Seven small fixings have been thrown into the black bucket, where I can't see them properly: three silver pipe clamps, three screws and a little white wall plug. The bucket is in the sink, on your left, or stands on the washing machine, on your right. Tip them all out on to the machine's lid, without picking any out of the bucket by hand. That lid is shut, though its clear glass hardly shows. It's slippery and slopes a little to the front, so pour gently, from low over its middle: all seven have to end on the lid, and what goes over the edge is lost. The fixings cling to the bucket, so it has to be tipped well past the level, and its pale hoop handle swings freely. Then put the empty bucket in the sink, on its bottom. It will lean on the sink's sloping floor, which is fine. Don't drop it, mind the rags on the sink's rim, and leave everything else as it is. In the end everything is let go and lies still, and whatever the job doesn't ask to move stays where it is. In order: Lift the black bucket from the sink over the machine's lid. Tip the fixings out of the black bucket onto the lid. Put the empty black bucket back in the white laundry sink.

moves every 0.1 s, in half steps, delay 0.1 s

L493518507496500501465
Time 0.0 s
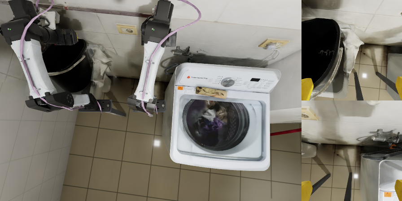C581 R510653348502588547600500496094 L398653352501588548600499500094

L487536515492500501465
L476560525489500504482
L470572534489500506500
L469558532493500507500
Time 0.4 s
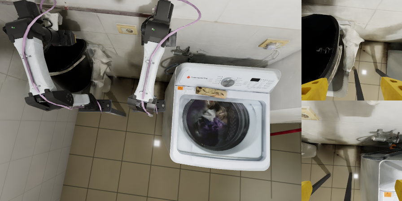C581 R510653348502588547600500496094 L397661354502591542600498499060

L466556533495500507500
L464558535496500509500
L462572536491500508500
L462580536487500509500
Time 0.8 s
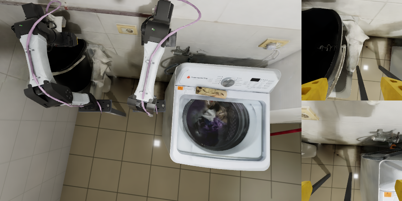C581 R510653348502588547600500496094 L393671358500593536600501499060

L462580534487500509500
L463578529489500508500
L462580527489498506500
L462582527489498506500
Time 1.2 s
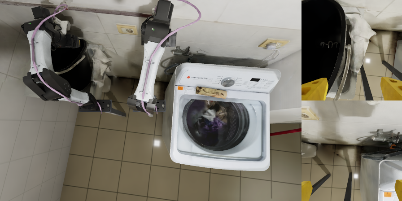C581 R510653348502588547600500496094 L389685362498596528600502499060

L464582527489498506500
L466584527487500507500
L468584524487500507500
L470584522485498505500
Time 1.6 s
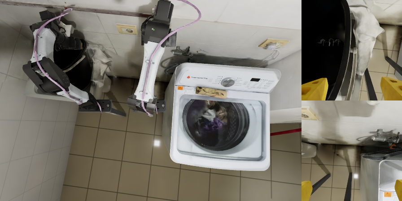C581 R510653348502588547600500496094 L385698366496598520600504499060

L474582521485498505500
L476574523487498505500
L477562521489500504500
L481546520493500503500
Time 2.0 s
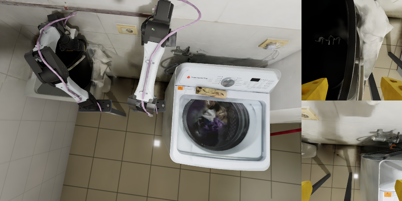C581 R510653348502588547600500496094 L382712368495599512600505500060

L484532521495500505500
L484520523
L486514525
L490512520499500504500
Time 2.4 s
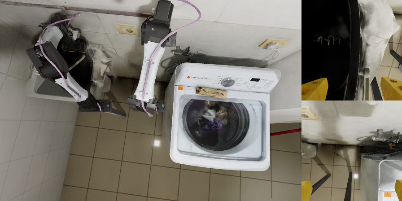C581 R510653348502588547600500496094 L381717370494599509600506499060

L491512518
L493512518
L493514516496500503500
L493512516
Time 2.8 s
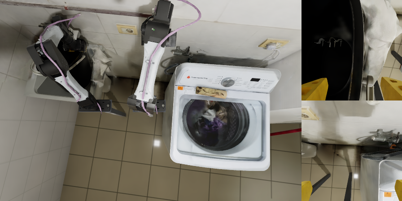C581 R510653348502588547600500496094 L380720372494599508600507499060

L494508511
L496502509
L497500507
L497498507
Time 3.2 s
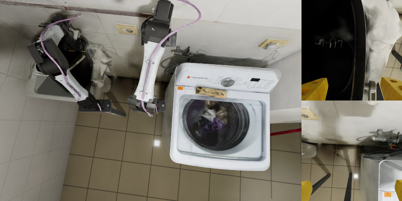C581 R510653348502588547600500496094 L379720373493599508600507499060

L499500504
L499500504
hold
hold
L501502496
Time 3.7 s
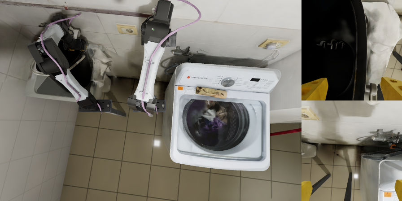C581 R510653348502588547600500496094 L379720374492599509600508499060

L501500496
hold
L500522498496500499490
L498546500493500497490
L498566500491500496494
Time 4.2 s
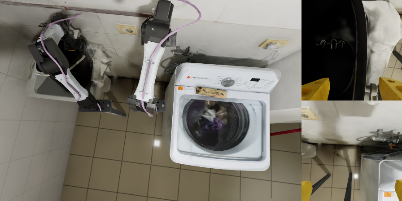C581 R510653348502588547600500496094 L379723374493600506600507499051

L498566500491500496500
L496554503
L497536505500502498500
L497530505
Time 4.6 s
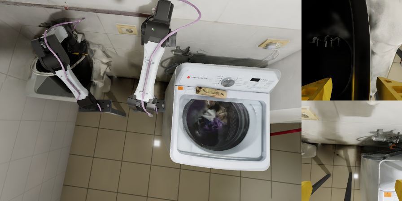C581 R510653348502588547600500496094 L379732373495600500600505499050

L498530500500502498500
L500532498498502498500
L501530496495500497500
L501528496
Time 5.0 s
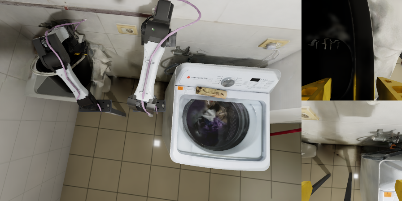C581 R510653348502588547600500496094 L379736374495600499600505498050

L500524498498500498500
L500520500
L498516500500500498500
L498512500
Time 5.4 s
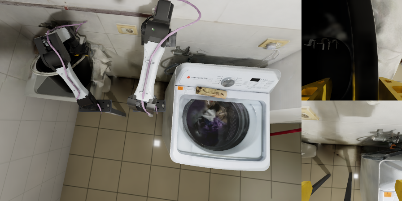C581 R510653348502588547600500496094 L379739374495600498600505498050

L500508498
L500504500
hold
hold
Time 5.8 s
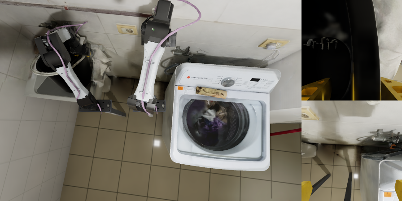C581 R510653348502588547600500496094 L379740373495600497600504498050

hold
hold
hold
hold
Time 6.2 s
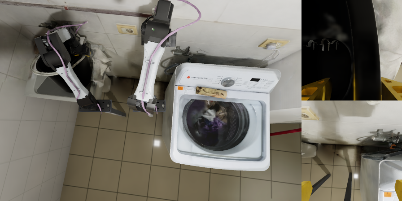C581 R510653348502588547600500496094 L379740374495600498600505498050

L499502496
L499502496
L499502496498500498460
L501502496500500498460
L501504496500500498469
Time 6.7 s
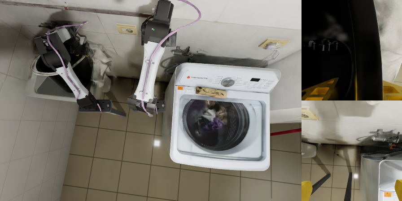C581 R510653348502588547600500496094 L378740374495600498600505498011

L504504497500500498488
L502504498
L502504498
L486488488497502505500
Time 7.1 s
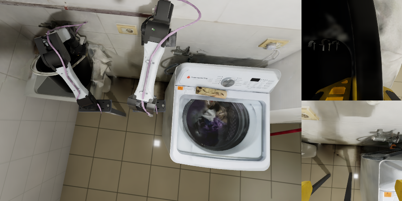C581 R510653348502588547600500496094 L379740374495600498600505497004

L470472479494504513496
L444444462490510522496
L421418446488514531496
L401386429484522534496
L407394438486516535496
L402370435485522539496
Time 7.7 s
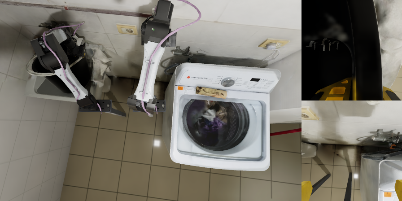C581 R510653348502588547600500496094 L373735368497600496600502491004

L424388453487518541496
L426368441489526537496
L421352427490532532496
L429368436492526532496
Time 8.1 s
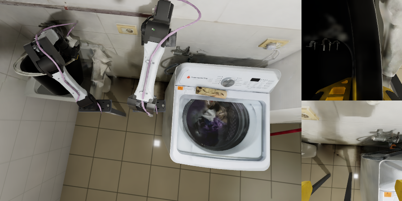C581 R510653348502588547600500496094 L368726361496600493598503480004

L427376428489522530496
L436394422485520527496
L439400412482522524496
L444408429485518527496
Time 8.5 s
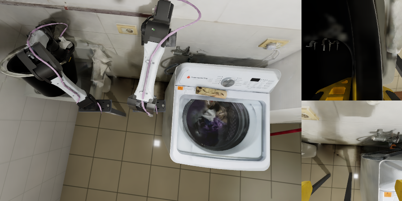C581 R510653348502588547600500496094 L362717352498600491596500471004

L445404425488518525496
L451402422490520522496
L451400412491522518496
L460382406505518513496
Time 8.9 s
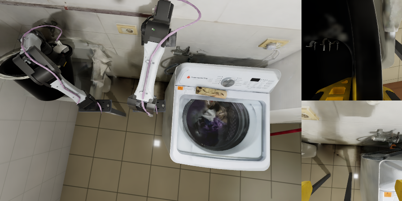C581 R510653348502588547600500496094 L359711342501599488593494464004

L474368403516518509496
L502362426530516511496
L526364452539516513496
L545378479542516516496
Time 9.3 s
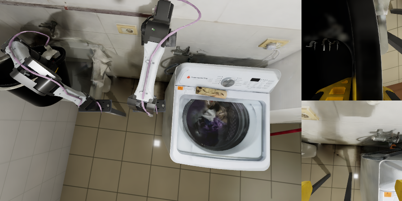C581 R510653348502588547600500496094 L359697328507600499592493462004

L555390498544518516496
L542414506538516515496
L525432512530512519496
L509446513522510520496
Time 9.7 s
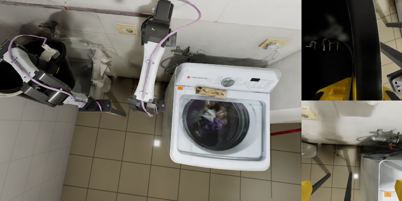C581 R510653348502588547600500496094 L370688327513598514590494457004

L498452513519508523496
L494452513519508525496
L494450513519508527496
L494448513522508528496
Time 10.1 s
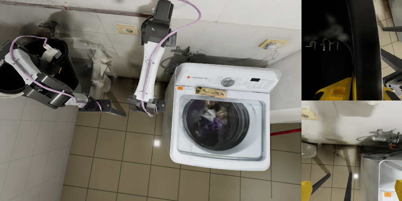C581 R510653348502588547600500496094 L373687327516597516589493456004

L493450516522508528496
L487452515519506527496
L483456516517506527496
L478458514515506528496
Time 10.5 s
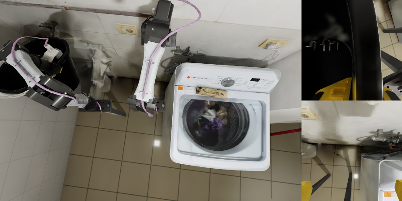C581 R510653348502588547600500496094 L375686326516597518589494455004

L476458515515506528496
L476458515516504530496
L476458515516504530496
L477460517515504528496
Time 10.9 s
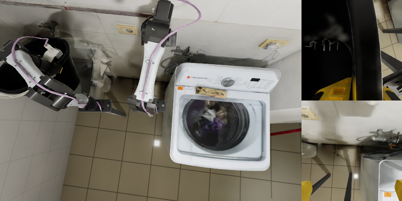C581 R510653348502588547600500496094 L375685326515597519589496454004

L474468515513502524496
L472478513510502519496
L476488511505502513496
L485494507503502507496
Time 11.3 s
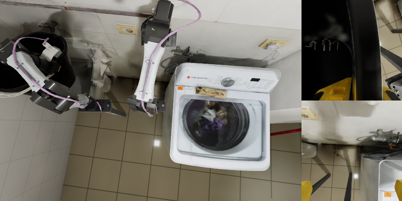C581 R510653348502588547600500496094 L373681328506597524588506453004

L493496505
L496498503
hold
hold
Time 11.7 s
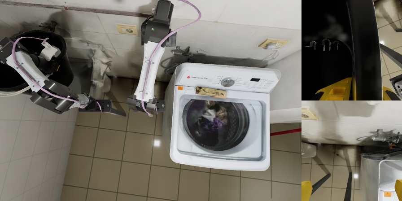C581 R510653348502588547600500496094 L372681328505597524588508452004

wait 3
R500500500500500500466 L521500504504502497496
R500500500500500500466 L542498504505502495496
R500500500500500500482 L570496505511504492496
L592496503514504487496
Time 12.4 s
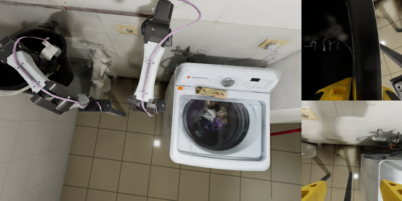C581 R510653348502588547600500496061 L375679329504596526586510450004

L583504497509500484496
L585508498508498480496
L589514499508498480496
L589516499506498480496
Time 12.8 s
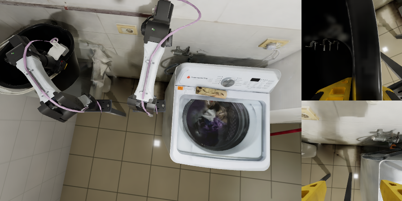C581 R510653348502588547600500496061 L388677330509594533584511447004

L594510501511502482496
L591506507513502483496
L583510507511502484496
L583510509512502486496
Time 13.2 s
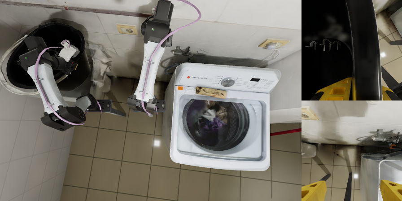C581 R510653348502588547600500496061 L403676329516591538581510442004

L582510513512504486496
L576510514510504488496
R487496507504502497500 L576508514512504488496
R474492513509504494500 L574508514512504490496
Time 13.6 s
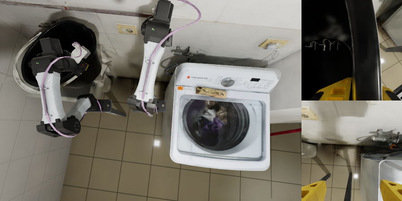C581 R510653348503588547600499495061 L418675329525588541577508436004

R467490518511504492500 L570510513513502491496
R457482520519506492500 L570508515513502491496
R449476522523510492500 L570506517515502491496
R445474521525510493500 L565506520515500493496
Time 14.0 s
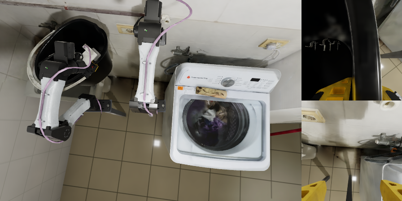C581 R501652350504586551600496498061 L432675327534584542570507429004

R446472518526508497500 L569504520515500491496
R454474515526510499500 L571502519517500491496
R453474511524508499500 L575502518517500491496
R471478510520508500500 L576506516517502491496
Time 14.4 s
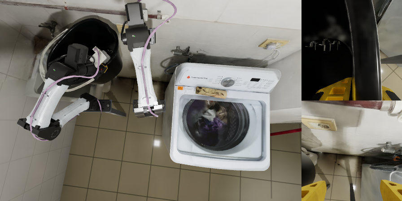C581 R490650352504580559600495500061 L445674325542580542564507423004

R492484510515508501500 L578506514515504491496
R508490511510510500500 L578510514515504493496
R510492508508508499500 L553512521512498498496
R507492507508506499500 L547514524512498498496
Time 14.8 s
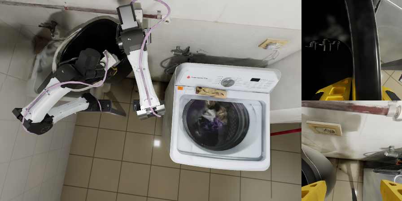C581 R488648352505578562600495498061 L458674321551576540556505417004

R505492505506504499500 L543514524512496500496
R505492503 L545518522513498502496
R503494504 L545518520512500500496
R500494502 L531514523510498500496
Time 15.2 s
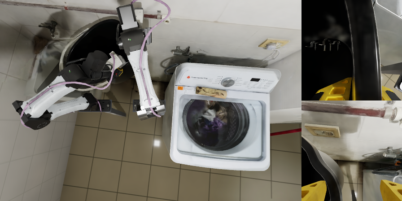C581 R488648353506577564600495496061 L465674321553575539554505416004

L523514526510496500496
L521514525511494502496
L523514524511496502496
L524514522511496502496
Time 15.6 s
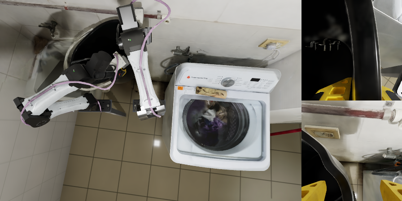C581 R488648353506576564600495496061 L468675321554575539553505416004

L523512524513496502496
L523510524513496502496
L521510525513496502496
L515510526513496502496
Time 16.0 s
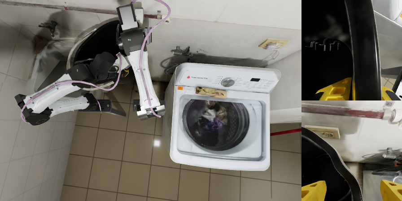C581 R488648353506576564600495496061 L471675320555574538552504415004

L509508525513494502496
L505506526513494502496
L504508524511494502496
L503508524511494504496
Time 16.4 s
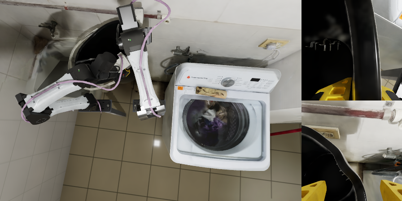C581 R488648353506576564600495496061 L472675321556574538552505415004

L503508524511494504496
L502508522511494504496
L501508516509496502496
L500506508
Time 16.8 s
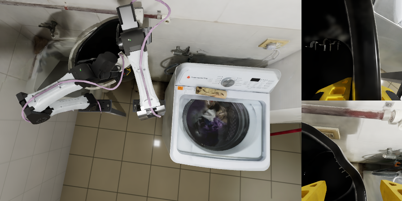C581 R488647353506576565600495496061 L472676323554573542555508417004

L498504502
hold
hold
hold
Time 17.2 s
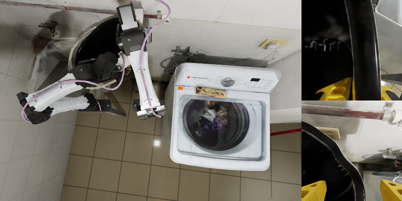C581 R488647353506576565600495496061 L472676324554572543555509417004

hold
hold
hold
hold
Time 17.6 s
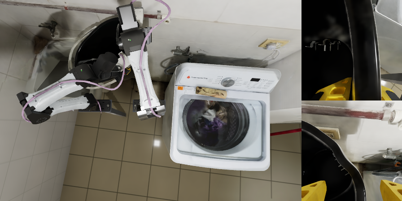C581 R488647353506576565600495496061 L472676324554572543554510417004

R501522504500500502489
R500544508503502504490
R498566511501502504495
R499568515503502506500
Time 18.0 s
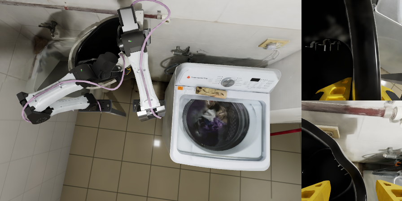C581 R489653352507577563600495496051 L472676324554572543554510417004

R497554519505502507500
R497534517507502507500
R495524515507500507500
R496522511507500505500
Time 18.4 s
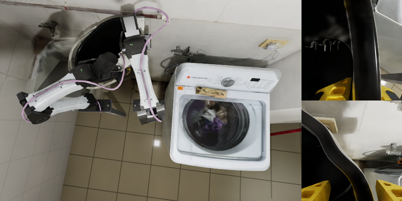C581 R489661354507577563600496495051 L472676324554572543554510417004

R497528507505500505500
R499526506
R499524506
R499522506503502504500
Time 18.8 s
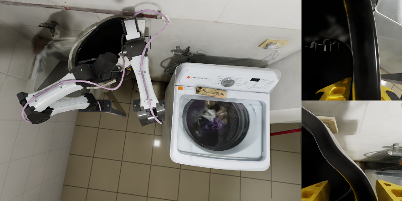C581 R489664354506577563600496495051 L472676324554572543554510417004

R497524505
R498522502
R498518502
R498510502
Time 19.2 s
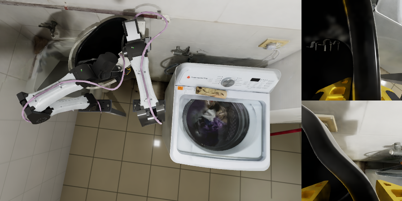C581 R489667354506577563600497494051 L472676324554572543554510417004

R498506502
R498506502
R498508500
R498508500
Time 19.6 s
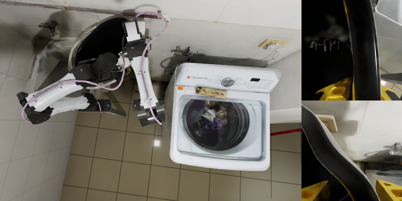C581 R489667355506577564600497494051 L472676324554572543554510417004

R498506500
R498504502
hold
hold
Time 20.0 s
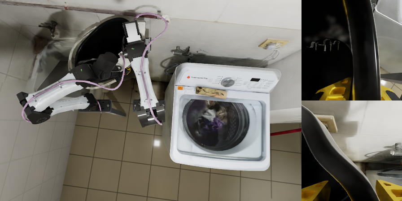C581 R489667355506576564600498494051 L472677324554573543554510417004

hold
hold
hold
R500502498498500500460
R500502498498500500460
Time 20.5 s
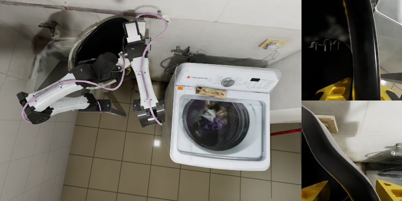C581 R488668355505576564600498494032 L472677324553573543554510417004

R502502500498500500468
R502502500498500500487
R502502500498500500488
R502500500498502500488
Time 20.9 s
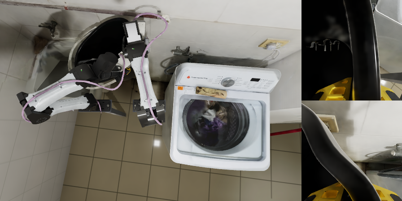C581 R488668355505577564600498495013 L472677324553573543554510417004

hold
hold
hold
hold
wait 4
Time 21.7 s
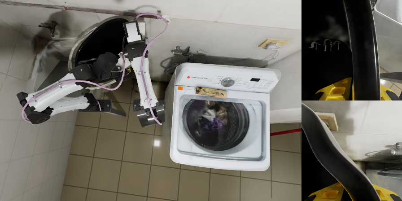C581 R488668354505577563600497495013 L472677323554573542554509416004

hold
R500496502
hold
L499510496496500503540
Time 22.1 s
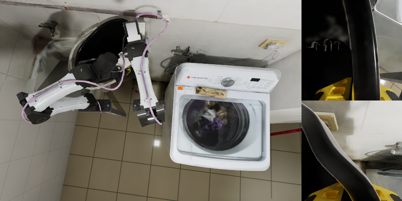C581 R488668354505578563600497495013 L472677323554573542554509416004

R500498502 L496522489491500506540
R498484511509502504490 L481512473483500507540
R479460520523494514490 L462518452472500515528
R464446527531490523490 L451504436467502518520
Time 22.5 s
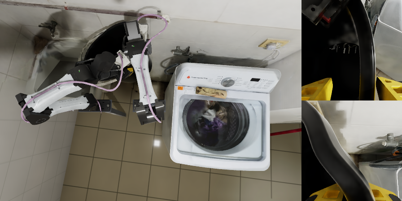C581 R493672352514582556599490490011 L473669326557565550555515418062

R459440532533490526490 L443498423464504523507
R460438534535490526490 L445514423462504527500
R460434534535490526490 L437522437463508521500
R458430536538490527490 L429526450464510513500
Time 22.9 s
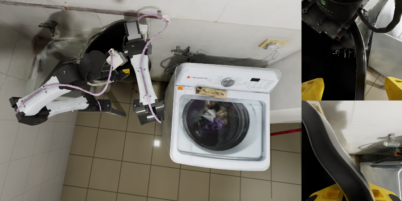C581 R492672353513581557599492489011 L469656321561562550552516416069

R460428534538490527490 L431522458463512509500
R458424536540490527490 L438510465465512500500
R458420536540490527490 L449510469465512498500
R458418536540490527490 L454516474463508497500
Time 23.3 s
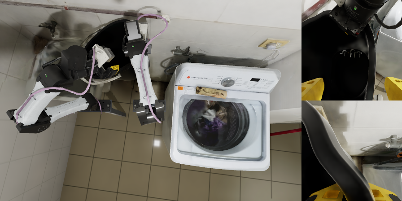C581 R491671354511580559599495489011 L456647324562555556557518420069

R458414536542490529490 L464516480458506496500
R456410539542488529490 L471514489456502494500
R455406539544488530490 L475510499453500491500
R456408539544488528490 L494532489450506493500
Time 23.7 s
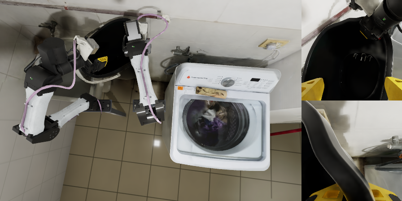C581 R491670354509580560599497488011 L447636330559549564565519426069

R465404529540490527490 L497532486449502491500
R473398519537490524490 L493524483451498491500
R480394510533490522490 L482502489455492486500
R480402510533490522490 L489516486453494489500
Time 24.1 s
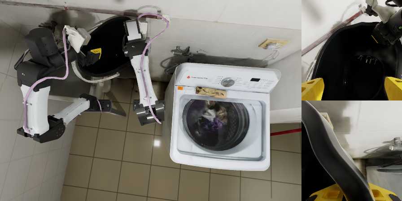C581 R491668354508579561599499488011 L441628334555547569571519432069

R485402495528488519490 L495520485453496487500
R491404483522486518490 L497520484450496485500
R492402477519486517490 L493512487454494484500
R499388476522488518490 L494504489456492482500
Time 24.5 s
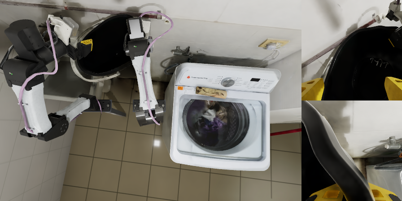C581 R495662351509580560599500485011 L436618337549543575576520439069

R503378475526490518490 L496508489454494482500
R499386482526490518490 L504530487452498483500
R488406492527488515490 L513558485448502481500
R478430500523484516490 L521582482444506482500
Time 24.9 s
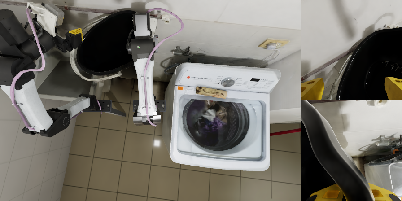C581 R500651346512578561598500481011 L433609338545540580580521444069

R474442501521482514490 L523582483444508482500
R474442503521484514490 L524578485448508481500
R473438507525484516490 L524574485448508481500
R474436513527486515490 L523566483454508484500
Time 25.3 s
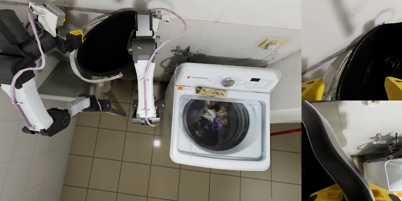C581 R502649343512580559598500481011 L433611338546544577580516443069

R473438517527486515490 L519558482461506487500
R469442518527484515490 L514544479470506491500
R467448520527484515490 L510530476480504494500
R468452522525484516490 L504514479489504498500
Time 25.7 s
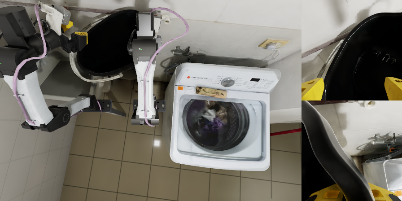C581 R503647343512579560598500480011 L436618338550553568580503440069

R468452522525484516490 L501506485
R468452522525484516490 L499502492
R468456522525484514490 L498496498
R469462520523486514490 L498494500
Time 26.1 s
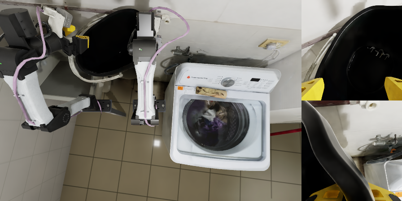C581 R501646343509578562598502483011 L436620336551555566579499439069

R475468519518490511490 L498492500
R483476516516492507490 L498492500
R488482512511496506490 L498492502
R495492507507498503490 L498494502
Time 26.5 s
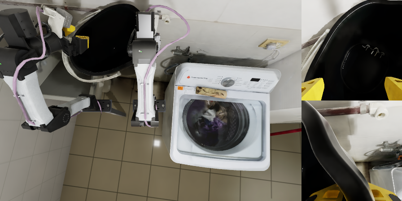C581 R499642345503573568599508487011 L436619336551555566579500439069

R498498502 L498496502
hold
R502504500
R502504500
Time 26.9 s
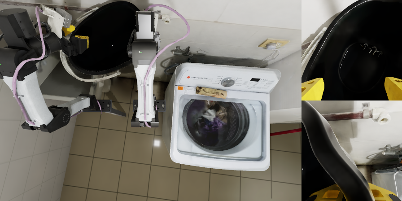C581 R498641346502572569599509488011 L436619336551555566579501439069

R502504500
R502504500
R502504500
R502504500
R502504500
R502504500
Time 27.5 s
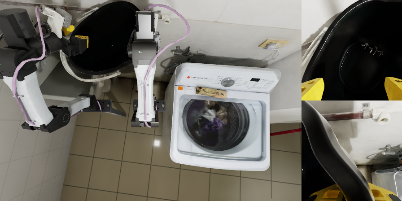C581 R498641346502572569599509488011 L436619336551555567579501439069

R518500486495504497490
R536496473491506494490
R555488455486510490490
R564482439483508487490
R548488444484504489490
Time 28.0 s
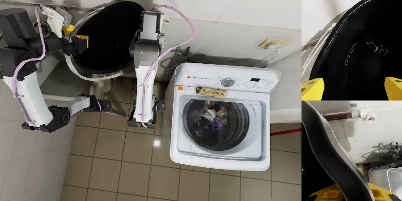C581 R507638341510573568598505480011 L436619336551554567579501439069

R542494443480502490490
R542498443478500492490
R539498446478498494490
R547494446482504493490
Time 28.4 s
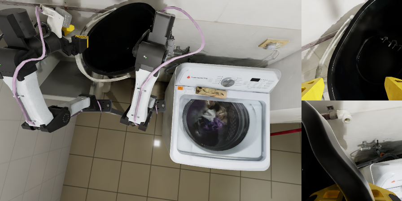C581 R517633334520574565596498472011 L436619336551554567579501439069

R548490452486504492490
R545492457487504496490
R547490460491506498490
R548490462493508497490
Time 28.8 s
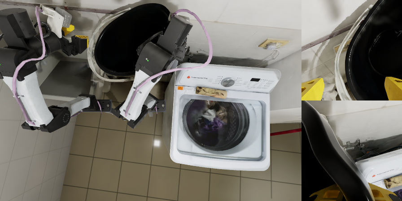C581 R529626327533571562592490462011 L436619336551554567579501439069

R546490465496508501490
R552478462504514499490
R559466458510518500490
R557454459516520499490
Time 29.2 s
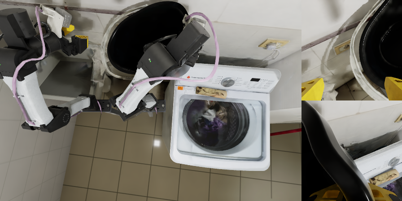C581 R541619319548564560584487447011 L436619336551554567579501439069

R552446464522520496490
R544444465521516494490
R542442466523516492490
R550442454515518485490
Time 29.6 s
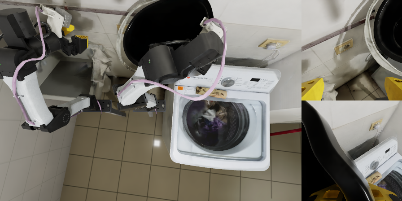C581 R552606310565551556571485431011 L436619336551554567579501439069

R559448444506520480490
R562464439494520479490
R564476439484520479490
R552490453483514485490
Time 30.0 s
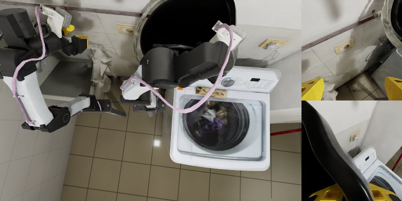C581 R560597299579540546558477421011 L436619336551554567579501439069

R555496447477516486490
R559494436471520485490
R551498446473518489490
R557498436467522488490
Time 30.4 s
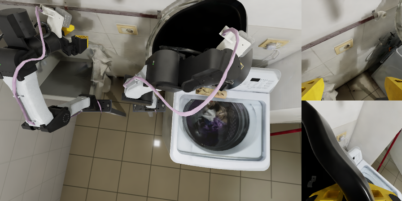C581 R565595292585538537550466421011 L436619336551554567579501439069

R561500425463524487490
R565500412457528486490
R571498403450532485490
R577498402446532486490
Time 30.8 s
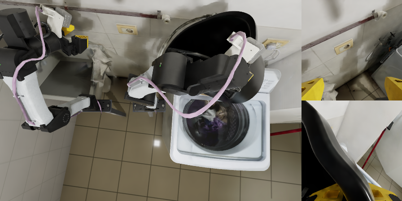C581 R571595284589537525541452422011 L436619336551554567579501439069

R581502399445532488490
R581504399441534491490
R578500398439534491490
R576494398437536492490
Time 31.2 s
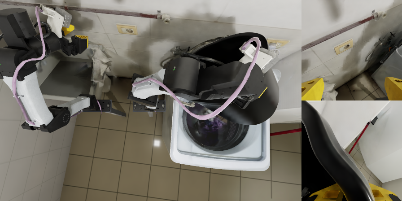C581 R580597274592539508533437429011 L436619336551554567579501439069

R576490398435536490490
R578488398433538490490
R579486400433538490490
R579484404431538493490
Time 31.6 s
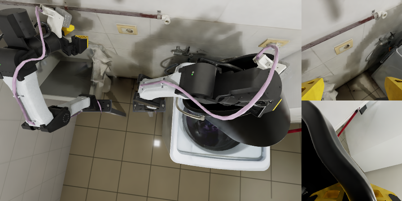C581 R590599263592538490526424440011 L436619336551554567579501439069

R582482407429538493491
R584488415429540493491
R585492421432540495491
R579496432436538494491
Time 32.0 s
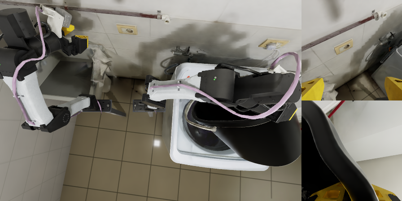C581 R603604257590537475523414454011 L436619336551554567579501439069

R570492442440536493491
R555486447444534492491
R533474451452530493491
R522468453454528492491
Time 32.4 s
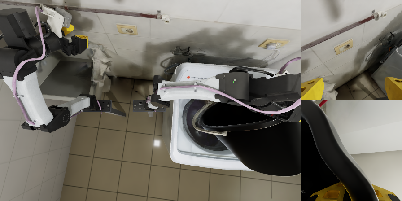C581 R614610255588534466522409464011 L436619336551554567579501439069

R514468455456528494491
R511474459456528496491
R511480459459528498491
R509484460459526500491
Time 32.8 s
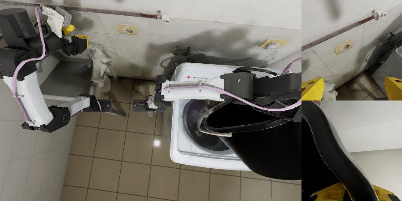C581 R618610255588530463518407468011 L436619336551554567579501439069

R509484460461526499491
R507482460461526499491
R505480460461526499491
R501476461461526499491
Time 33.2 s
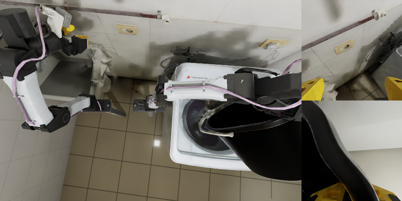C581 R620613255587530461518406470011 L436619336551554567579501439069

R495472460464526501491
R491470461464524501491
R486468460465524500491
R486466460465524500491
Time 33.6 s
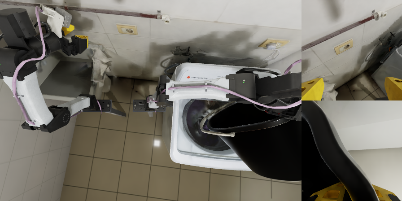C581 R622614255587530460518406471011 L436619336551554567579501439069

R484466460465524500491
R484468460467524500491
R485472462470522502491
R485480466474520503491
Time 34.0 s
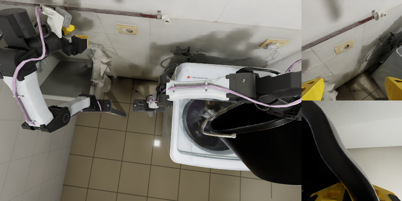C581 R622611253586525455515404476011 L436619336551554567579501439069

R487486472478516504491
R488492480485512505491
R491496485489508504491
R494498491494504503491
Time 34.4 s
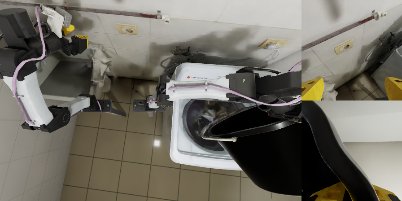C581 R620609250583523449516403483011 L436619336551554567579501439069

hold
hold
hold
hold
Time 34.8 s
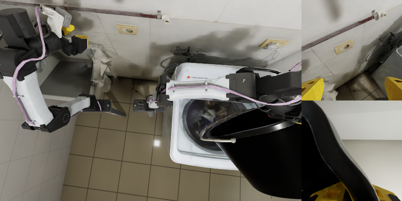C581 R620609249582522447516403484011 L436619336551554567579501439069

R520508508502496491491
R538516515503494483491
R553528524501490473491
R556524536502486467491
R541504543498484460491
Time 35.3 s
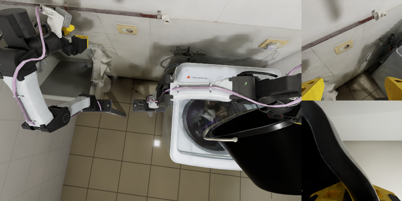C581 R628621250583521449515402484011 L436619336551554567579501439069

R525472546493482452491
R506448544491484451491
R489430541486484450491
R475414537485486452491
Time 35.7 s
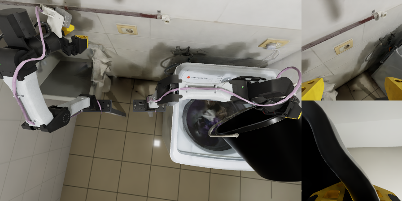C581 R634631256588512453508401490011 L436619336551554567579501439069

R471422538487488454491
R473432542486486458491
R473438542487486462491
R473444540489486463490
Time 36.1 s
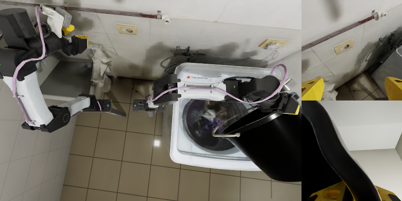C581 R632629259589498455497400499011 L436619336551554567579501439069

R473448540489486465490
R474452544490486467490
R474456546490484469490
R477460549489482472490
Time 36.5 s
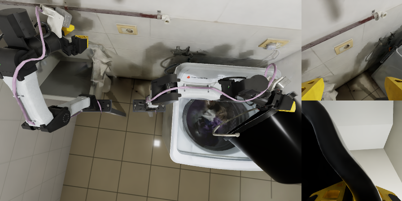C581 R630629262588487455489401507011 L436619336551554567579501439069

R477462549489482474490
R479464551489480474490
R479468551489480476490
R479468553487478476490
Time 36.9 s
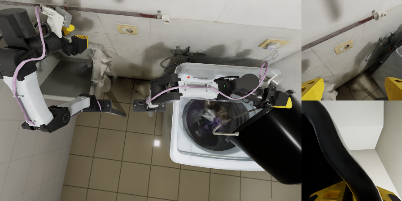C581 R628629265587479456484402514011 L436619336551554567579501439069

R480470555488478478490
R480470555486478478490
R480472555486476478490
R480470555486476478490
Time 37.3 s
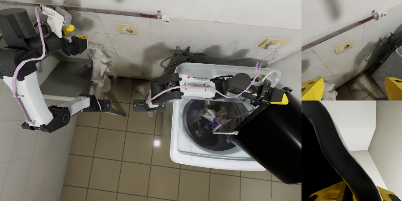C581 R625630268587472459479404521011 L436619336551554567579501439069

R480470555486474478490
R480468557484472479490
R481468559484470479490
R481466559482468479490
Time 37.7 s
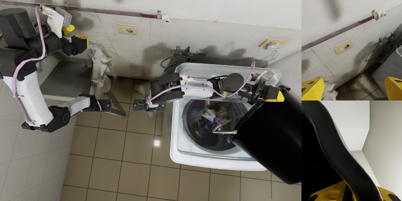C581 R623630270585466460475406525011 L436619336551554567579501439069

R481464561480466479490
R481460563478464480490
R480458565476464478490
R478452567476462478490
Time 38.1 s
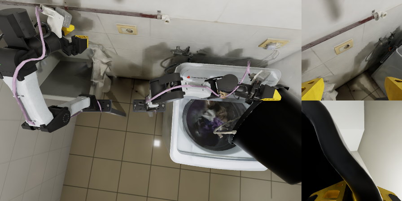C581 R621630272584461463470409527011 L436619336551554567579501439069

R476450566473462477490
R474446566473462477490
R470444565471462477490
R465438564471462475490
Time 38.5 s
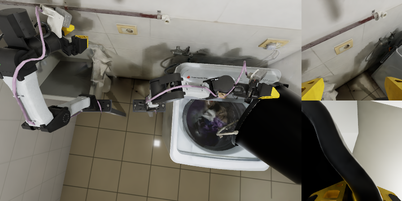C581 R619629274584456469464412530011 L436619336551554567579501439069

R461432562470462473490
R455420563470462471490
R450410560469462467490
R444396557469462465490
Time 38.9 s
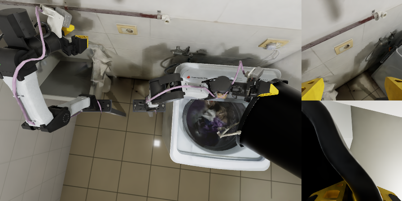C581 R617626277583450476458415532011 L436619336551554567579501439069

R439386556467464464490
R439370554471466463490
R441356552473470464490
R450372550476472468490
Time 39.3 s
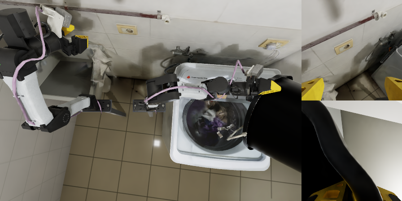C581 R614617278580442483450420534011 L436619336551554567579501439069

R461360542489476476490
R470356534501478484490
R489378529516482497490
R500408522526484507490
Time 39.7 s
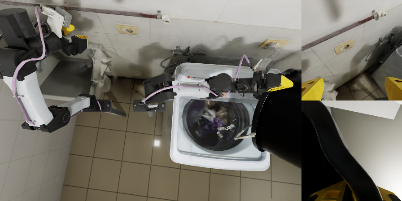C581 R612601278575437479444423531011 L436619336551554567579501439069

R514450520532486518490
R530482517533486526490
R538502509535488532490
R540510505535492532490
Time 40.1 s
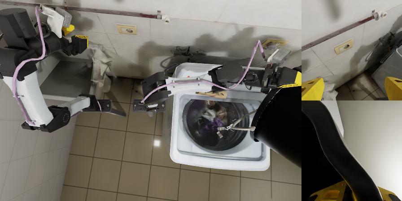C581 R613597276578449463452414517011 L436619336551554567579501439069

R535508502536494530490
R535508500538496527490
R536508495539494523490
R542512494541494523490
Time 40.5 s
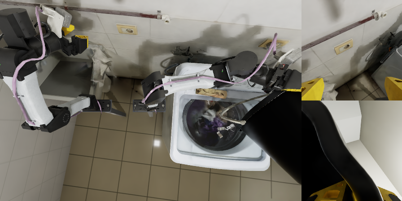C581 R614596271578467447463407503011 L436619336551554567579501439069

R542514494539492521490
R540514495536488518490
R536516497531486514490
R533520502525484512490
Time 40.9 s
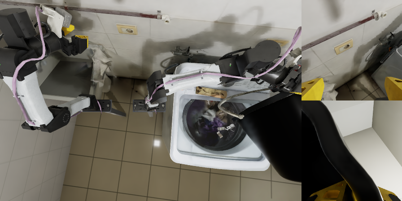C581 R616594267576481438468406490011 L436619336551554567579501439069

R529520501522486510490
R526520499520486508490
R524514497522488506490
R522510496523488504490
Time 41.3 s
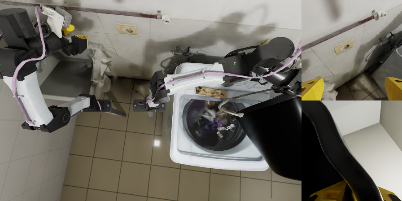C581 R618595265576488436472405484011 L436619336551554567579501439069

R520506496523488504490
R517510503519488503490
R516514507515486501490
R516518511513486502490
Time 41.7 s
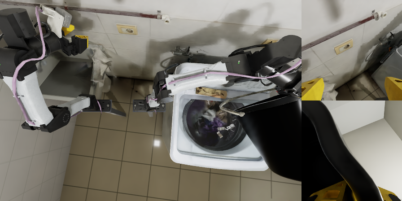C581 R618594263575492435472406479011 L436619336551554567579501439069

R516518511511486502490
R516514511510486500490
R516510511510486498490
R516508511510488498490
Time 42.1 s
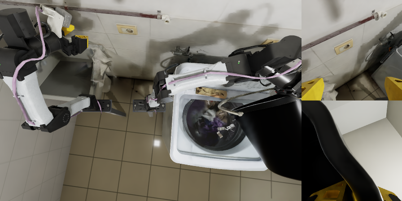C581 R618595263576495435474406478011 L436619336551554567579501439069

R512504512507488497490
R510500510506492497490
R503498506504496497490
R498496500
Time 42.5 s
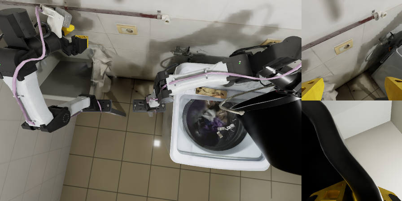C581 R621596265580497440475407473011 L436619336551554567579501439069

R495494497
R495494495
R495494495
R495496497
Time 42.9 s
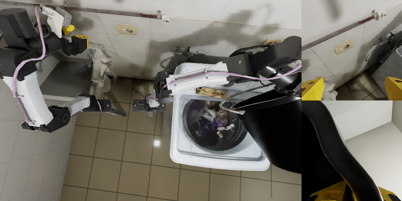C581 R621596265580497440475407473011 L436619336551554567579501439069

R495496497
R497496496
R498496498
hold
hold
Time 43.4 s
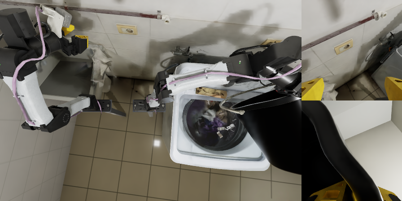C581 R620596265579496439475407473011 L436619336551554567579501439069

hold
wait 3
R491494506508494499490
R481492510514488497490
R466490517526480499490
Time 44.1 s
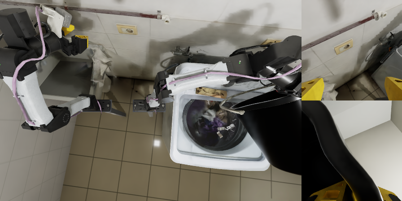C581 R619595264579496439474408472011 L436619336551554567579501439069

R454494525535472502490
R438492536541464502490
R424488541547462501490
R412484541549462501490
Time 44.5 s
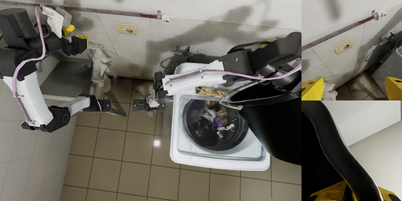C581 R616595268586506450480413455011 L436619336551554567579501439069

R406478540551464501490
R408482542551464501490 L498504502495494495500
R412490541551466502490 L499506506488490490500
R417502544552466506490 L498512511478482482500
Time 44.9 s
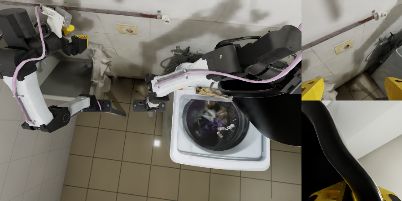C581 R605590274594514468490424436011 L436619336551554567580499440069

R421510547552466508490 L497516515471476477500
R423516547553466510490 L496516513467470474500
R425518547553466512491 L496518513464466470500
R423516545554468514491 L494516511466464472500
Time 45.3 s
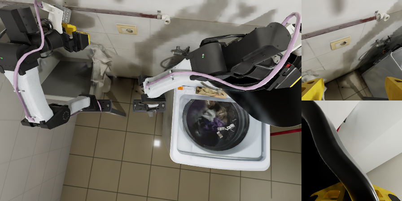C581 R596591281596523487505437423010 L436622339550558564585482451069

R424514549554468516491 L494516511466464472500
R423518555554468518491 L494516513467464474500
R423524557555466522491 L492518514465464474500
R423532557556468526491 L492518514465464474500
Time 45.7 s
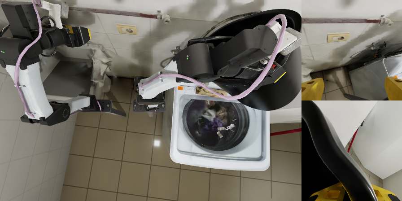C581 R586591287595529506520452415010 L436624342548562562588463469069

R423536557555468530491 L492518512467462476500
R422540562555468534491 L494518511467462476500
R421542564556466536491 L492518512467460478500
R419546568555466541491 L492518512467460478500
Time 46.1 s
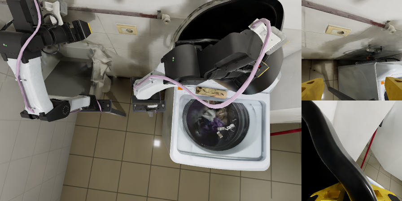C581 R577593292591534524535467413010 L436627344546566559586449490069

R418552571554466547491 L492520512465460478500
R418564575549464552491 L492520512465460478500
R420572574546464559491 L494520509468460480500
R418584575536464560491 L494522509468460480500
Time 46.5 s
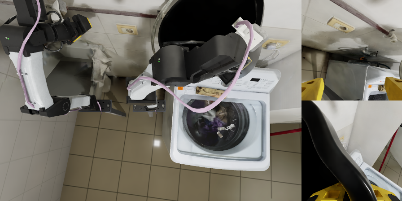C581 R566594299584537540550480416010 L435630346543570556579440514069

R418594575528464564491 L493522507468460480500
R418608575516464564491 L492522510468458482500
R420616574508466564491 L492522510468458482500
R437602557507474558491 L493516505475468488500
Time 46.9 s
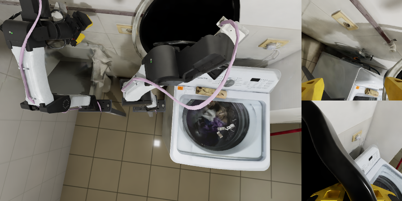C581 R557601308572546553564486425010 L436632348542574553568436536069

R440604548499478557491 L493516505477468488500
R441608544492482554491 L493516505475466488500
R452602538492486552491 L493514503480472492500
R440606540490486553491 L491518506478470490500
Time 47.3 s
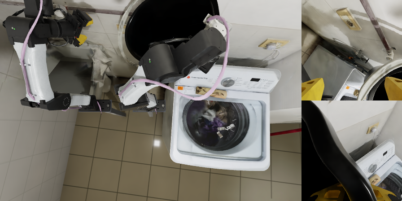C581 R550610315560555558575486435010 L436634350540576551557436551069

R434604539485486552491 L491518504476468490500
R439596532487492549491 L492516501478472492500
R429596534487492549491 L493518503478470492500
R423596533487494549491 L493520503478468492500
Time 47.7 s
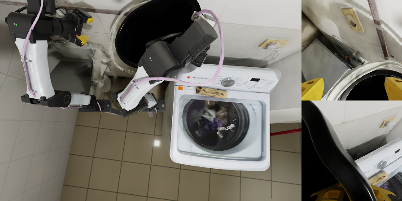C581 R543616320552562558582483445010 L436636351539578549547438563069

R424594531485496548491 L492518501478470492500
R418590532486494543491 L491522504476468492500
R418586532485496538491 L491522504474466493500
R430580526486498535491 L492520501478468494500
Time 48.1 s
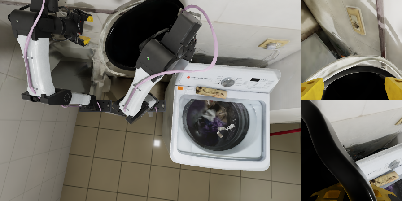C581 R533622328542568560588483456010 L436638352537581546534442574069

R428576526489498529491 L492518501478468494500
R430572528492500524491 L492520501478468494500
R437564524494502520491 L491520504479472496500
R435568524495502519491 L493522503479472496500
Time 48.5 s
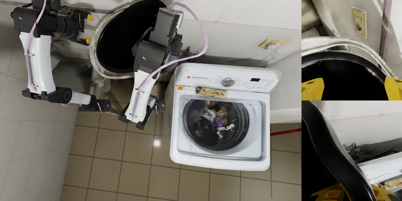C581 R521628334535569563593482468010 L436640353535583544522447582069

R438572526499502516491 L492520501479472498500
R440572528501502514491 L492518500481474497500
R437578524501500514491 L492516500481476497500
R441580521502502512491 L489516498484478499500
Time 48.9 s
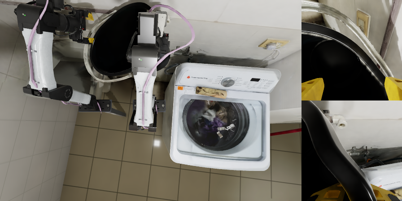C581 R510635339530568567595481477010 L436642355534584542511452587069

R439584522504502509491 L489516498484478499500
R460566514502506512491 L491516496486482501500
R465566509502508510491 L491514494488486502500
R462572505504506509491 L491512494491492504500
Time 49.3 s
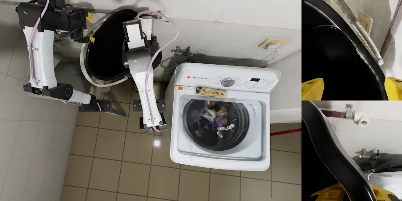C581 R501644342525567570597479485010 L436642355533585541503456590069

R454584505503504507491 L491512494491494506500
R462576501500504508491 L491510494493494505500
R464578501500504508491 L491510494493496505500
R467576500501506506491 L493508493495496505500
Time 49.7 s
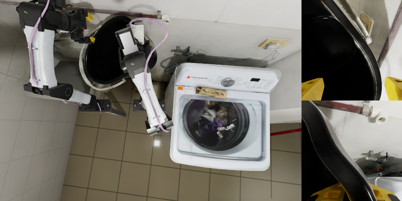C581 R493653343521565573597477493010 L436643355531586540502457590069

R469576498503506506491 L495506495496498503500
R475568495501506506491 L497504496
R483560495501508506491 L498502498
R491550494501512506491
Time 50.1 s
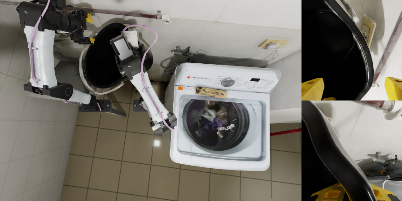C581 R486662344517564575597475499010 L435644354530587539502459591069

R495546493501514506491
R499542492501514506491
R500542490501514506491
R504542489499514504491
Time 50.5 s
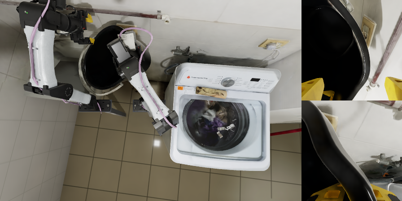C581 R483665344516563576597474500010 L435644354530587539502459591069

R506540489499514504491
R506540489499514504491
R508538488499514504491
R510534488499514504491
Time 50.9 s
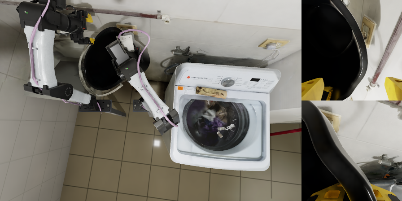C581 R482667344516562577596474502010 L435644354530587539502459591069

R514528487497514507491
R516526487497516507491
R518524486497516507491
R518526486497516505491
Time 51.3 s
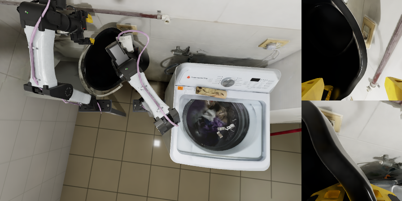C581 R481668344515562577597474501010 L435644354530587539502459591069

R516524489497514505491
R513518491496512503491
R509510492498508502491
R505504495498506502491
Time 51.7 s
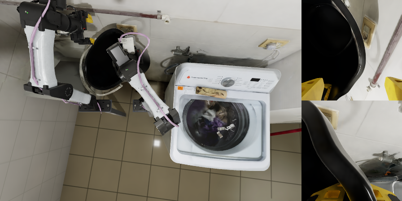C581 R483670343518562576597475497010 L435644354530587539502459591069

R503504495
R501504496
R501504496
hold
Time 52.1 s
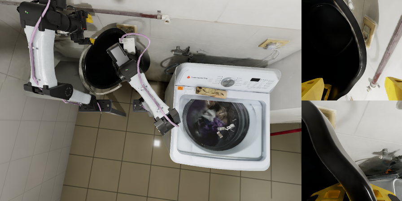C581 R483670343519563575597477495010 L435644354530587539502459591069

hold
hold
hold
hold
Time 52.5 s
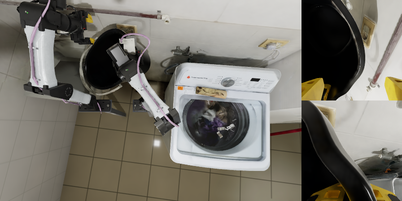C581 R484671343520563575597476495010 L435644354530587539502459591069

L515514513496500503480
L529530525494502503480
L546548540491502506489
L551564553487500507500
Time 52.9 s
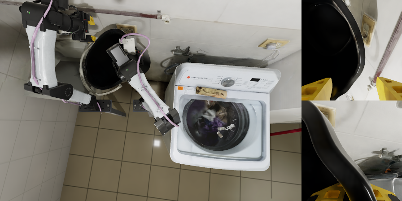C581 R484671343520563575597476495010 L439646355531588537505459591050

L543560555487498507500
L541562553489496506500
L540562551493496505500
L542562547493498505500
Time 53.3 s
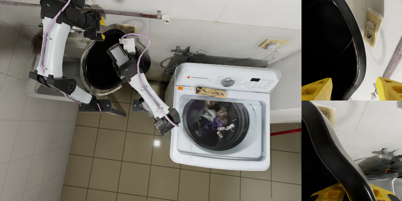C581 R484671343520563575597476495010 L447654362529590532507465593050

L537570544493498503500
L530570539494496503500
L524568532494496503500
L520552529
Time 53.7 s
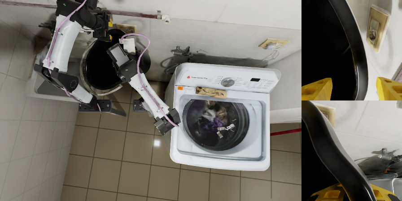C581 R484671343520563575597476495010 L452664366528592529508468594050

L517546525
L512542522
L512542518495498505500
L509536517497498505500
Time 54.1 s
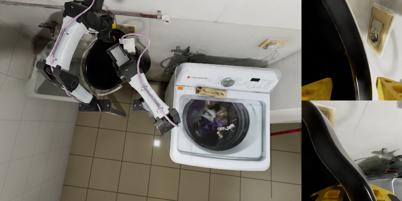C581 R484671343520563575597476495010 L454669368528591529508467594050

L509536515495498505500
L506538511494496503500
L506536511493496503500
L506536509493496503500
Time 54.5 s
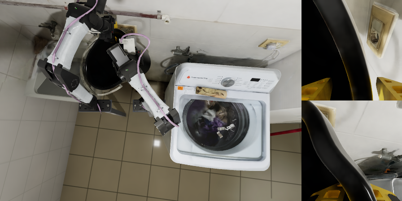C581 R484671343520563575597476495010 L455671369528592529508468594050

L506528509494498503500
L503526506495498505500
L501524506495498505500
L501524504495498505500
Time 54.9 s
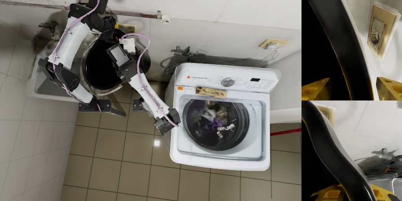C581 R484671343520563575597476495010 L455672369528591529508467594050

L501522504493498503500
L501522504493498503500
L500518502494498503500
L500510500
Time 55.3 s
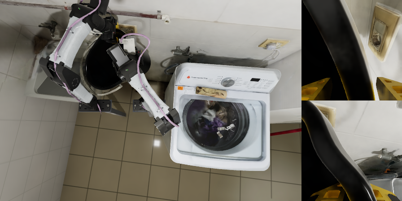C581 R484671343520563575597476495010 L456675370527592527508470595050

hold
hold
hold
hold
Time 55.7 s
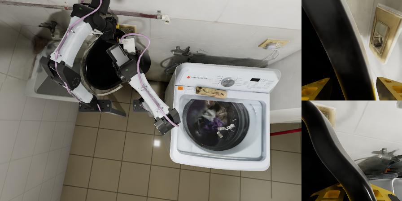C581 R484671343520563575597476495010 L456675370526593527508470595050

L498500498500500500460
L500500498498500500460
L500500498500500500469
L500502500500500500488
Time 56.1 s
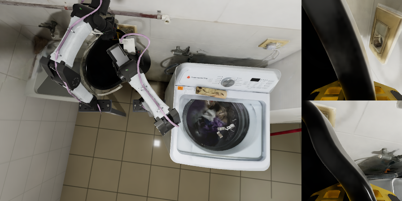C581 R484671343519563575597476495010 L456675370526593527510470595006

L498500502500496498494
L500500500498496498494
L502500500498496498494
hold
R503514493493498493540
R510528486485496487540
R509516470482496481540 L502496500499498496494
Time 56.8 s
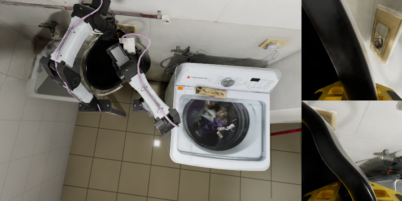C581 R482667344516558580598483493048 L455677370524593526507471596006

R515520448470498471523 L506480497505504493494
R517504430467504468516 L509470496507506493494
R529498417467510464505 L511466496508506490494
R542516423464512460500 L511466496508506490494
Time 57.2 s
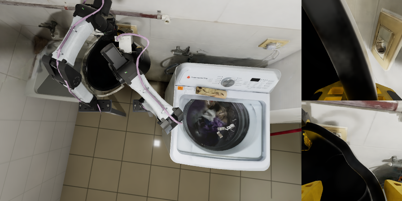C581 R475658341509556583599491494070 L455678370523594526506472596006

R547512438467506457500 L511462496508506490494
R546502451471498455500 L511460496510508490494
R537494460473492456500 L511458496510508488494
R551490468476494460500 L513454495510508488494
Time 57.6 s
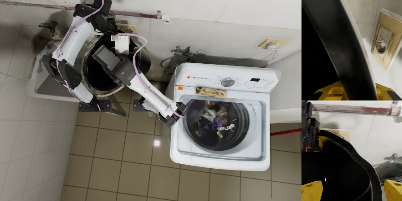C581 R474648336507555583600497494070 L455678370523594526505472596006

R572492474478498459500 L515450495512508486494
R569514477475500456500 L515450495512508486494
R563518476474496458500 L515446495512508486494
R552522476470494459500 L515442495513508485494
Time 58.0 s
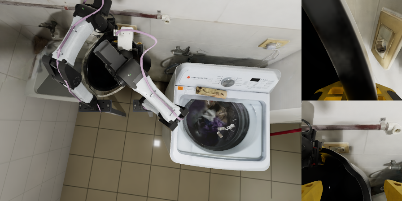C581 R480637336507548587599503490070 L456678370524594525505473596006

R545534477467494457500 L514440499516514489494
R530552478463492456500 L511438502519522494494
R520572478459490455500 L495430497519534505494
R518576478459490455500 L482428491519544515494
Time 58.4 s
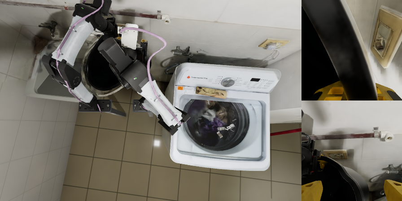C581 R483632336508546589599504489070 L456675370525593527509470595006

R520574478461492456500 L456426482515548526494
R520574478461492456500 L432434474511548537494
R520570478464494458500 L410444476508544543494
R522562477467494466500 L400452478507542548494
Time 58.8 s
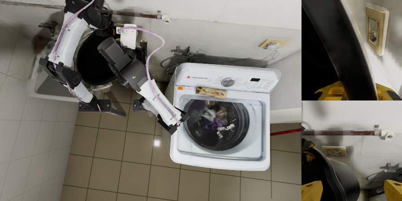C581 R483635336509550586600496491070 L450665369522594528529466589006

R524550477472496473500 L420466485505534538494
R524538475480498479500 L416474487505532538494
R518526478485500485500 L411476492505532540494
R515520483490500490500 L418478495507528537494
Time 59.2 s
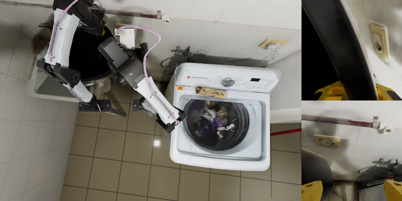C581 R484640335513556582599486494070 L440662367513596526543471585006

R512512488493500493500 L404480498507528539494
R507506493 L395486495506528542494
R504502497 L395486493506526542494
L389494482502526544494
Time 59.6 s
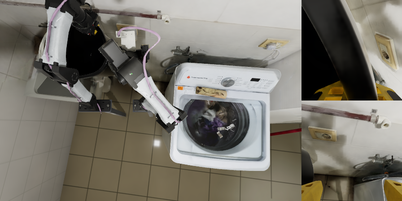C581 R486642333515559579598482494070 L428662369506597526552475582006

L387498473498528545494
R498496500 L388494468498526543494
R498496500 L385490463496528544494
R498496502 L384492457494528544494
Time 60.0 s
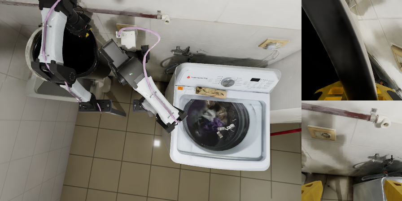C581 R486642333515559579598482494070 L417666366499598520559485579006

R500496500 L387494454492528544494
R500496500 L386496448488528543494
R500496500 L386496444484530544494
L390496444482530544494
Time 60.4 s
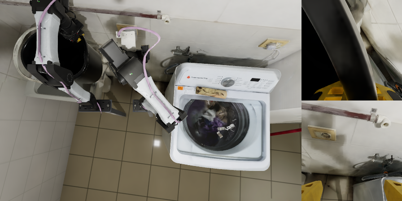C581 R486642333515559579598482494070 L405671361494599513565494576006

L388498436478532545494
L387498430476532543494
L391494431475530541494
L391496427471530542494
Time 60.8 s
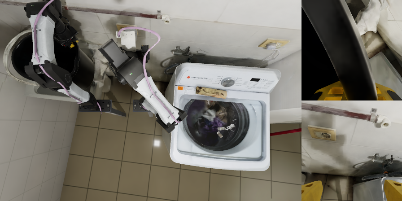C581 R486642333515559579598482494070 L394676354491600503571505570006

L390500425469532540494
L399496428469530539494
L398498426466530537494
L396502426464532537494
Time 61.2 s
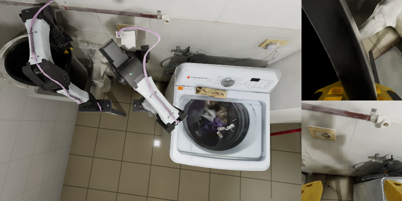C581 R486642333515559579598482494070 L385681348489599493576513564006

L407500430466532535494
L403506431462534534494
L401510431457536533494
L412504441464532533494
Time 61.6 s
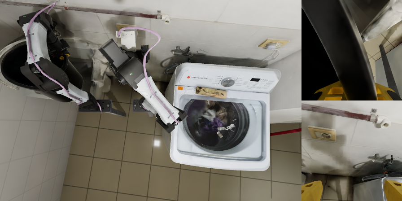C581 R486642333515559579598483494070 L379686341488598484581519555006

L411518448459534530494
L409530452456538527494
L409548468456546525494
L411556480457550522494
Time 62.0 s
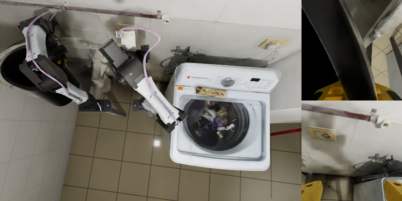C581 R486642333515559579598483494070 L373695337488596474587523544006

L424530486466544525494
L430524505472542526494
L434524517477542527494
L436526518477540527494
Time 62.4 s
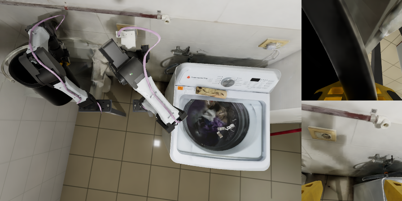C581 R486642333515559580598483494070 L370705340488594469593521529006

L439530530479538526494
L441526542483538528494
L443514541485534529494
L441514542489530530494
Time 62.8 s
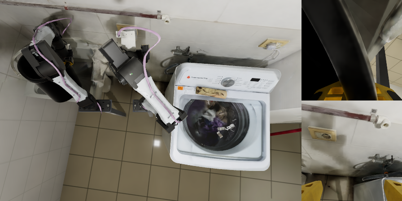C581 R486642333515559580598483494070 L370716346488593466597518516006

L440514538489526530494
L441502523489522530494
L443504509488518531494
L445502498485516529494
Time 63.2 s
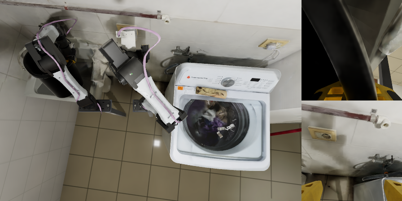C581 R486642333515559580598483494070 L369723352487594467598517511006

L446492494486514531494
L456496494488514523494
L463500497491512518494
L467504498492512514494
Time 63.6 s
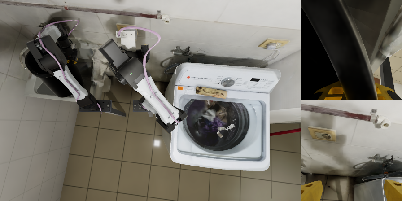C581 R486642333515559580598483494070 L369725352486593466598518509006

L469506498492512512494
L473508497494512509494
L475512499493510507494
L479514498495510505494
L483516497494510501494
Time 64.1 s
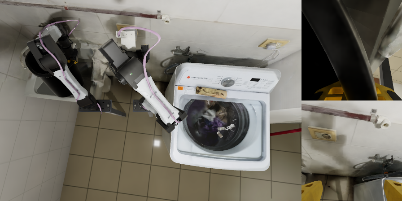C581 R486642333515559580598483494070 L370726353487593467598517509005

L485518495494510501495
L482514493492510501495
L480512492493510503495
L480512492493510503495
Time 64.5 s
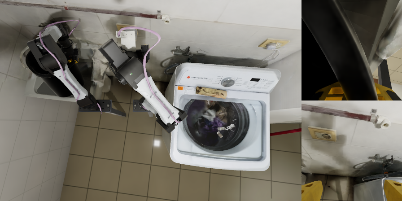C581 R486642333515559580598483494070 L371726353489594467598515509005

L480512492493510503495
L480512492493510503495
L480512492493510503495
L480512492493510503495
L480510492493508503495
L480510492493506505495
L480510492493506505495
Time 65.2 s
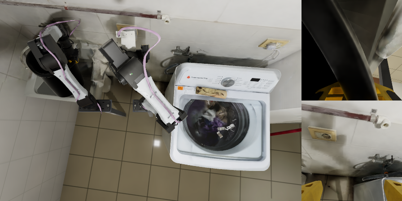C581 R486642333515559580598483494070 L371727353489594467599514507005

L480510492495506505495
L480510494495504505495
L480510494495504505495
L480510494495504505495
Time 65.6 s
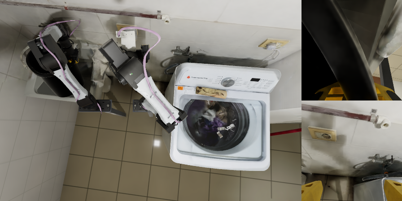C581 R486642333515559580598483494070 L371726353489593466599514506005

L480510494495504507495
L500498500500500500540
L520484506503496493540
L529460511502496491540
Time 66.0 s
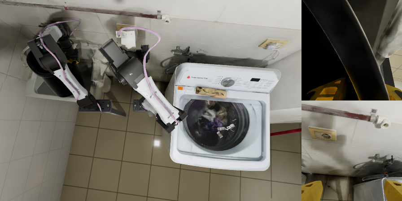C581 R486642333515559580598483494070 L370727353488593466599515506043

L536434518500498490540
L539404525498496490534
L546386526494496489515
L548390528503496493500
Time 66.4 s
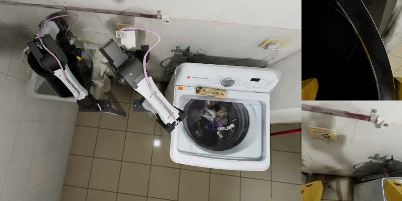C581 R486642333515559580598483494070 L370715359486594469598516507083

L547404524509498496500
L547420511511498496500
L541418515518498497500
L534430510518496497500
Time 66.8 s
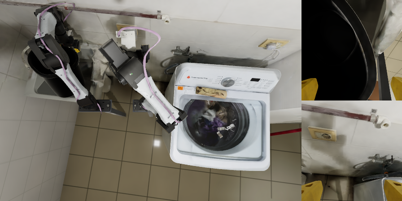C581 R486642333515559580598483494070 L372706364485595473598518507083

L531442502513496495500
L530456496509498494500
L530464496507498493500
L528466499509498494500
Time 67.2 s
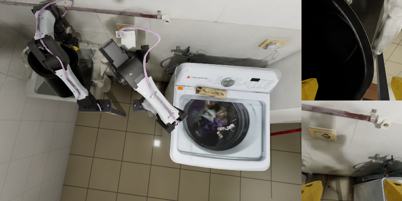C581 R486642333515559580598483494070 L373703365484596475598519508083

L529466501509498494500
L525470501509500494500
L516478499505500495500
L508492499
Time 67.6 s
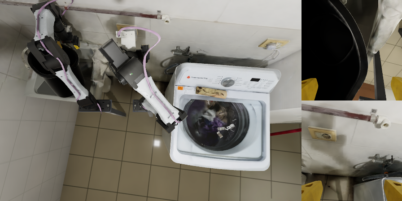C581 R486642333515559580598483494070 L376698365486597479598516509083

hold
L500504500
L498504500
L498504500
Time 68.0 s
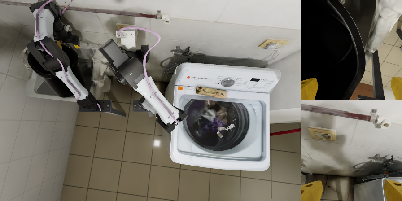C581 R486642333515559580598483494070 L376698365487597479598515509083

L498504500
L498504500
L498504500
L498504500
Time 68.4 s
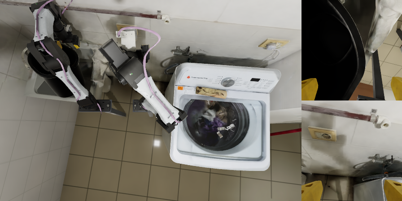C581 R486642333515559580598483494070 L376698365487597479598515509083

L500504502
L500504502
L500504502
L498504500
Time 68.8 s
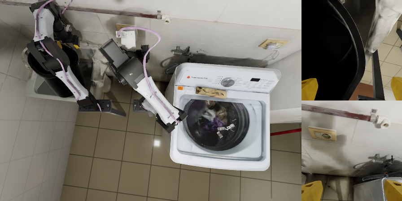C581 R486642333515559580598483494070 L376698365487597479598515509083

L500504502
L500504502
L500504502
L498504500
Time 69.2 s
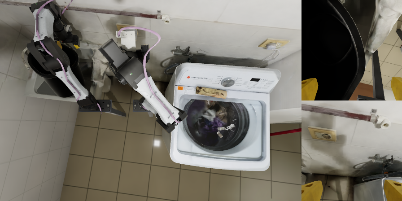C581 R486642333515559580598483494070 L376698365487597479598515509083

L498504500
L500504502
L500504502
done
